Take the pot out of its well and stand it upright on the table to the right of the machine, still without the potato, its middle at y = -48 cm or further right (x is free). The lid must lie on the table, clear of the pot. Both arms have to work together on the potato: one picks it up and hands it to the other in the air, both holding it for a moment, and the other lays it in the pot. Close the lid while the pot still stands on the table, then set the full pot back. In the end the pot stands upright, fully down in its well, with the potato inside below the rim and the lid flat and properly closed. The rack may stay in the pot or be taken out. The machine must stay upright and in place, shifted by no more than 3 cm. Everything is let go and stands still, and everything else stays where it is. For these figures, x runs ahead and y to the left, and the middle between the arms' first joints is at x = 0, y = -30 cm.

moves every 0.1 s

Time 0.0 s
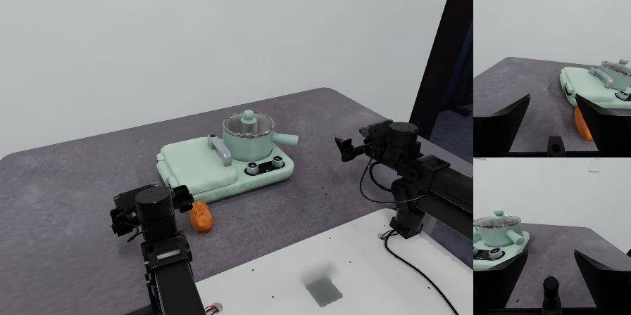C533 R581626470459514590590493543088 L451630404466522591591485538088

R494499502498497497464
R488498504495493495464
R474492507492486491478
R463489509489481487495
R457490510487478485500
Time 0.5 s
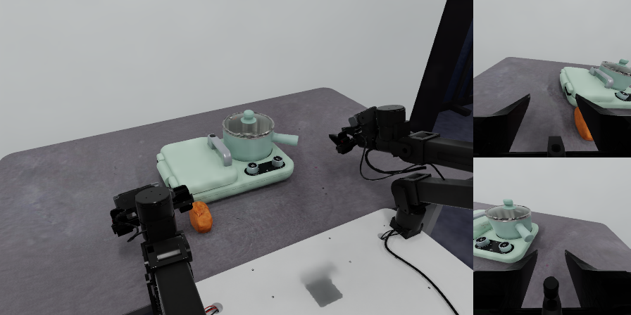C533 R573627472449531580582489556052 L451630404466522591591485538088

R457494510486477484500
R458500509485476483500
R459502507484476483500
R459505506484476483500
R460507506484476483500
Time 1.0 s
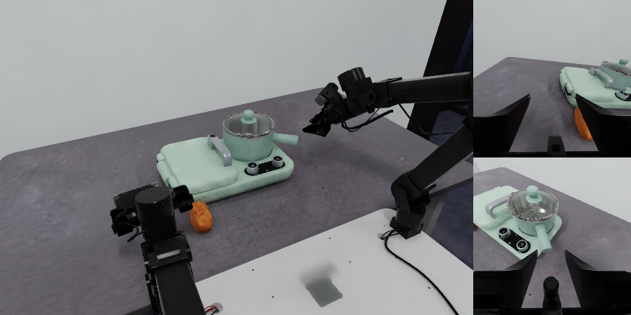C533 R553625478439563548553488584052 L451630404466522591591485538088

R464509504484478484500
R468509503485480485500
R477508499489485489500
R486506497492489492500
R493503496495494496500
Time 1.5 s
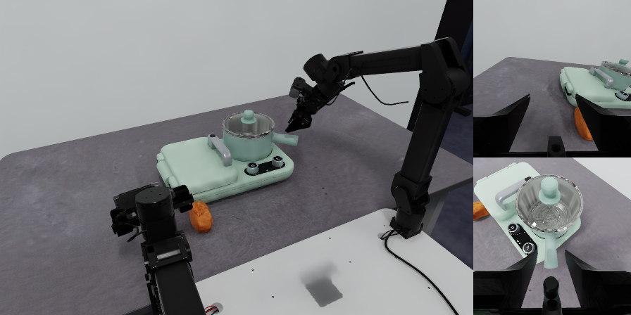C533 R540628481446582517527497596052 L451630404466522591591485538088

R497502497497497499500
R498501497
R497501498
R498500498
R498500498
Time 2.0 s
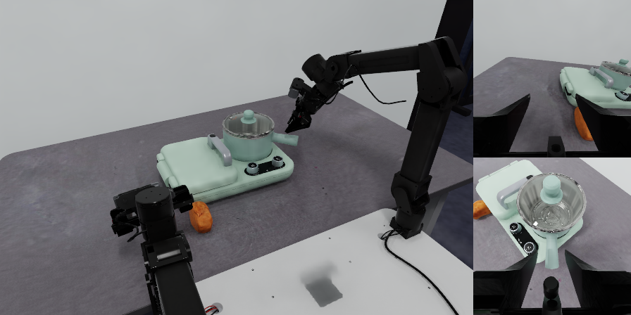C533 R540628481446583515526499597052 L451630404466522591591485538088

R498500498
hold
hold
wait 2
R497506502
R494512503
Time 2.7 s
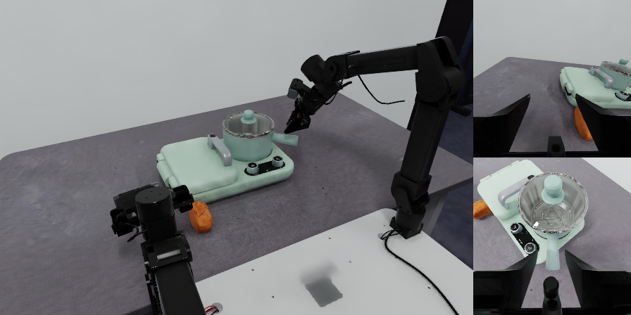C533 R539629481446583514525500597052 L451630404466522591591485538088

R488524505
R483534507
R483535507
R486529508
R491519507
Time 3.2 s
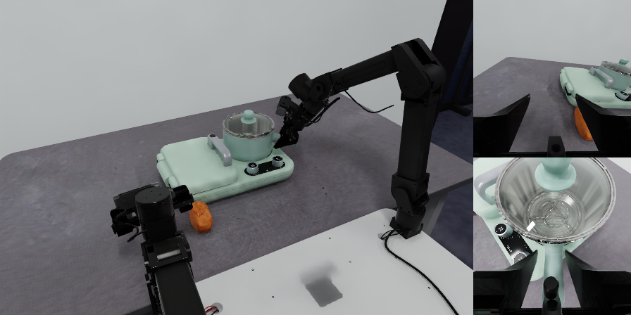C533 R532643482446583513523500597052 L451630404466522591591485538088

R495513505
R497507503
R498505502
R500504502501501499460
R501503502501501499460
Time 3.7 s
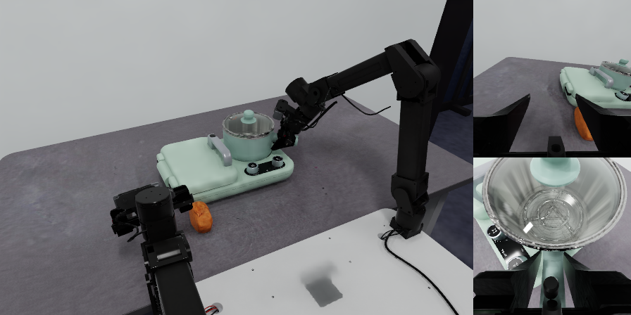C533 R530646483445583514524499597031 L451630404466522591591485538088

R502503502501501499462
R501502501500501500478
R501502501500501500477
R501502501500500500477
R501502501
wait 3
R501498500
R501495500
R501487500
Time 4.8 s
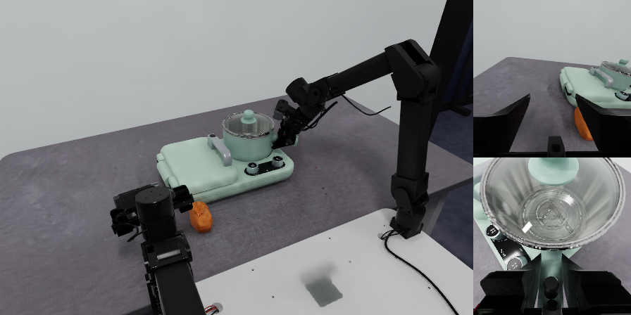C533 R530646483446583514524499597023 L451630404466522591591485538088

R501479500
R500472500
R498466501
R496471501502500503490
R492476503503499506490
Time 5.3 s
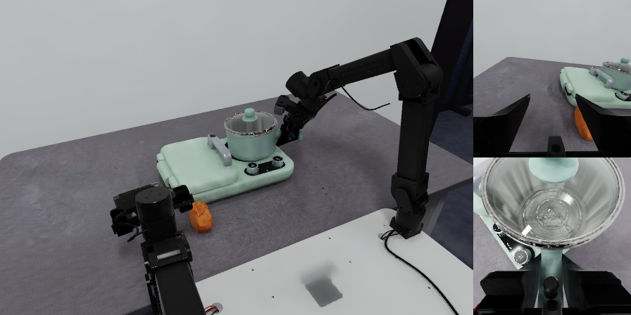C533 R534642482452587512525501597023 L451630404466522591591485538088

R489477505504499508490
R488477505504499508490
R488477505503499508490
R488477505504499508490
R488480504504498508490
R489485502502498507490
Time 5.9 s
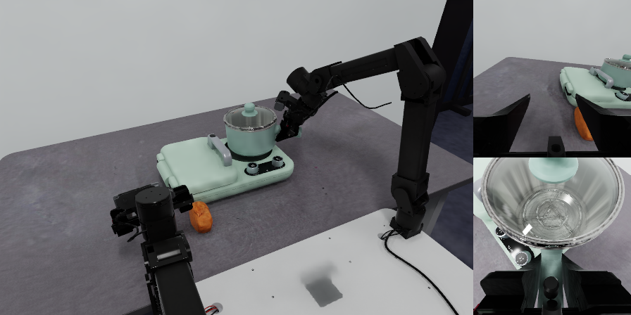C533 R532638483449585514526499597023 L451630404466522591591485538088

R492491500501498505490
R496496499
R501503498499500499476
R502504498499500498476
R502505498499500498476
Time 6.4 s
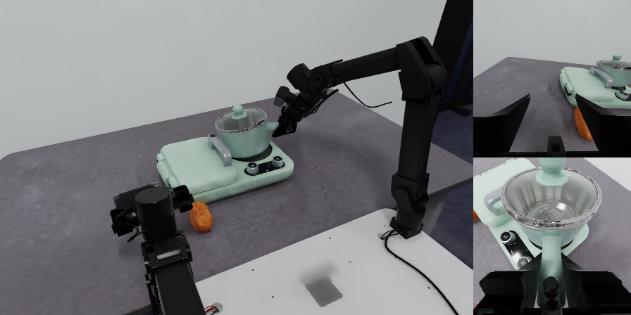C533 R530635484445582515524499597024 L451630404466522591591485538088

R503505498
R502504499
R502504499
R502504499
R502504499
R502503499
R502503499
R504507498
R505511498
R508517498
R510521498
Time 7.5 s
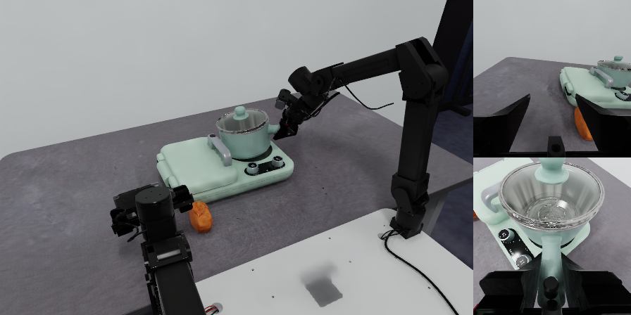C533 R531638483445582515525499597024 L451630404466522591591485538088

R509520498
R508517499
R507513499
R506511500
R506509500
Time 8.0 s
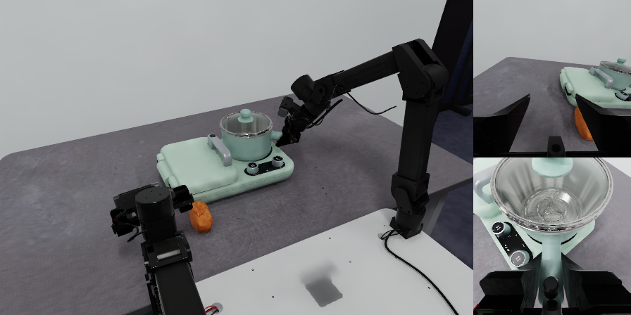C533 R533643483445582515524499597024 L451630404466522591591485538088

R505509500
R505507500
R505506500
R505505500
R505505500
R505505500
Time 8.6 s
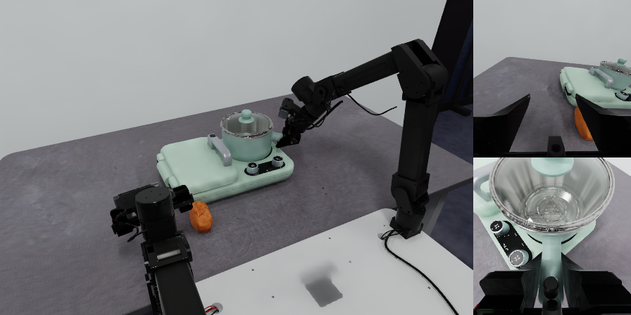C533 R533644483444582514524499597024 L451630404466522591591485538088

R504505500
R504504500
R504503500
R503503500
R503502500
R503502500
R502502499
R502501500
R502501500
hold
R501501500500500499518
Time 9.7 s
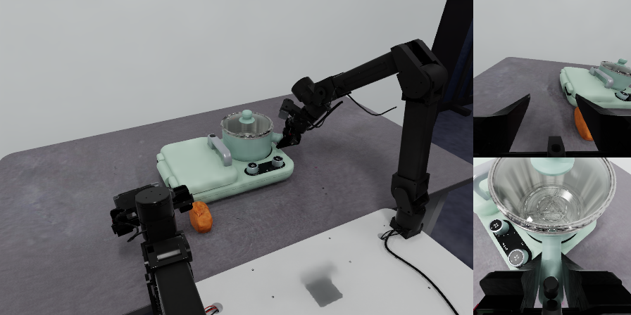C533 R534645483445582514524499597024 L451630404466522591591485538088

R501500500500500499518
R499500501500500500515
R491498502500499503500
R487498502500499503500
R484498502501499503500
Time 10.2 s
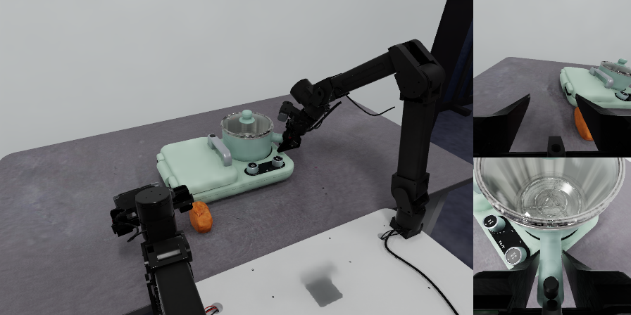C533 R534647483448584514525499597042 L451630404466522591591485538088

R485497502501499503500
R488497503
R490496503500500503460
R491496502501500503460
R492496501501500503473
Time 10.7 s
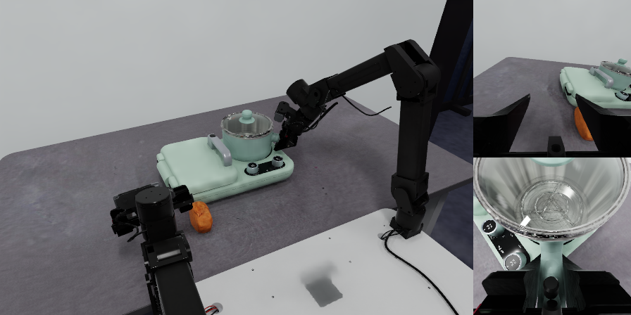C533 R532647483448584514525499597021 L451630404466522591591485538088

R493496502501500503480
R493496502501499503480
R493496502501499502480
R493496501
R493496501
R493496501
R493496501
R494496501
R493496501
R493496501
R494496501
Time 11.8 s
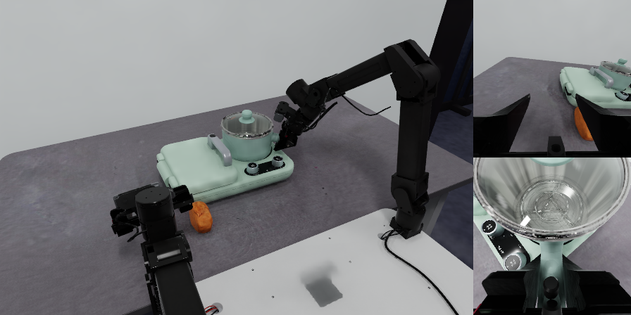C533 R532647483448584514525499597021 L451630404466522591591485538088

R494496501501499503490
R494496501501499503520
R493496501501499503520
R494497501501499502515
R503502499
R504502499
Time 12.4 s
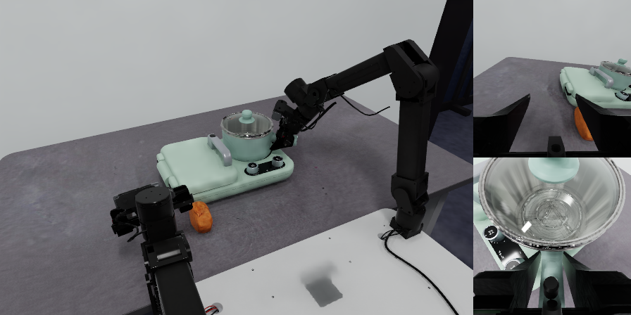C533 R529646484445582515524498597039 L451630404466522591591485538088

R503501499
R503502499
R502501499
hold
R501501500499500500461
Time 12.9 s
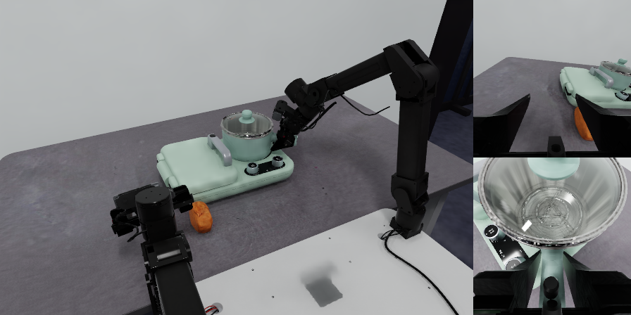C533 R530646483446583514524499597032 L451630404466522591591485538088

R501500500500500500461
R500500500500500500476
R500500500500500500478
R500500499500500500478
R500500499500500500478
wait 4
R500497500
R500494500
R500486500
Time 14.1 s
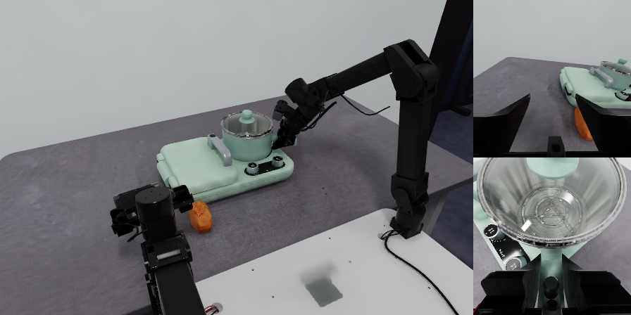C533 R530646483447583514524499597023 L451630404466522591591485538088

R500477500
R498471501
R495467503502500504490
R493472503502499505490
R490479505503499506490
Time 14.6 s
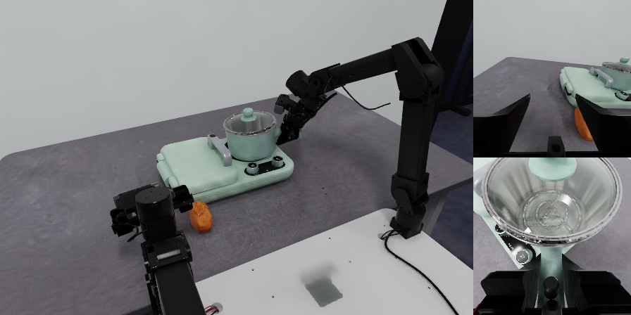C533 R534641482452587512526501597023 L451630404466522591591485538088

R488481506504498508490
R487481507504498508490
R487481507504498508490
R487481507504499508490
R488483506504499508490
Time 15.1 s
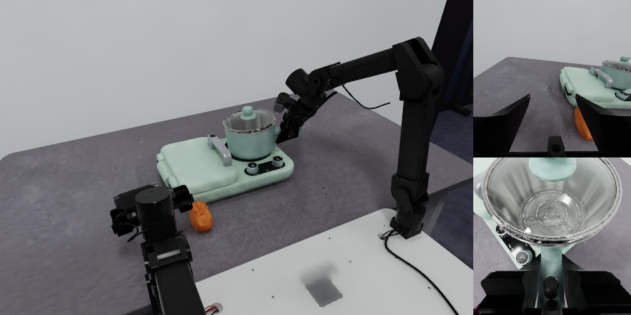C533 R533640482452587512526500597023 L451630404466522591591485538088

R490486504503498507490
R492491502501499505490
R496497501
R499499500
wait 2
R508500502500502500490
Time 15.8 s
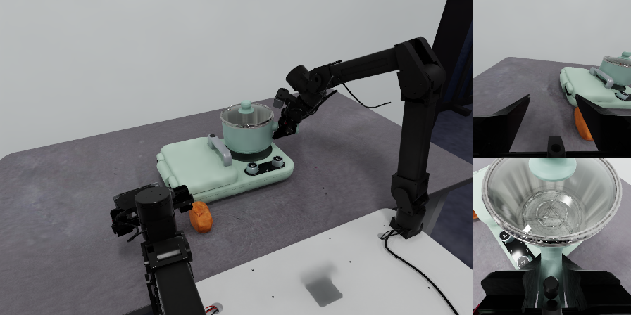C533 R531637483446583514525499597023 L451630404466522591591485538088

R516500503500504500490
R533501506500509500490
R547502509500513499490
R554503510499515499490
R555502511500515499490
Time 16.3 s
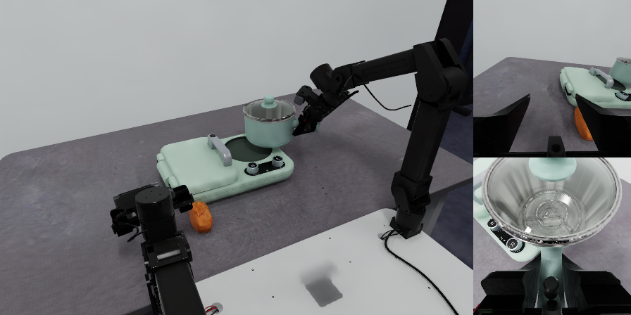C533 R546636487448583522539499592023 L451630404466522591591485538088

R553503509500514499490
R552504508499514499490
R546508506499512499490
R541513504499510499490
R530520502499506500490
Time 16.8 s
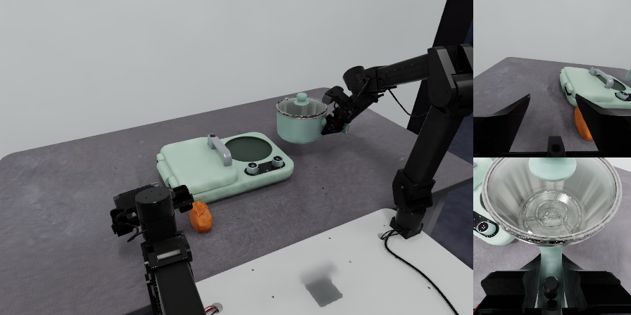C533 R572639492457583535561499579023 L451630404466522591591485538088

R523524502499505500490
R511530501
R504536500
R501534499
R500528499
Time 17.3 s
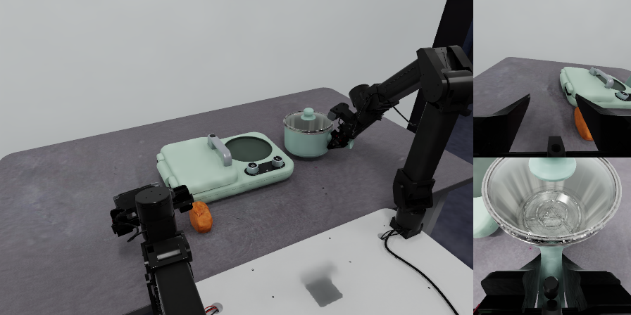C533 R577652492459584536565499576023 L451630404466522591591485538088

R499519500
R499515500
R499512498
R499510497
R500509496
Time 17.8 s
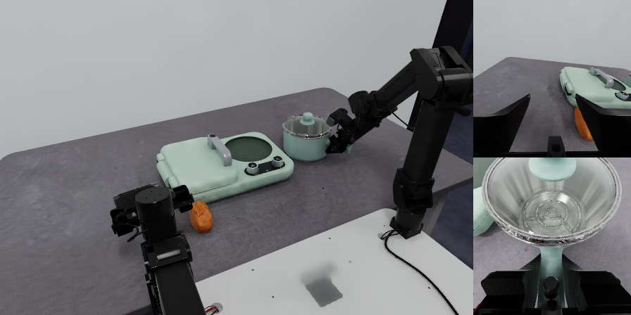C533 R577656493457582537564498577023 L451630404466522591591485538088

R500509495
R501508495
R501508495
R501508494
R502507494
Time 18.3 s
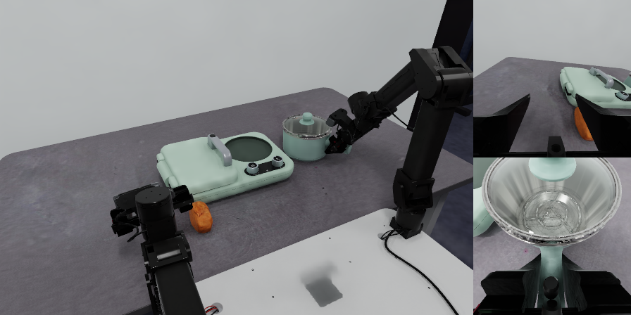C533 R576657494457582538564498577023 L451630404466522591591485538088

R502507494
R502507494
R502506494
R502506495
R502505495
R503505495
R503505496
R503505496
R503504496
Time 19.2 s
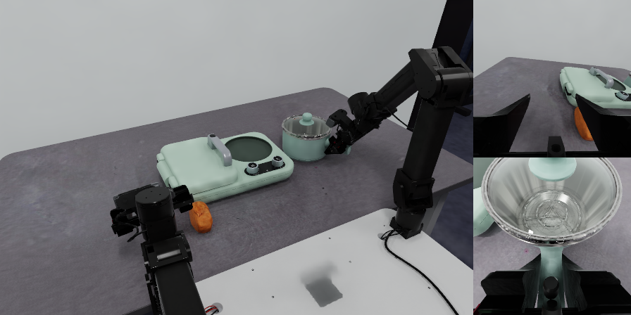C533 R576657493456582537563499577023 L451630404466522591591485538088

R503504496
R502503497
R502502499
R502502499
R502501500
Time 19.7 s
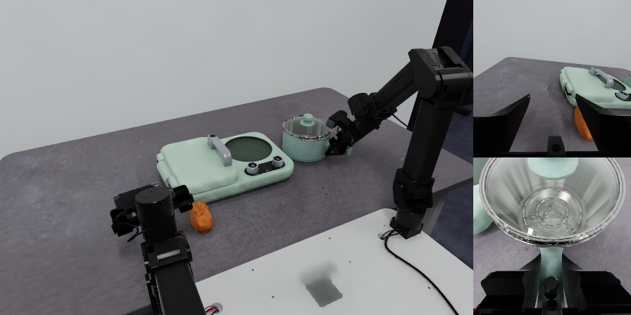C533 R576658492457583536563499578023 L451630404466522591591485538088

hold
hold
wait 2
R501500501500501500536
R501500501501501500536
R503487499501501500529
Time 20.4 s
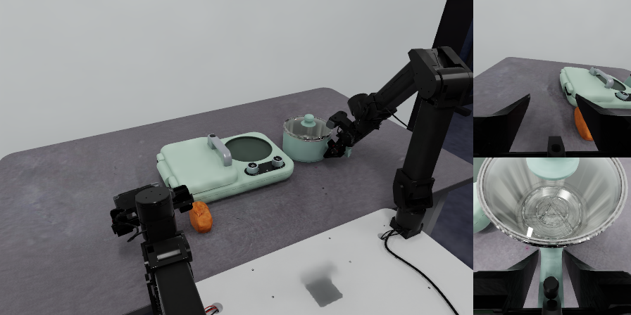C533 R577658492457583536564499577052 L451630404466522591591485538088

R505475497501500500509
R508454494
R510441490
R499437497
R487442504
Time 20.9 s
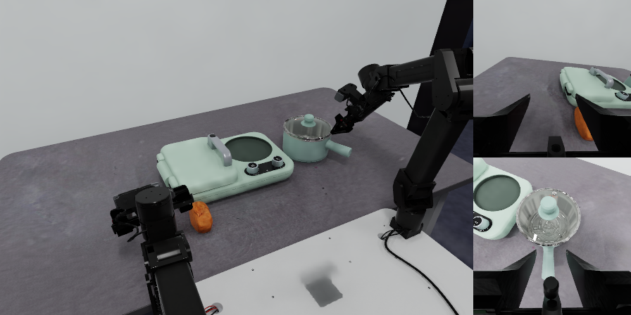C533 R580635492458582538564497577057 L451630404466522591591485538088

R474458514
R468472521
R473488520497502500500
R481495516
R491500508
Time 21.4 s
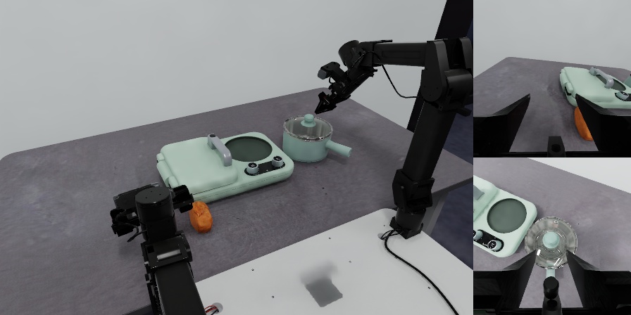C533 R567622501458583536563499577057 L451630404466522591591485538088

R497500503
hold
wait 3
R495507505
R490514508
R485523511
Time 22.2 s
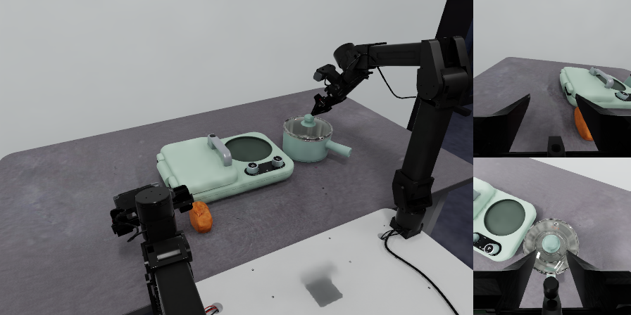C533 R565624502458583536564499577057 L451630404466522591591485538088

R483528513
R487521511
R492512508
R496505505502500501460
R498504502501500500460
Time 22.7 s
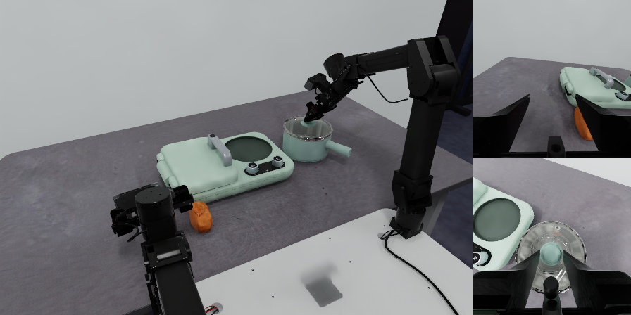C533 R560633506458583536564499577039 L451630404466522591591485538088

R499503501500500500460
R499502501500500500466
R499502501500500500466
R499502500500500500466
R499502500
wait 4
R500498500
R500495500
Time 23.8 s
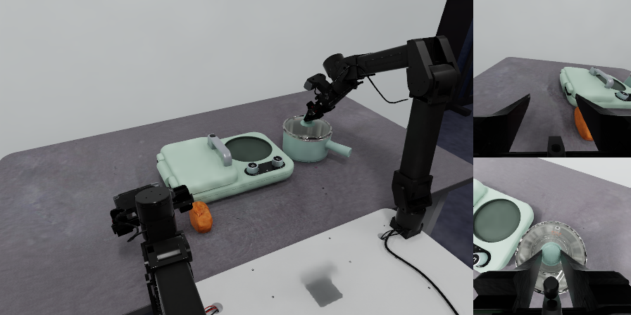C533 R559633506457583537564499577035 L451630404466522591591485538088

R500490500
R501485500
R504475502
R507466505
R526471514502504502490
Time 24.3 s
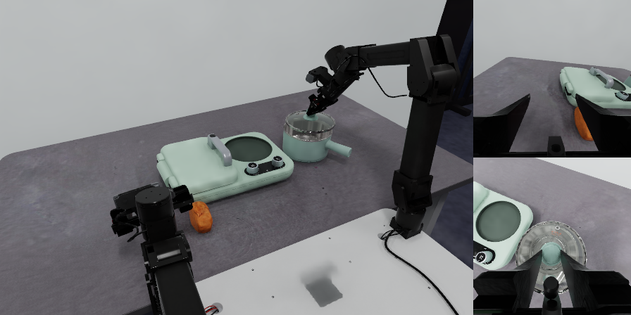C533 R562627508460584536566499576035 L451630404466522591591485538088

R542480520502506502490
R555488526502508501490
R557491528502508501490
R555492527502507502490
R554492527502507502490
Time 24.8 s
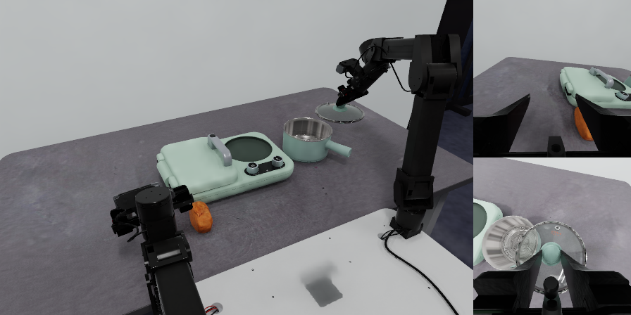C533 R591625521467585542578499563035 L451630404466522591591485538088

R545500523503505502490
R537509519503504502490
R522524514503501503490
R512534511503500503490
R502540507503499502490
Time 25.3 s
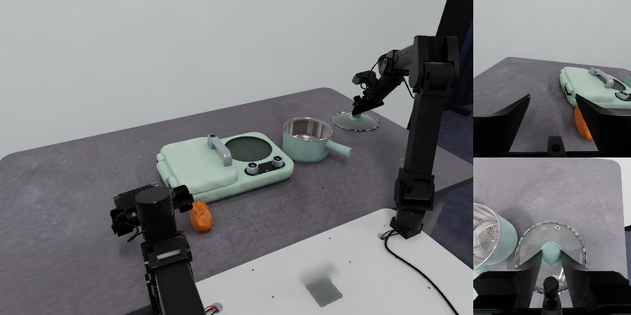C533 R606640526470585543583500556035 L451630404466522591591485538088

R498539507504498502490
R497525507505498502490
R497513507505498502490
R496499507505498502490
R496494506504498502490
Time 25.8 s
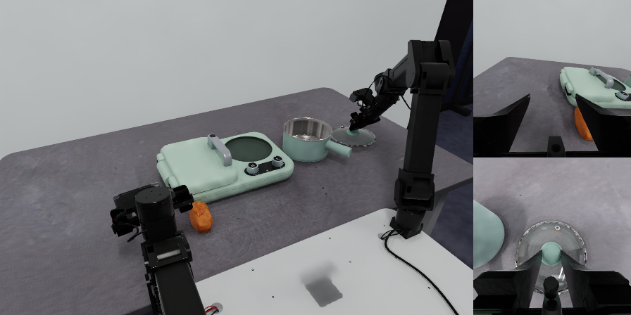C533 R606653526470585544583500556035 L451630404466522591591485538088

R496491505504498502490
R496491504503498502490
R496492504503498502490
R496492504503498502490
R497492504503499502490
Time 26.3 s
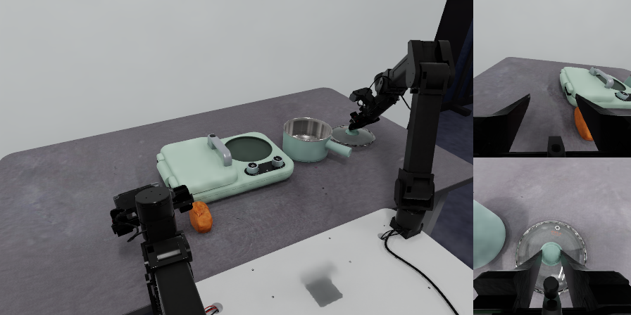C533 R605652527469584544582500557035 L451630404466522591591485538088

R498494503
R499495502
R500497501
hold
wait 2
R500506500
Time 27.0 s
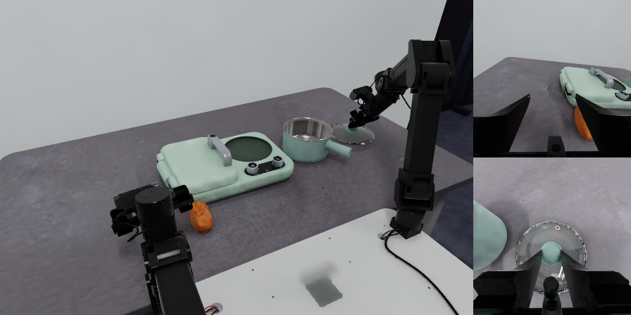C533 R605651528468583546582499558035 L451630404466522591591485538088

R500512500
R500516499
R500517498
R500514499
R500511499
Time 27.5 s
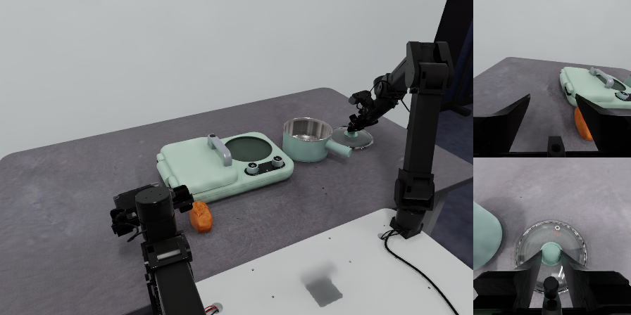C533 R605655528468582547582499558035 L451630404466522591591485538088

R500508499499500500524
R500507498498500500524
R500506498498500500520
R502508496
R502509495497501499500
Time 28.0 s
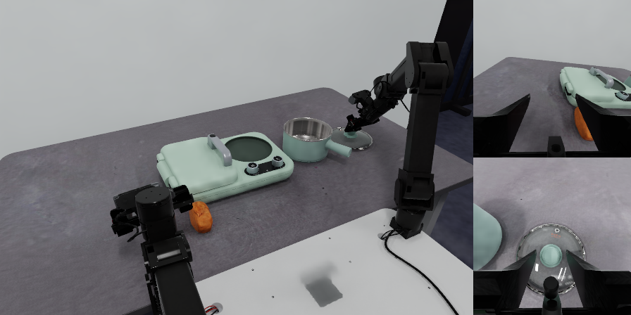C533 R604655529467581548581499558057 L451630404466522591591485538088

R502510495497501499500
R502508495497501499500
R502505497
R501503498
R501502498
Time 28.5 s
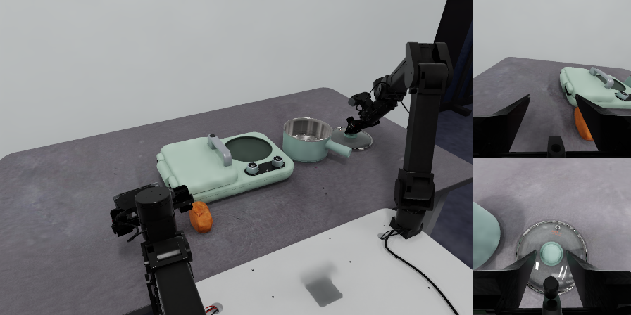C533 R605657528468583546582499558057 L451630404466522591591485538088

R500502499
hold
hold
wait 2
R501495498 L503502501496501499492
R502489496 L506503502491501498492
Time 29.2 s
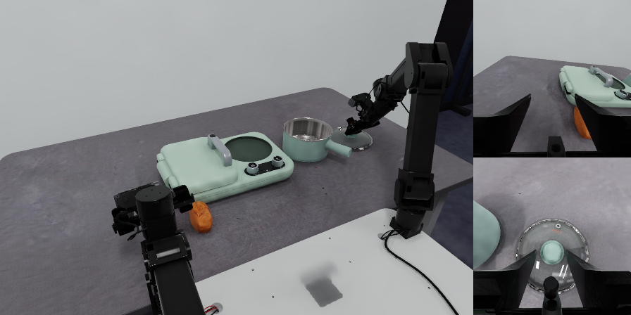C533 R605657527468583545582500558057 L452630404467526591592485537083

R506477492 L512506505482502495495
R509467490 L516510506474502493500
R508465490 L518512505471502493500
R507467490 L518514504470502493500
R503477492 L519514504469502492500
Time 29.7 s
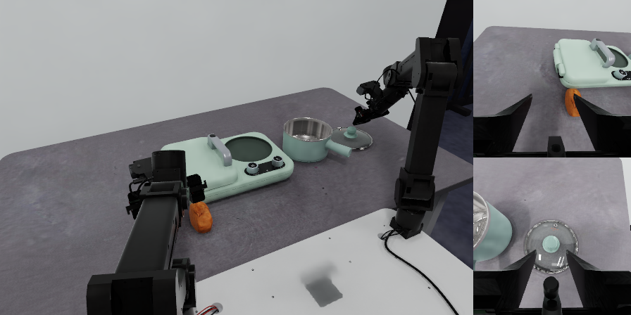C533 R609644523469583546583499556057 L461634408478565573593491536081

R502484495 L520514504469502492500
R500491497 L521514503469502492500
R500494499 L522514502469502492500
R499495501 L525514502468503492500
R499495501 L525514501468504492500
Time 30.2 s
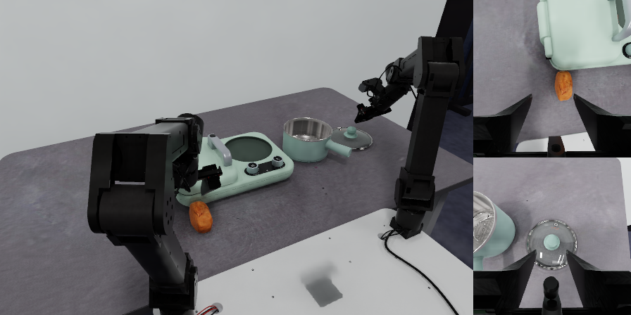C533 R609642522469584545582500557057 L471639412491594533594497535081

R499495501 L523513500470503492500
R499495501 L522511499472503493500
R500496501 L517508497479502495500
R500498501 L511506495485501497500
L505503495492500498500
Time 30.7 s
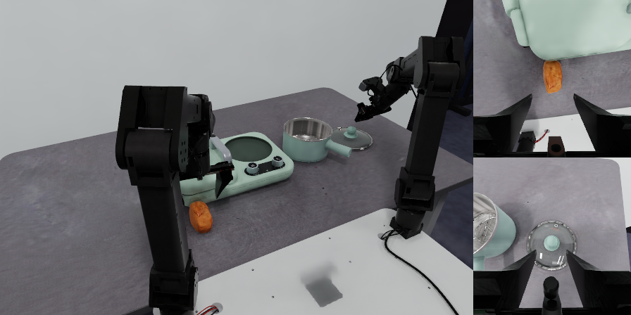C533 R609641522468583546582500557057 L479642413501600502595499532081

L502502495496500499500
L500501496
L500501497
L500501497
L500501497
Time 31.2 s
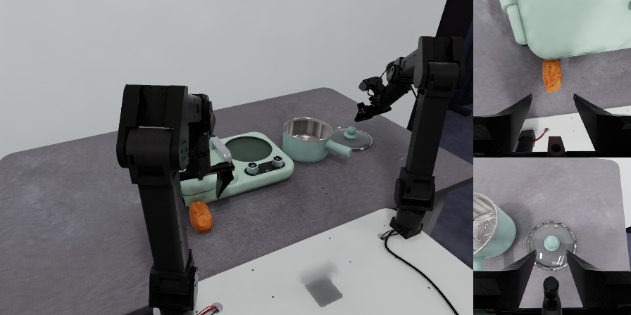C533 R609641522468583546582500557057 L480642413501600501595498532081

L500501497
hold
hold
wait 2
L499505501
L499510503499499500500
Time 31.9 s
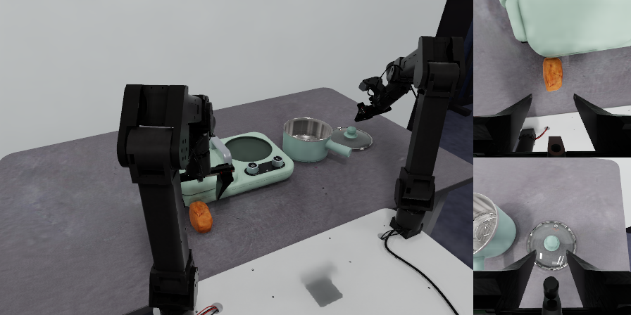C533 R609641522468583546582500557057 L479644412501600498595499532081

L498522506500497500500
L498532508501497500500
L499532507
L499527506
L499518505
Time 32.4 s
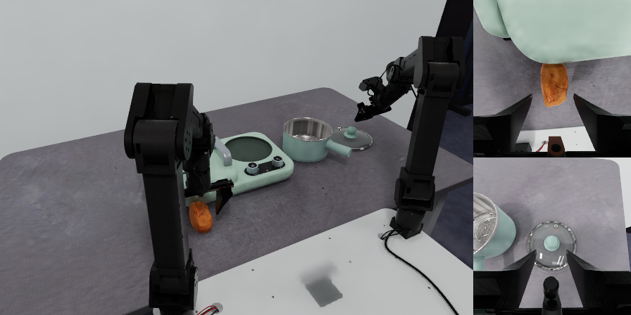C533 R609641522468583546582500557057 L479656413501600497594500534081

L500513504
L500508503502499500460
L500506502501499500460
L500502502501500500460
L499501502501500500460
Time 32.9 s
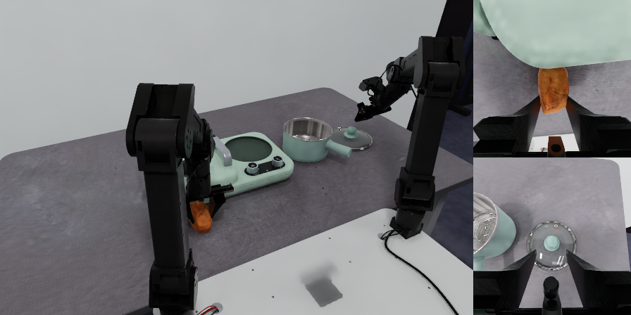C533 R609641522468583546582500557057 L479660414501600498594499535043

L499501501501500500460
L499500501500500501460
L499500501500500501462
L499500501500500501462
L499500500500500501462
hold
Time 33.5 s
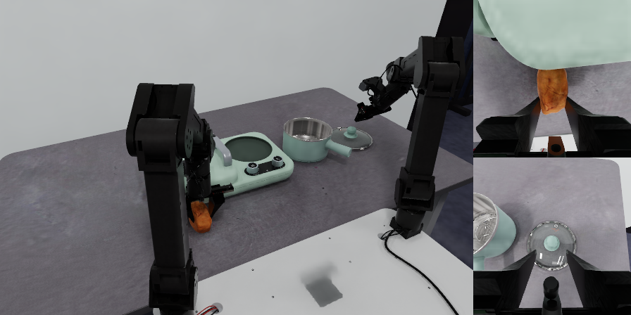C533 R609641522468583546582500557058 L479660414501600499594499535040

R493493493501497502519 L501496495
R486487486502494505519 L504491490
R471475472503488510510 L505484492501500499490
R461467461503483513500 L504480495
R454463455504480516500 L508470499505504497490
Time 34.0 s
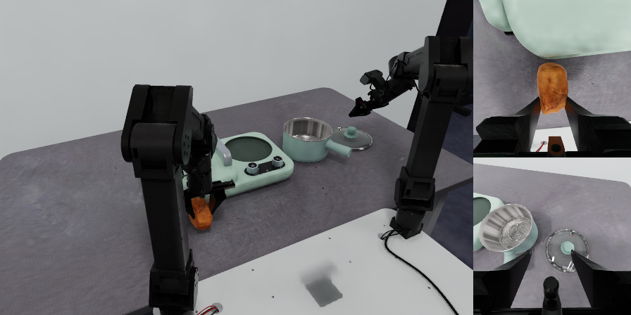C533 R598629512450575544571506570076 L480654412501600501594499534040

R454465453503480516500 L512462500509508494490
R453469452503479517500 L518461506516514491490
R452472451504479517500 L521465510521518489490
R451476449504478517500 L524468515525521487490
R451478449504478518500 L525469519527523486490
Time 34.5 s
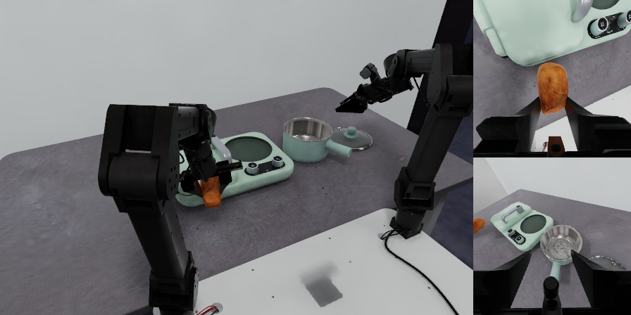C533 R576614489420554527541515590076 L487637415518594528597479509039

R451482448504478518500 L526470520529524485490
R450485448505478519500 L527470520530524485490
R450487448506478519500 L527470521530524486490
R451487449505478519500 L527470521530524486490
R451487449505478519500 L527472520531524486490
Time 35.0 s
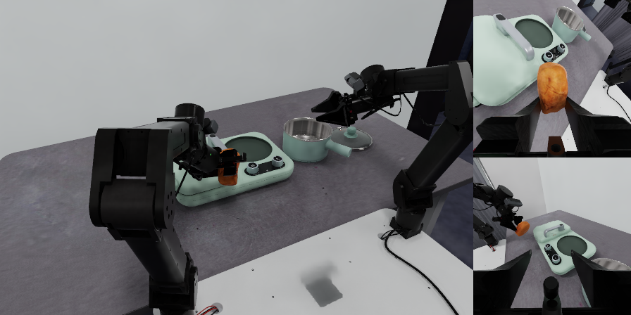C533 R552608463404526496500512599076 L498627424550569552586465464039

R451487450505479519500 L528472519532524485490
R454486454505480518500 L527472518532524485490
R457485458505482517500 L526471517533524485490
R469488470503488513500 L526471515533524486490
R480490482502493509500 L526471514533525486490
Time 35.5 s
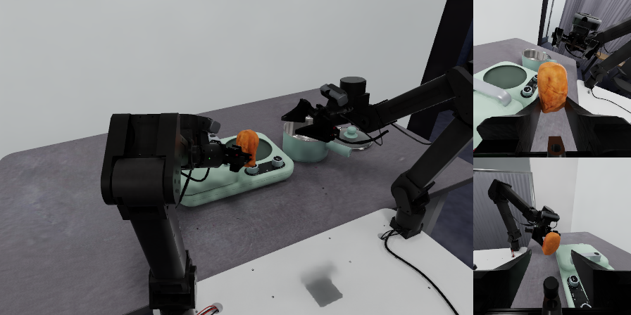C533 R533604442406503466466501594076 L509619432580530552560473424039

R490494494500498504500 L523472512532523487490
R496499499 L521474509530521487490
R499501502 L516478505523516491490
R499502502 L511482501516512494490
R499502502 L506488498509507497490
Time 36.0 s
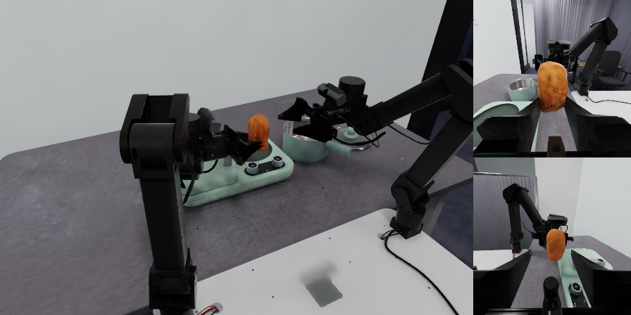C533 R531603441407501464464499593076 L516612438593502538538495408038

R499502502 L503495496504504498490
L502497496502503499490
L502498497
L502498497
L502498497
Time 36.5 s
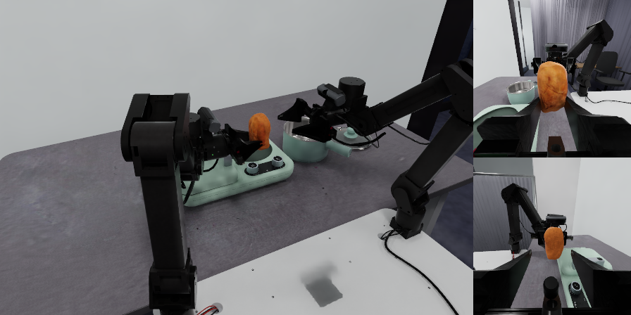C533 R531603441406501466466500594076 L517611437593501536536496407038

L501499497
hold
hold
hold
hold
R495499499
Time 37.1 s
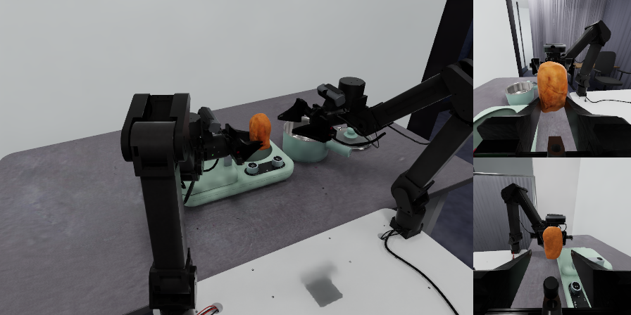C533 R531603441406501466466500594076 L517611437594500535535497406038

R490498498
R478497495
R469496492
R469497492
R473498494
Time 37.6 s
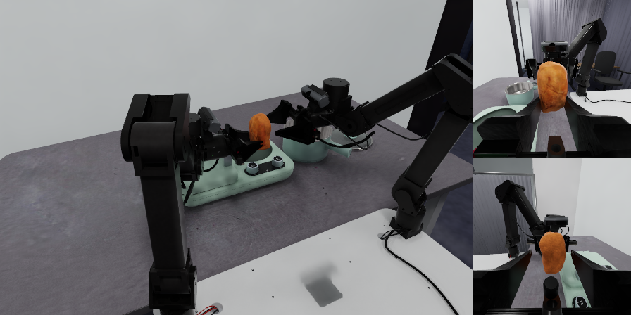C533 R519603437406501465465501594076 L517611437594500535535497406038

R481499496
R487498498
R492498499
R495498499
R497498500501500501460
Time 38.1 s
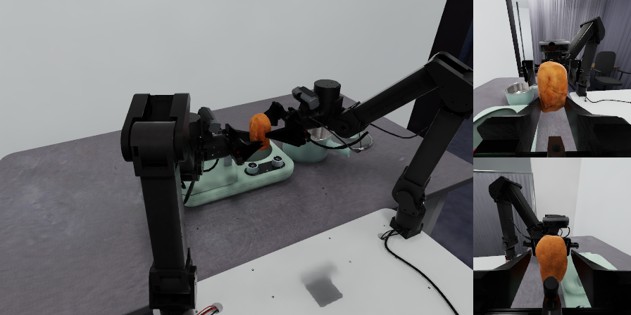C533 R514603435406502466466501594069 L517611437594500535535497406038

R498498501501500501460
R499498501501500501460
R500498500501500501460
R500498501501500501460
R500498501501501501460
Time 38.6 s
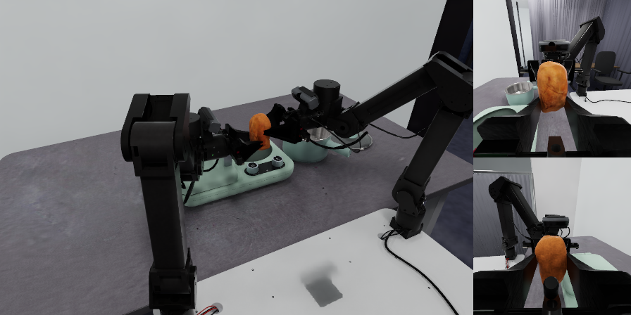C533 R514603435406501465465501594047 L517611437594500535535497406038

R500498500501500501460
R500498501
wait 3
L500500500500500500524
L500500500500500500524
L500500500500500500520
R500503499
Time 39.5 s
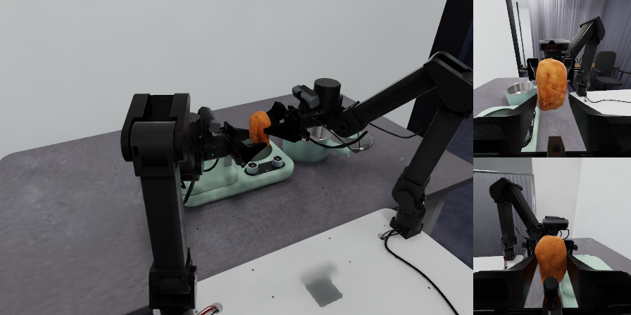C533 R514602436406500466466499594047 L517611437594500535535497406061

R500503499
R500503499
R500502499
R506502502 L492500497
R512502504 L484500494
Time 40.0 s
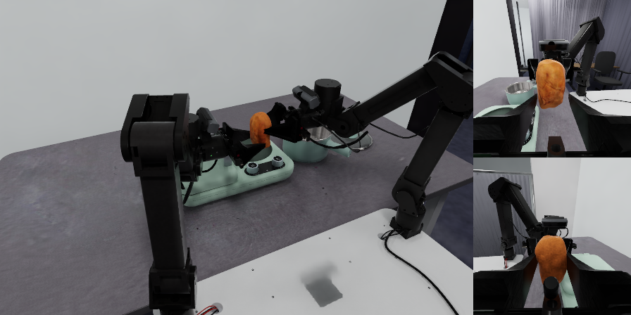C533 R515603437406501467467500594047 L515611436594500535535497406061

R521503514499503494490 L469499489500497500527
R527504521498505489490 L459499484499494500527
R527509532496510479490 L456500482498485500515
R524514538495513472490 L458502482496478500500
R524519540494515468490 L459502485495472499500
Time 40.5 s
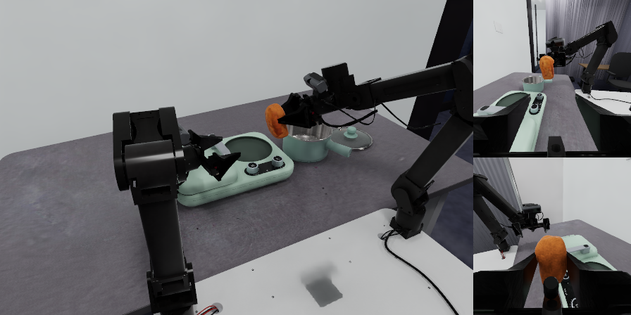C533 R526604452405526482484511598047 L496611427584502555555494416087

R525522540493515467490 L458503486494468499500
R526522541493515467490 L458504486493466499500
R526520541493516468490 L457506486493466499500
R527519541493516468490 L458510486493466498500
R527517541494516468490 L458512485492466498500
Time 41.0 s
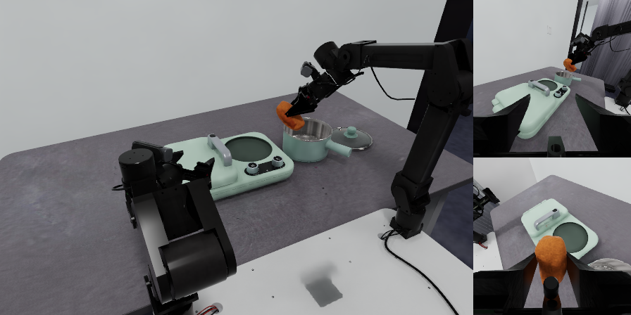C533 R537612474428569500519520596047 L477613419544507589589488457087

R528519541494516468490 L458513484492466498500
R529521542493516468490 L459515483492466498500
R531525543493517468490 L460518482492466498500
R532528544493517469490 L460520481493465498500
R532530542493516471490 L463520481493467498500
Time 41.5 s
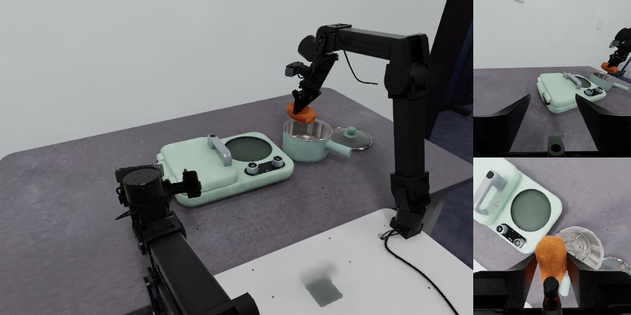C533 R549623497472596506550509586047 L459620411493517598598484510087

R532531541494516472490 L465517481494469499500
R525524528495512479490 L473511486496477499500
R518517517496508486490 L481507490497484500500
R509507506497504494490 L490501495499492500500
R504503501498502498490 L495498498501496501500
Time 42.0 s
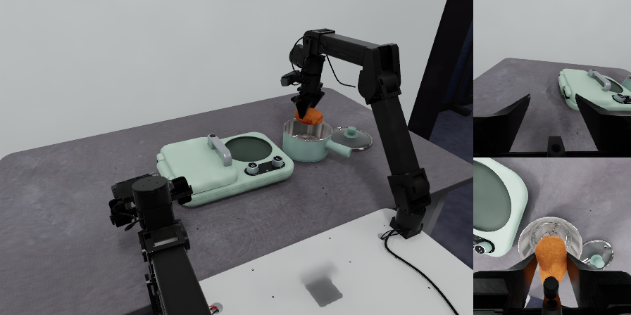C533 R558632508497600504562499578047 L451626406467524591592485537087

L498497499
L498496499
L498495500
L498495500
L499495500
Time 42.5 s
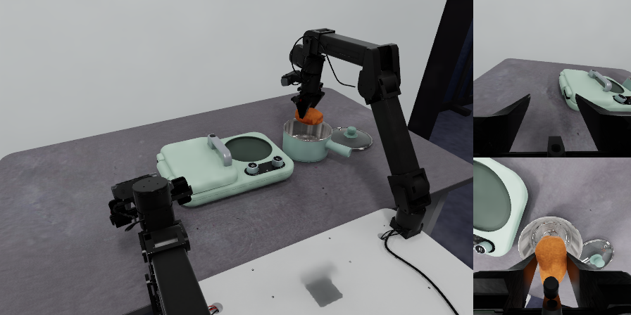C533 R558632508498600503562499578047 L450625406466523591592485537087

L499497500
L499498500
hold
hold
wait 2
R501506499
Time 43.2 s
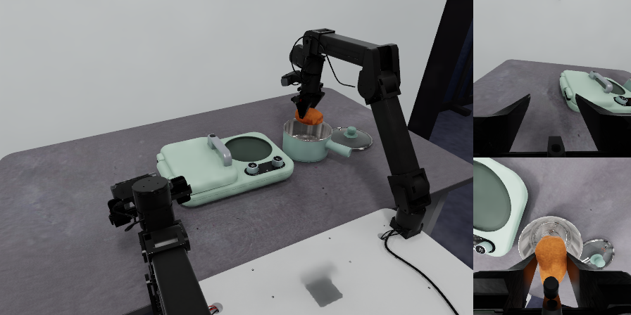C533 R558632508498600502563499578047 L450625406466522591591485538087

R501512498
R501524498
R501531499
R499532501
R498527504503500501490
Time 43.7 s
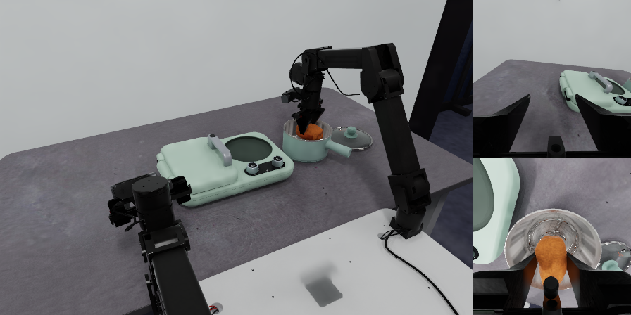C533 R559645506499600500563500578047 L450625406466522591591485538087

R498517504503500501490
R498511503
R499506502
R499504502
R500502501501500500515
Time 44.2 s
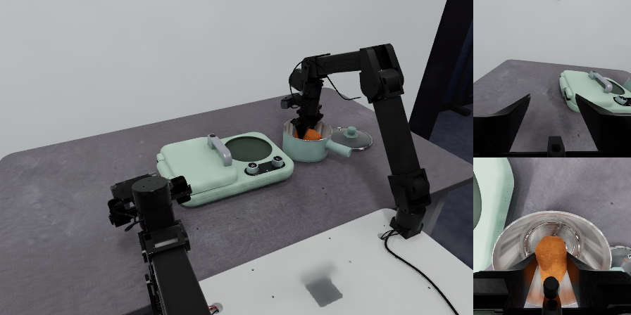C533 R559651506498600502563500578047 L450625406466522591591485538087

R500501500501500500515
R500501500501500500512
hold
hold
hold
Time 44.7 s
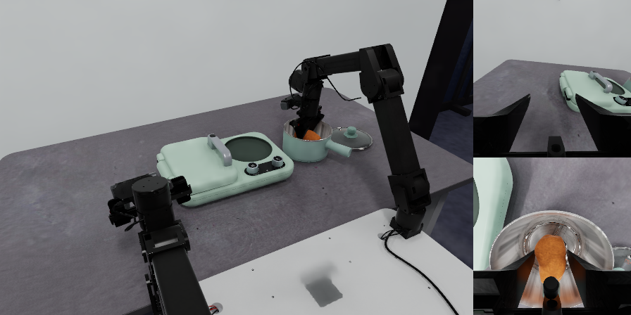C533 R559651506498600502563499578060 L450625406466522591591485538087

hold
hold
hold
hold
R500489500
R500478500
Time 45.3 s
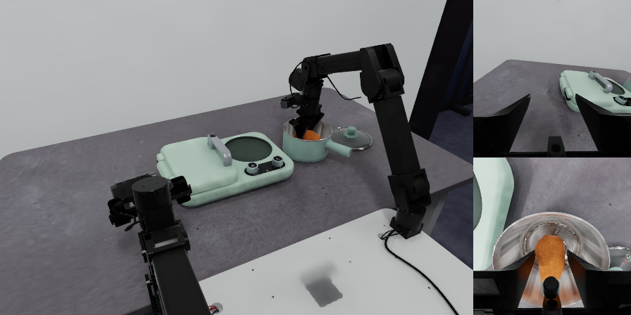C533 R559649507498600504563499578060 L450625406466522591591485538087

R505462501501501501500
R511453501501502502500
R532465506506505506500
R550482511510507510500
R562494519514508514500
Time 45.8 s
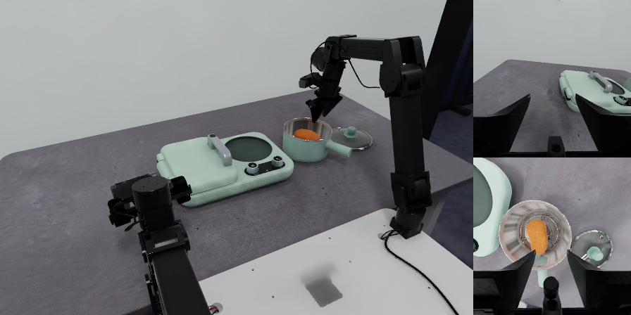C533 R573634509490599514570498571060 L450625406466522591591485538087

R562498524517508516500
R559504523518507516500
R557509523518506515500
R551517521516505513500
R546522520514504511500
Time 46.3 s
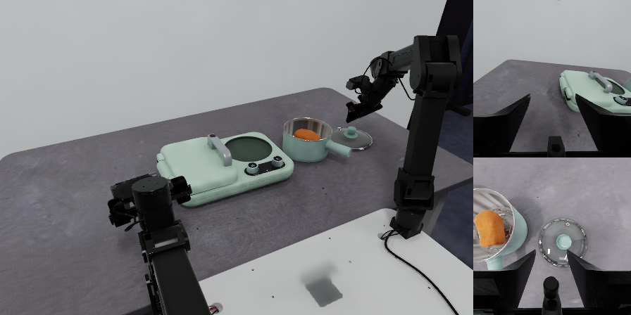C533 R603640518473588539581499558060 L450625406466522591591485538087

R529519515510501508500
R518514511507500505500
R505506507505498503500
R501502504503498501500
R498500502
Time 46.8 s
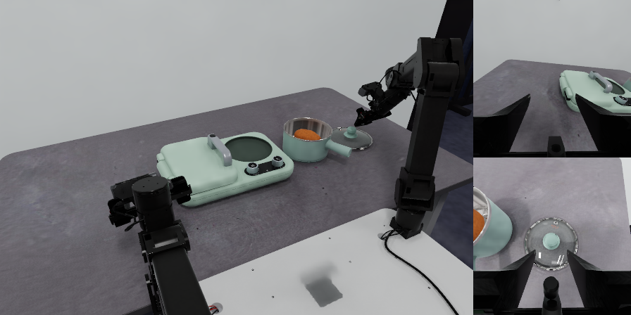C533 R610645521469583546582499557060 L450625406466522591591485538087

hold
hold
hold
hold
hold
hold
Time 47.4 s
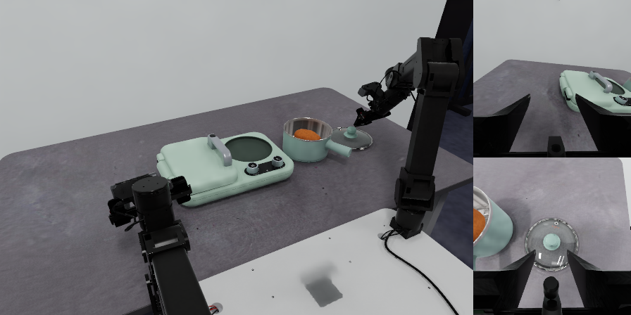C533 R609645522468583546582499558060 L450625406466522591591485538087

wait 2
R497508505
R494515510
R490524514
R490527518
R494520514
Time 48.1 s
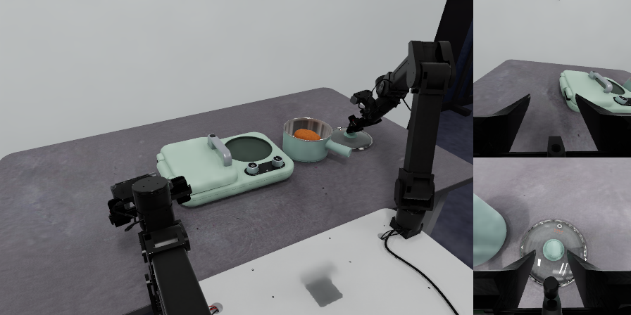C533 R605655526467583545580500559060 L450625406466522591591485538087

R498511510
R501503507501502499460
R501502505500502500460
R501500503500502500460
R501500501500501500464
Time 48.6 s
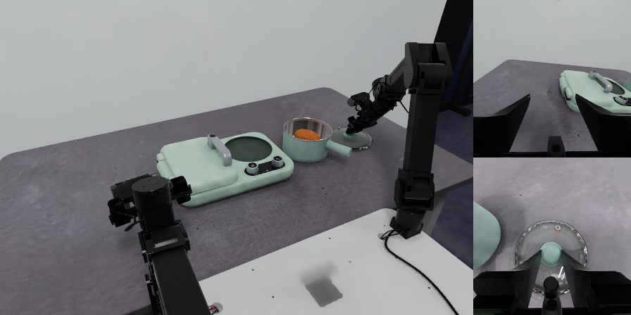C533 R604657528468583546581499559037 L450625406466522591591485538087

R501501501500501500464
R501501501500501500464
R501490501
R501480501
R501458500
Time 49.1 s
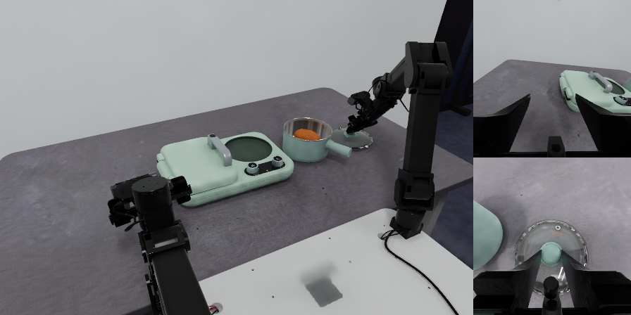C533 R604654528468584544581501558037 L450625406466522591591485538087

R500438503
R497431502
R495437497
R481455487499497500490
R469468482499495500490
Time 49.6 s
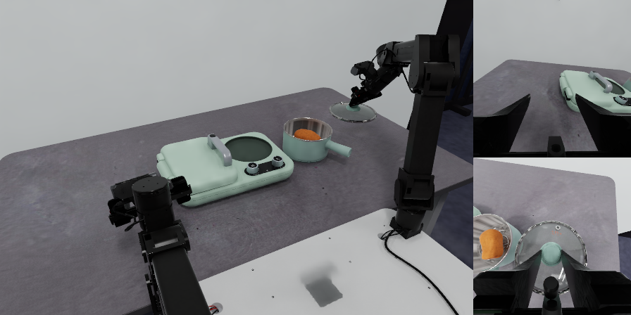C533 R600629527467583545580499560037 L450625406466522591591485538087

R453483476500492500490
R446491473501491500490
R442495472502490501490
R443495474503491501490
R447494477503492501490
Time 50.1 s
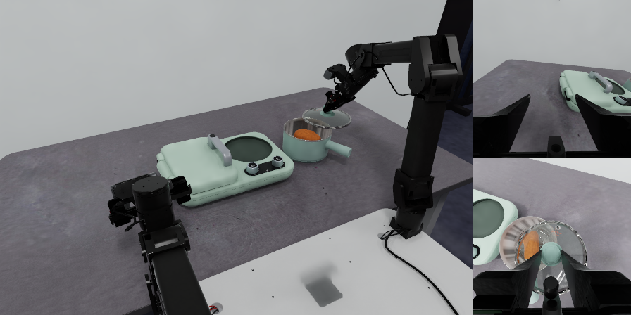C533 R573628512460584536569501573037 L450625406466522591591485538087

R450494478503493501490
R465494486503495501490
R477493492503497501490
R491492500504500500490
R498492503504501500490
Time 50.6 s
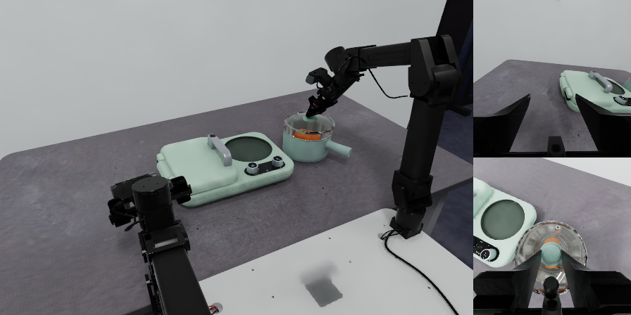C533 R560628505458584533563501577037 L450625406466522591591485538087

R500492504503501501490
R500492503503501501490
R500492503503500501490
R500492503503500501490
R500494503
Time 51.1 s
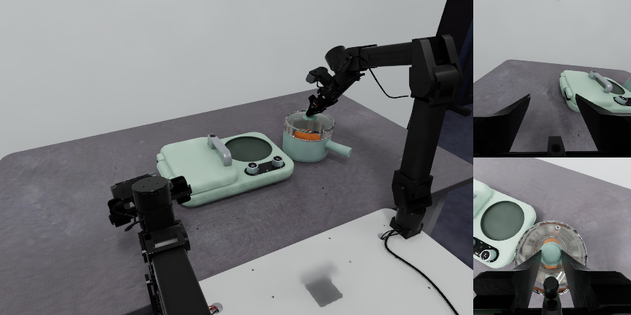C533 R560627505458584535564500577037 L450625406466522591591485538087

R500496502
R499497502
R499498501
hold
hold
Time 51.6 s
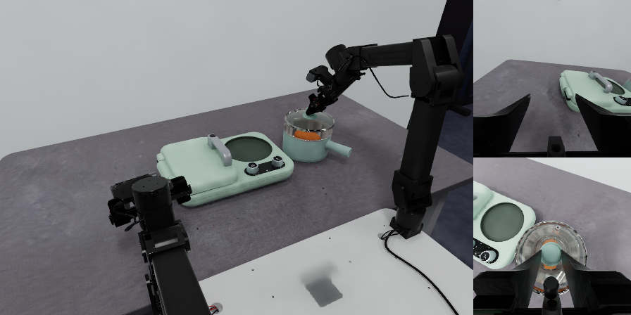C533 R560627506458583536564499577037 L450625406466522591591485538087

hold
R499504500
R499509500
R499513500
R499514499
R499513500
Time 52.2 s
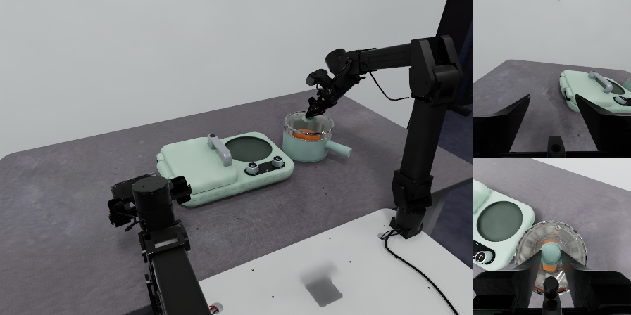C533 R560630506457583537564499577037 L450625406466522591591485538087

R499513500
R500511500
R500510499
R500508499
R500507499
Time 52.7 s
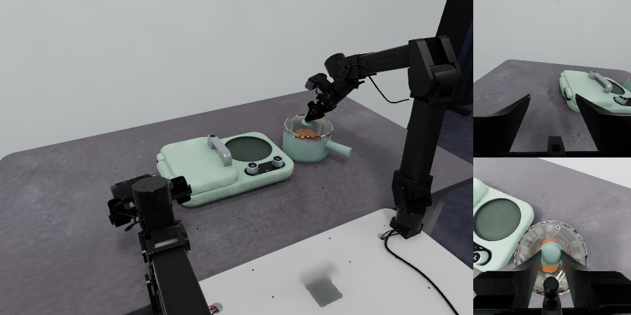C533 R560633506457583537564499577037 L450625406466522591591485538087

R500506499
R500505499
R500505499
R500504499
R500505499
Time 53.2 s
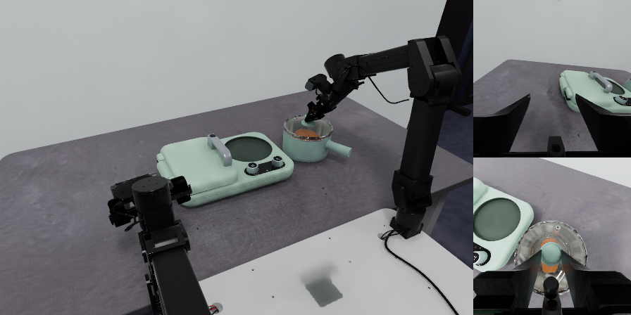C533 R560633506457583537564499577037 L450625406466522591591485538087

R500503499
hold
hold
R500501500500500500516
R500501500500500500516
R504494496500500500513
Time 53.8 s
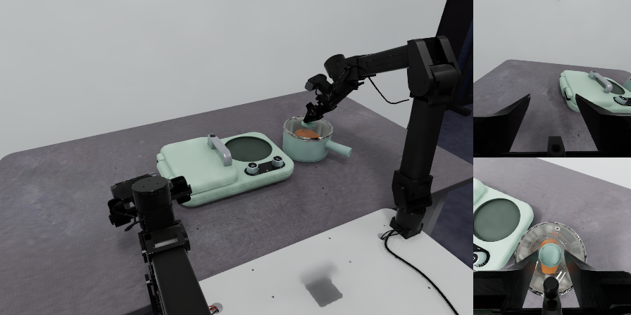C533 R560633506457582537564499577051 L450625406466522591591485538087

R508489491
R520482482
R530479474
R539494466
R543511463
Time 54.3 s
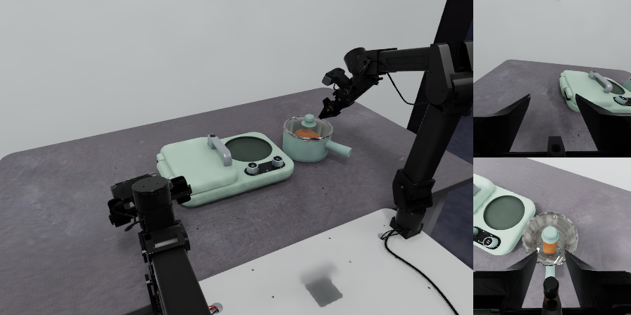C533 R572627497457582538565498576051 L450625406466522591591485538087

R537525466497499498500
R529530472
R518525482
R510518491
R504508497
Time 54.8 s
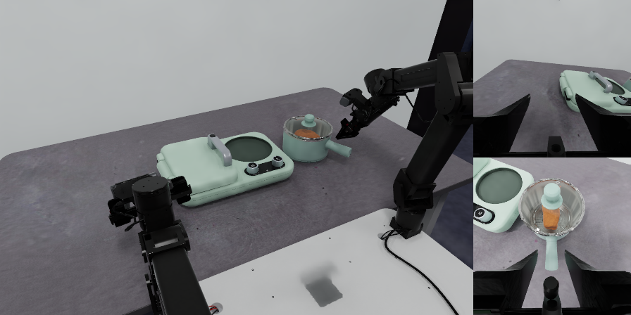C533 R583638487458583536564499577051 L450625406466522591591485538087

R502503498
hold
R501500498
R501500498
R501501498
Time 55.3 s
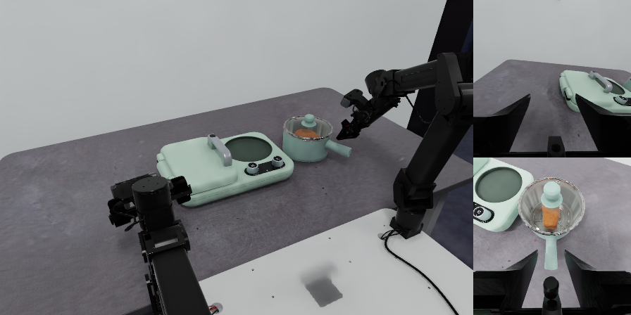C533 R583638487458583537564499577051 L450625406466522591591485538087

hold
hold
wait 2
R498507502
R495513504
R490527509
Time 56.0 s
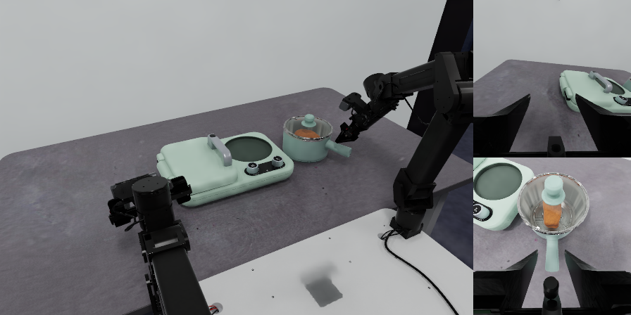C533 R582641487457583535563500577051 L450625406466522591591485538087

R488537513501502500500
R489537514
R489530515503502500500
R492519513503501500500
R496512509
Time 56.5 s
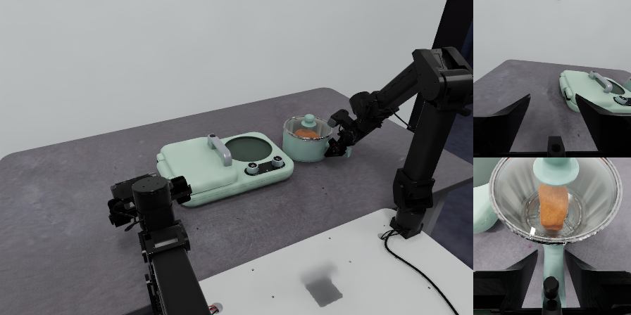C533 R577656491457583536563500578051 L450625406466522591591485538087

R498506506
R499505504
R500504503500502499460
R501503502500502499460
R501502502500501499462
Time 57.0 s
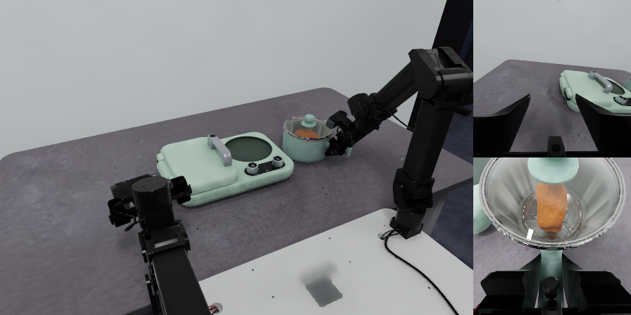C533 R576658492457583537564499577023 L450625406466522591591485538087

R500502501500501500478
R500501501500501500478
R500501501500501500478
hold
hold
R501498501
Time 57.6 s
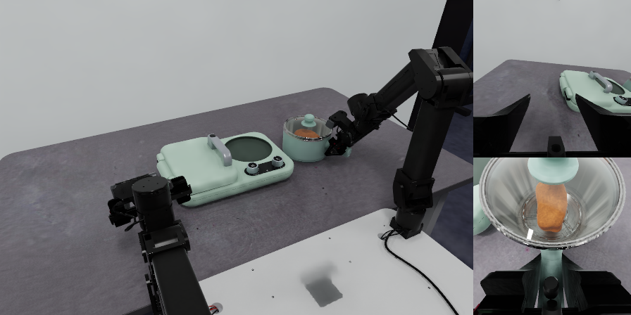C533 R576658492457582537564499577023 L450625406466522591591485538087

R501495500
R501490500
R501484500
R500470501
R498457503
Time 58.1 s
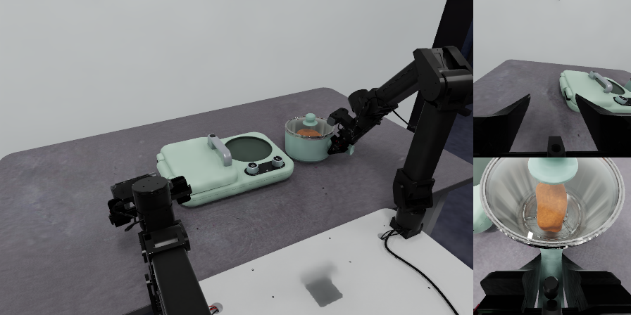C533 R578655491461585534565500576023 L450625406466522591591485538087

R495448506504498503490
R491443508505498505490
R489449511507497507490
R488458511508497507490
R489471508507496507490
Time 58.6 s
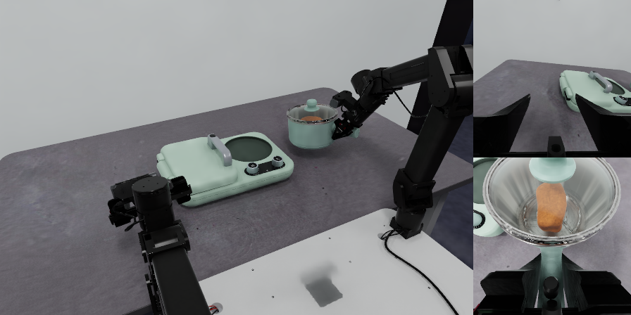C533 R579641490464588532567500575023 L450625406466522591591485538087

R489477508507496507490
R488478510508497507490
R488477512508497507490
R488477512509496507490
R488478512509496507490
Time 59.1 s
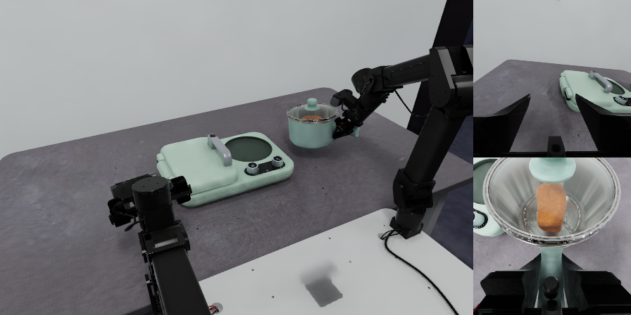C533 R579639490463587533567500575023 L450625406466522591591485538087

R488482510507497507490
R491488506504497505490
R496494503502498503490
R499497501
hold
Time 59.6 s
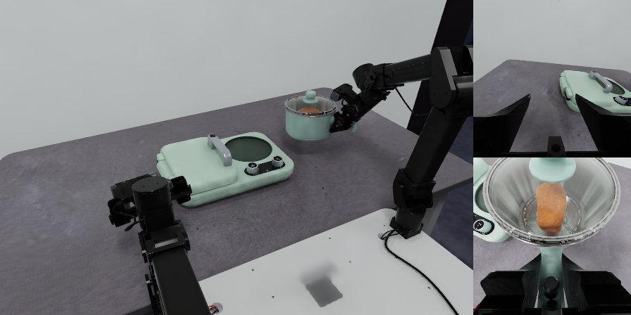C533 R577636492458584536565500576023 L450625406466522591591485538087

hold
hold
hold
hold
hold
R491500499500498500490
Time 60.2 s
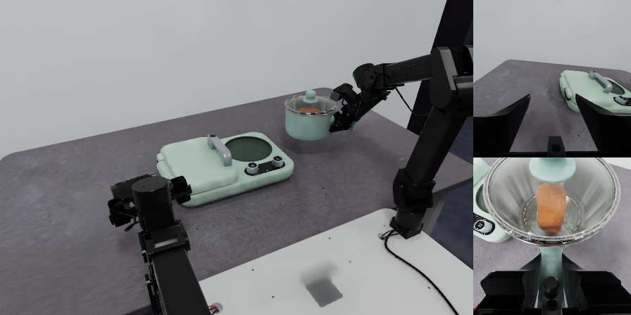C533 R576635492458583536564500577023 L450625406466522591591485538087

R482500497500495500490
R464501493500490500490
R453503491500486500490
R447504489499485499490
R447504490500485499490
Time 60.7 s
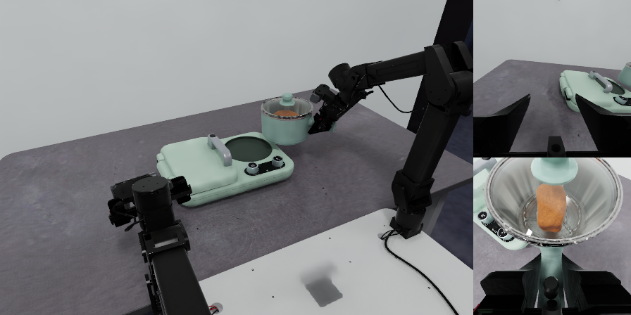C533 R556635488450582526546500589023 L450625406466522591591485538087

R449505491500487499490
R451507492500488499490
R456508494500490498490
R460508494500491498490
R473507497501494498490
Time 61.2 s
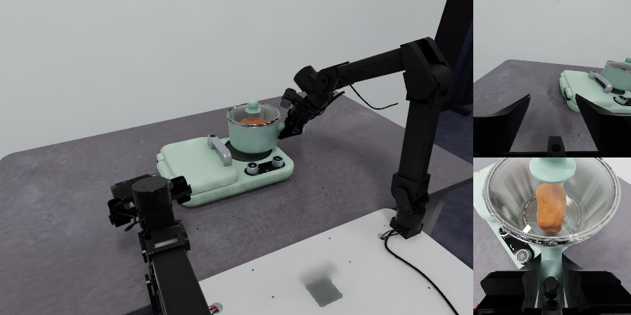C533 R533637483445582514525501597023 L450625406466522591591485538087

R484506499501497498490
R495505502
R500504503
R502504503
R502504503
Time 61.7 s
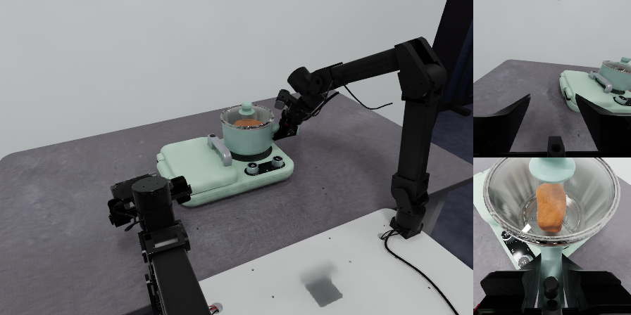C533 R530637483444582513523501597023 L450625406466522591591485538087

R502504502
R501504502
R500502501
hold
hold
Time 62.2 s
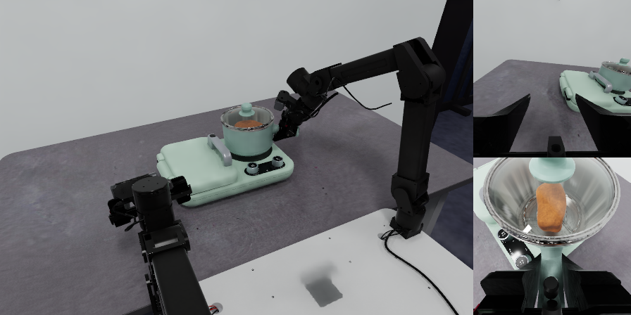C533 R531639483446583514524499597023 L450625406466522591591485538087

hold
R501505501
R502509502
R502513501
R503516500
R502515499
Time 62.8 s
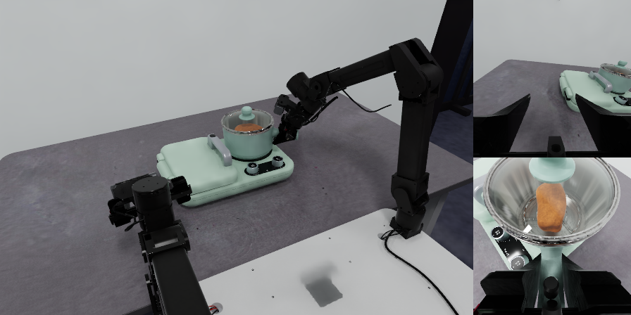C533 R531643484446583514524499597023 L450625406466522591591485538087

R502513499
R501510500
R502510500
R503510498
R504510497
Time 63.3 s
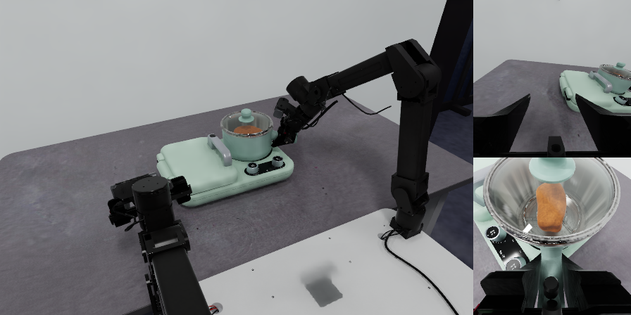C533 R530645484444582515524499597023 L450625406466522591591485538087

R505509497
R505509497
R505509497498501498490
R505509498498501498490
R505508498498501497490
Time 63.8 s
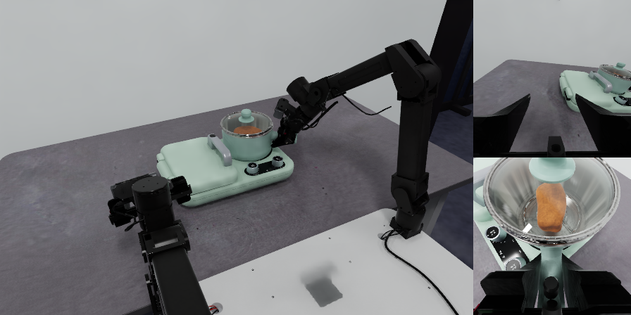C533 R530645484443581515524499597023 L450625406466522591591485538087

R505508498499501497490
R505508498499501497490
R505507498499501497490
R505506498499501497490
R505506498499501497490
R505506498499500497490
R505505499499500497490
R504505499499501497490
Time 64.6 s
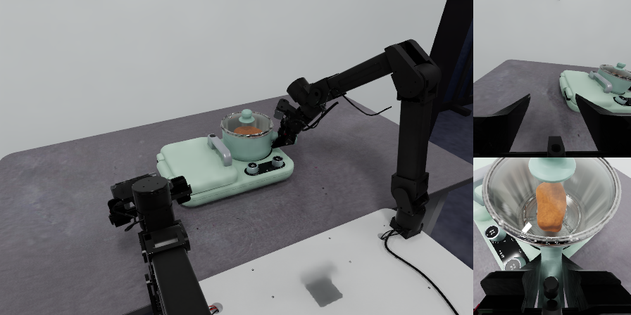C533 R530646484443581515524499597023 L450625406466522591591485538087

R504504499
R503503499
R503502498
R502501499
R502502499
R502501499
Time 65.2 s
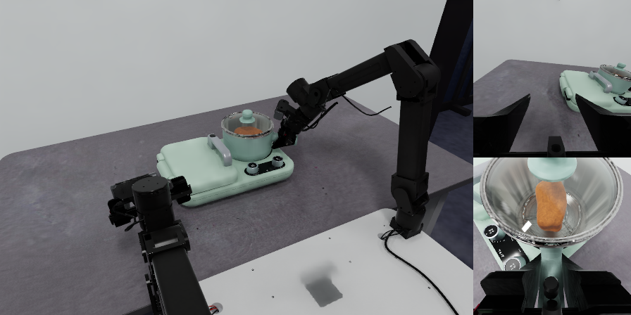C533 R530646484444582515524499597023 L450625406466522591591485538087

R502501499
hold
R501501500500500500540
R501500500500500500540
R502493499500500501540
R503485499500499502537
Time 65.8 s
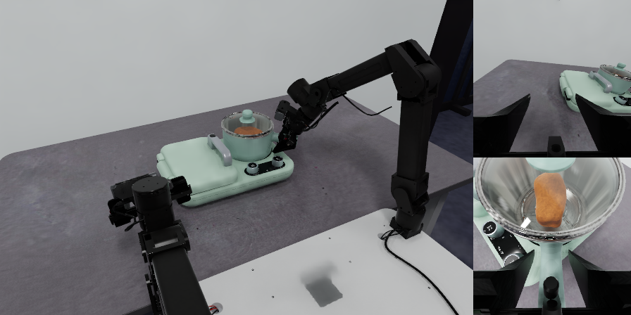C533 R532646484447583515525499597071 L450625406466522591591485538087

R510472497500499502523
R515462495500499502510
R522457492
R527458490
R530463489
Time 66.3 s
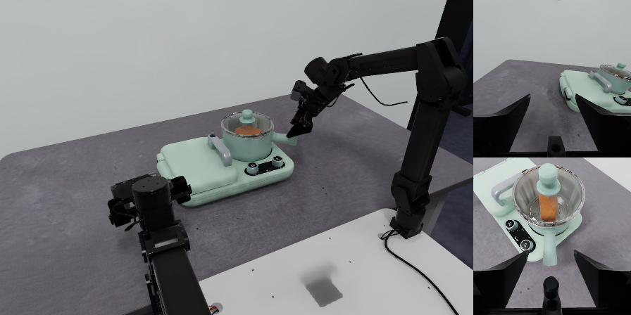C533 R543629482446583516527499596087 L450625406466522591591485538087

R530467489
R521477491
R513484493500497502500
R504491495500497502500
R499494498
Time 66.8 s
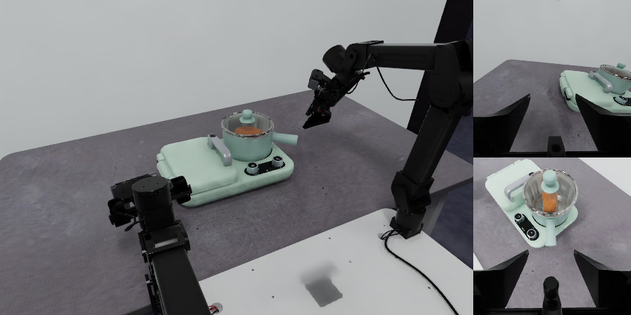C533 R552621479447583515526499597087 L450625406466522591591485538087

R496496499
R496496499
R496496500
R496496499
R497496500
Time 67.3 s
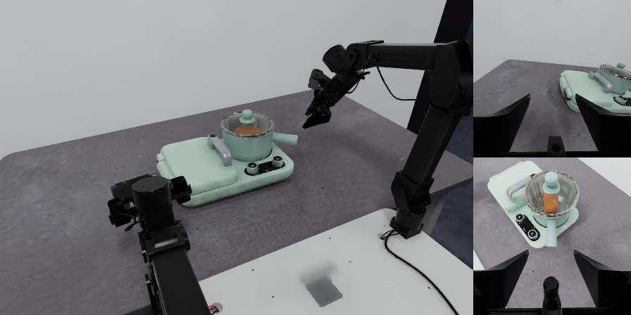C533 R552621479446583514525500597087 L450625406466522591591485538087

R498497501
R498498501
hold
hold
hold
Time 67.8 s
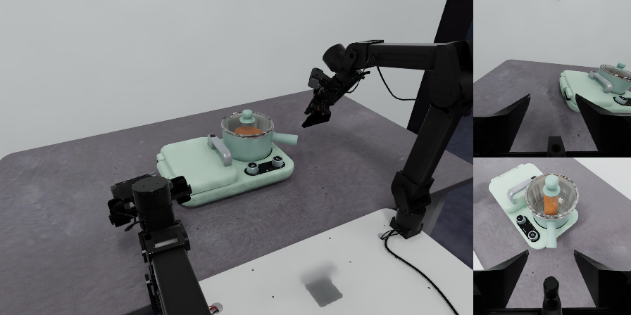C533 R551620479445582514524500597087 L450625406466522591591485538087

hold
hold
hold
hold
hold
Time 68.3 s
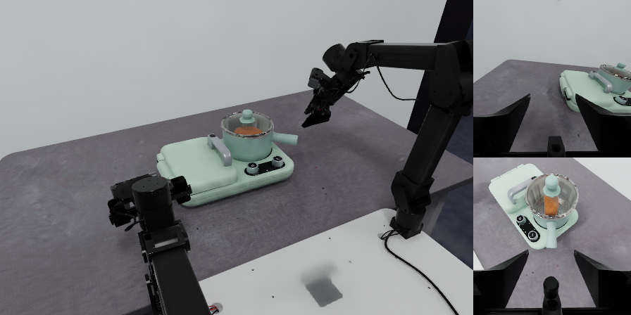C533 R551620479445582514524499597087 L450625406466522591591485538087

hold
hold
hold
hold
hold
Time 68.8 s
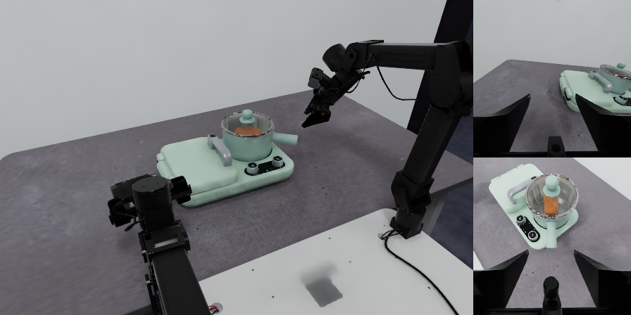C533 R551620479445582514524499597087 L450625406466522591591485538087

done
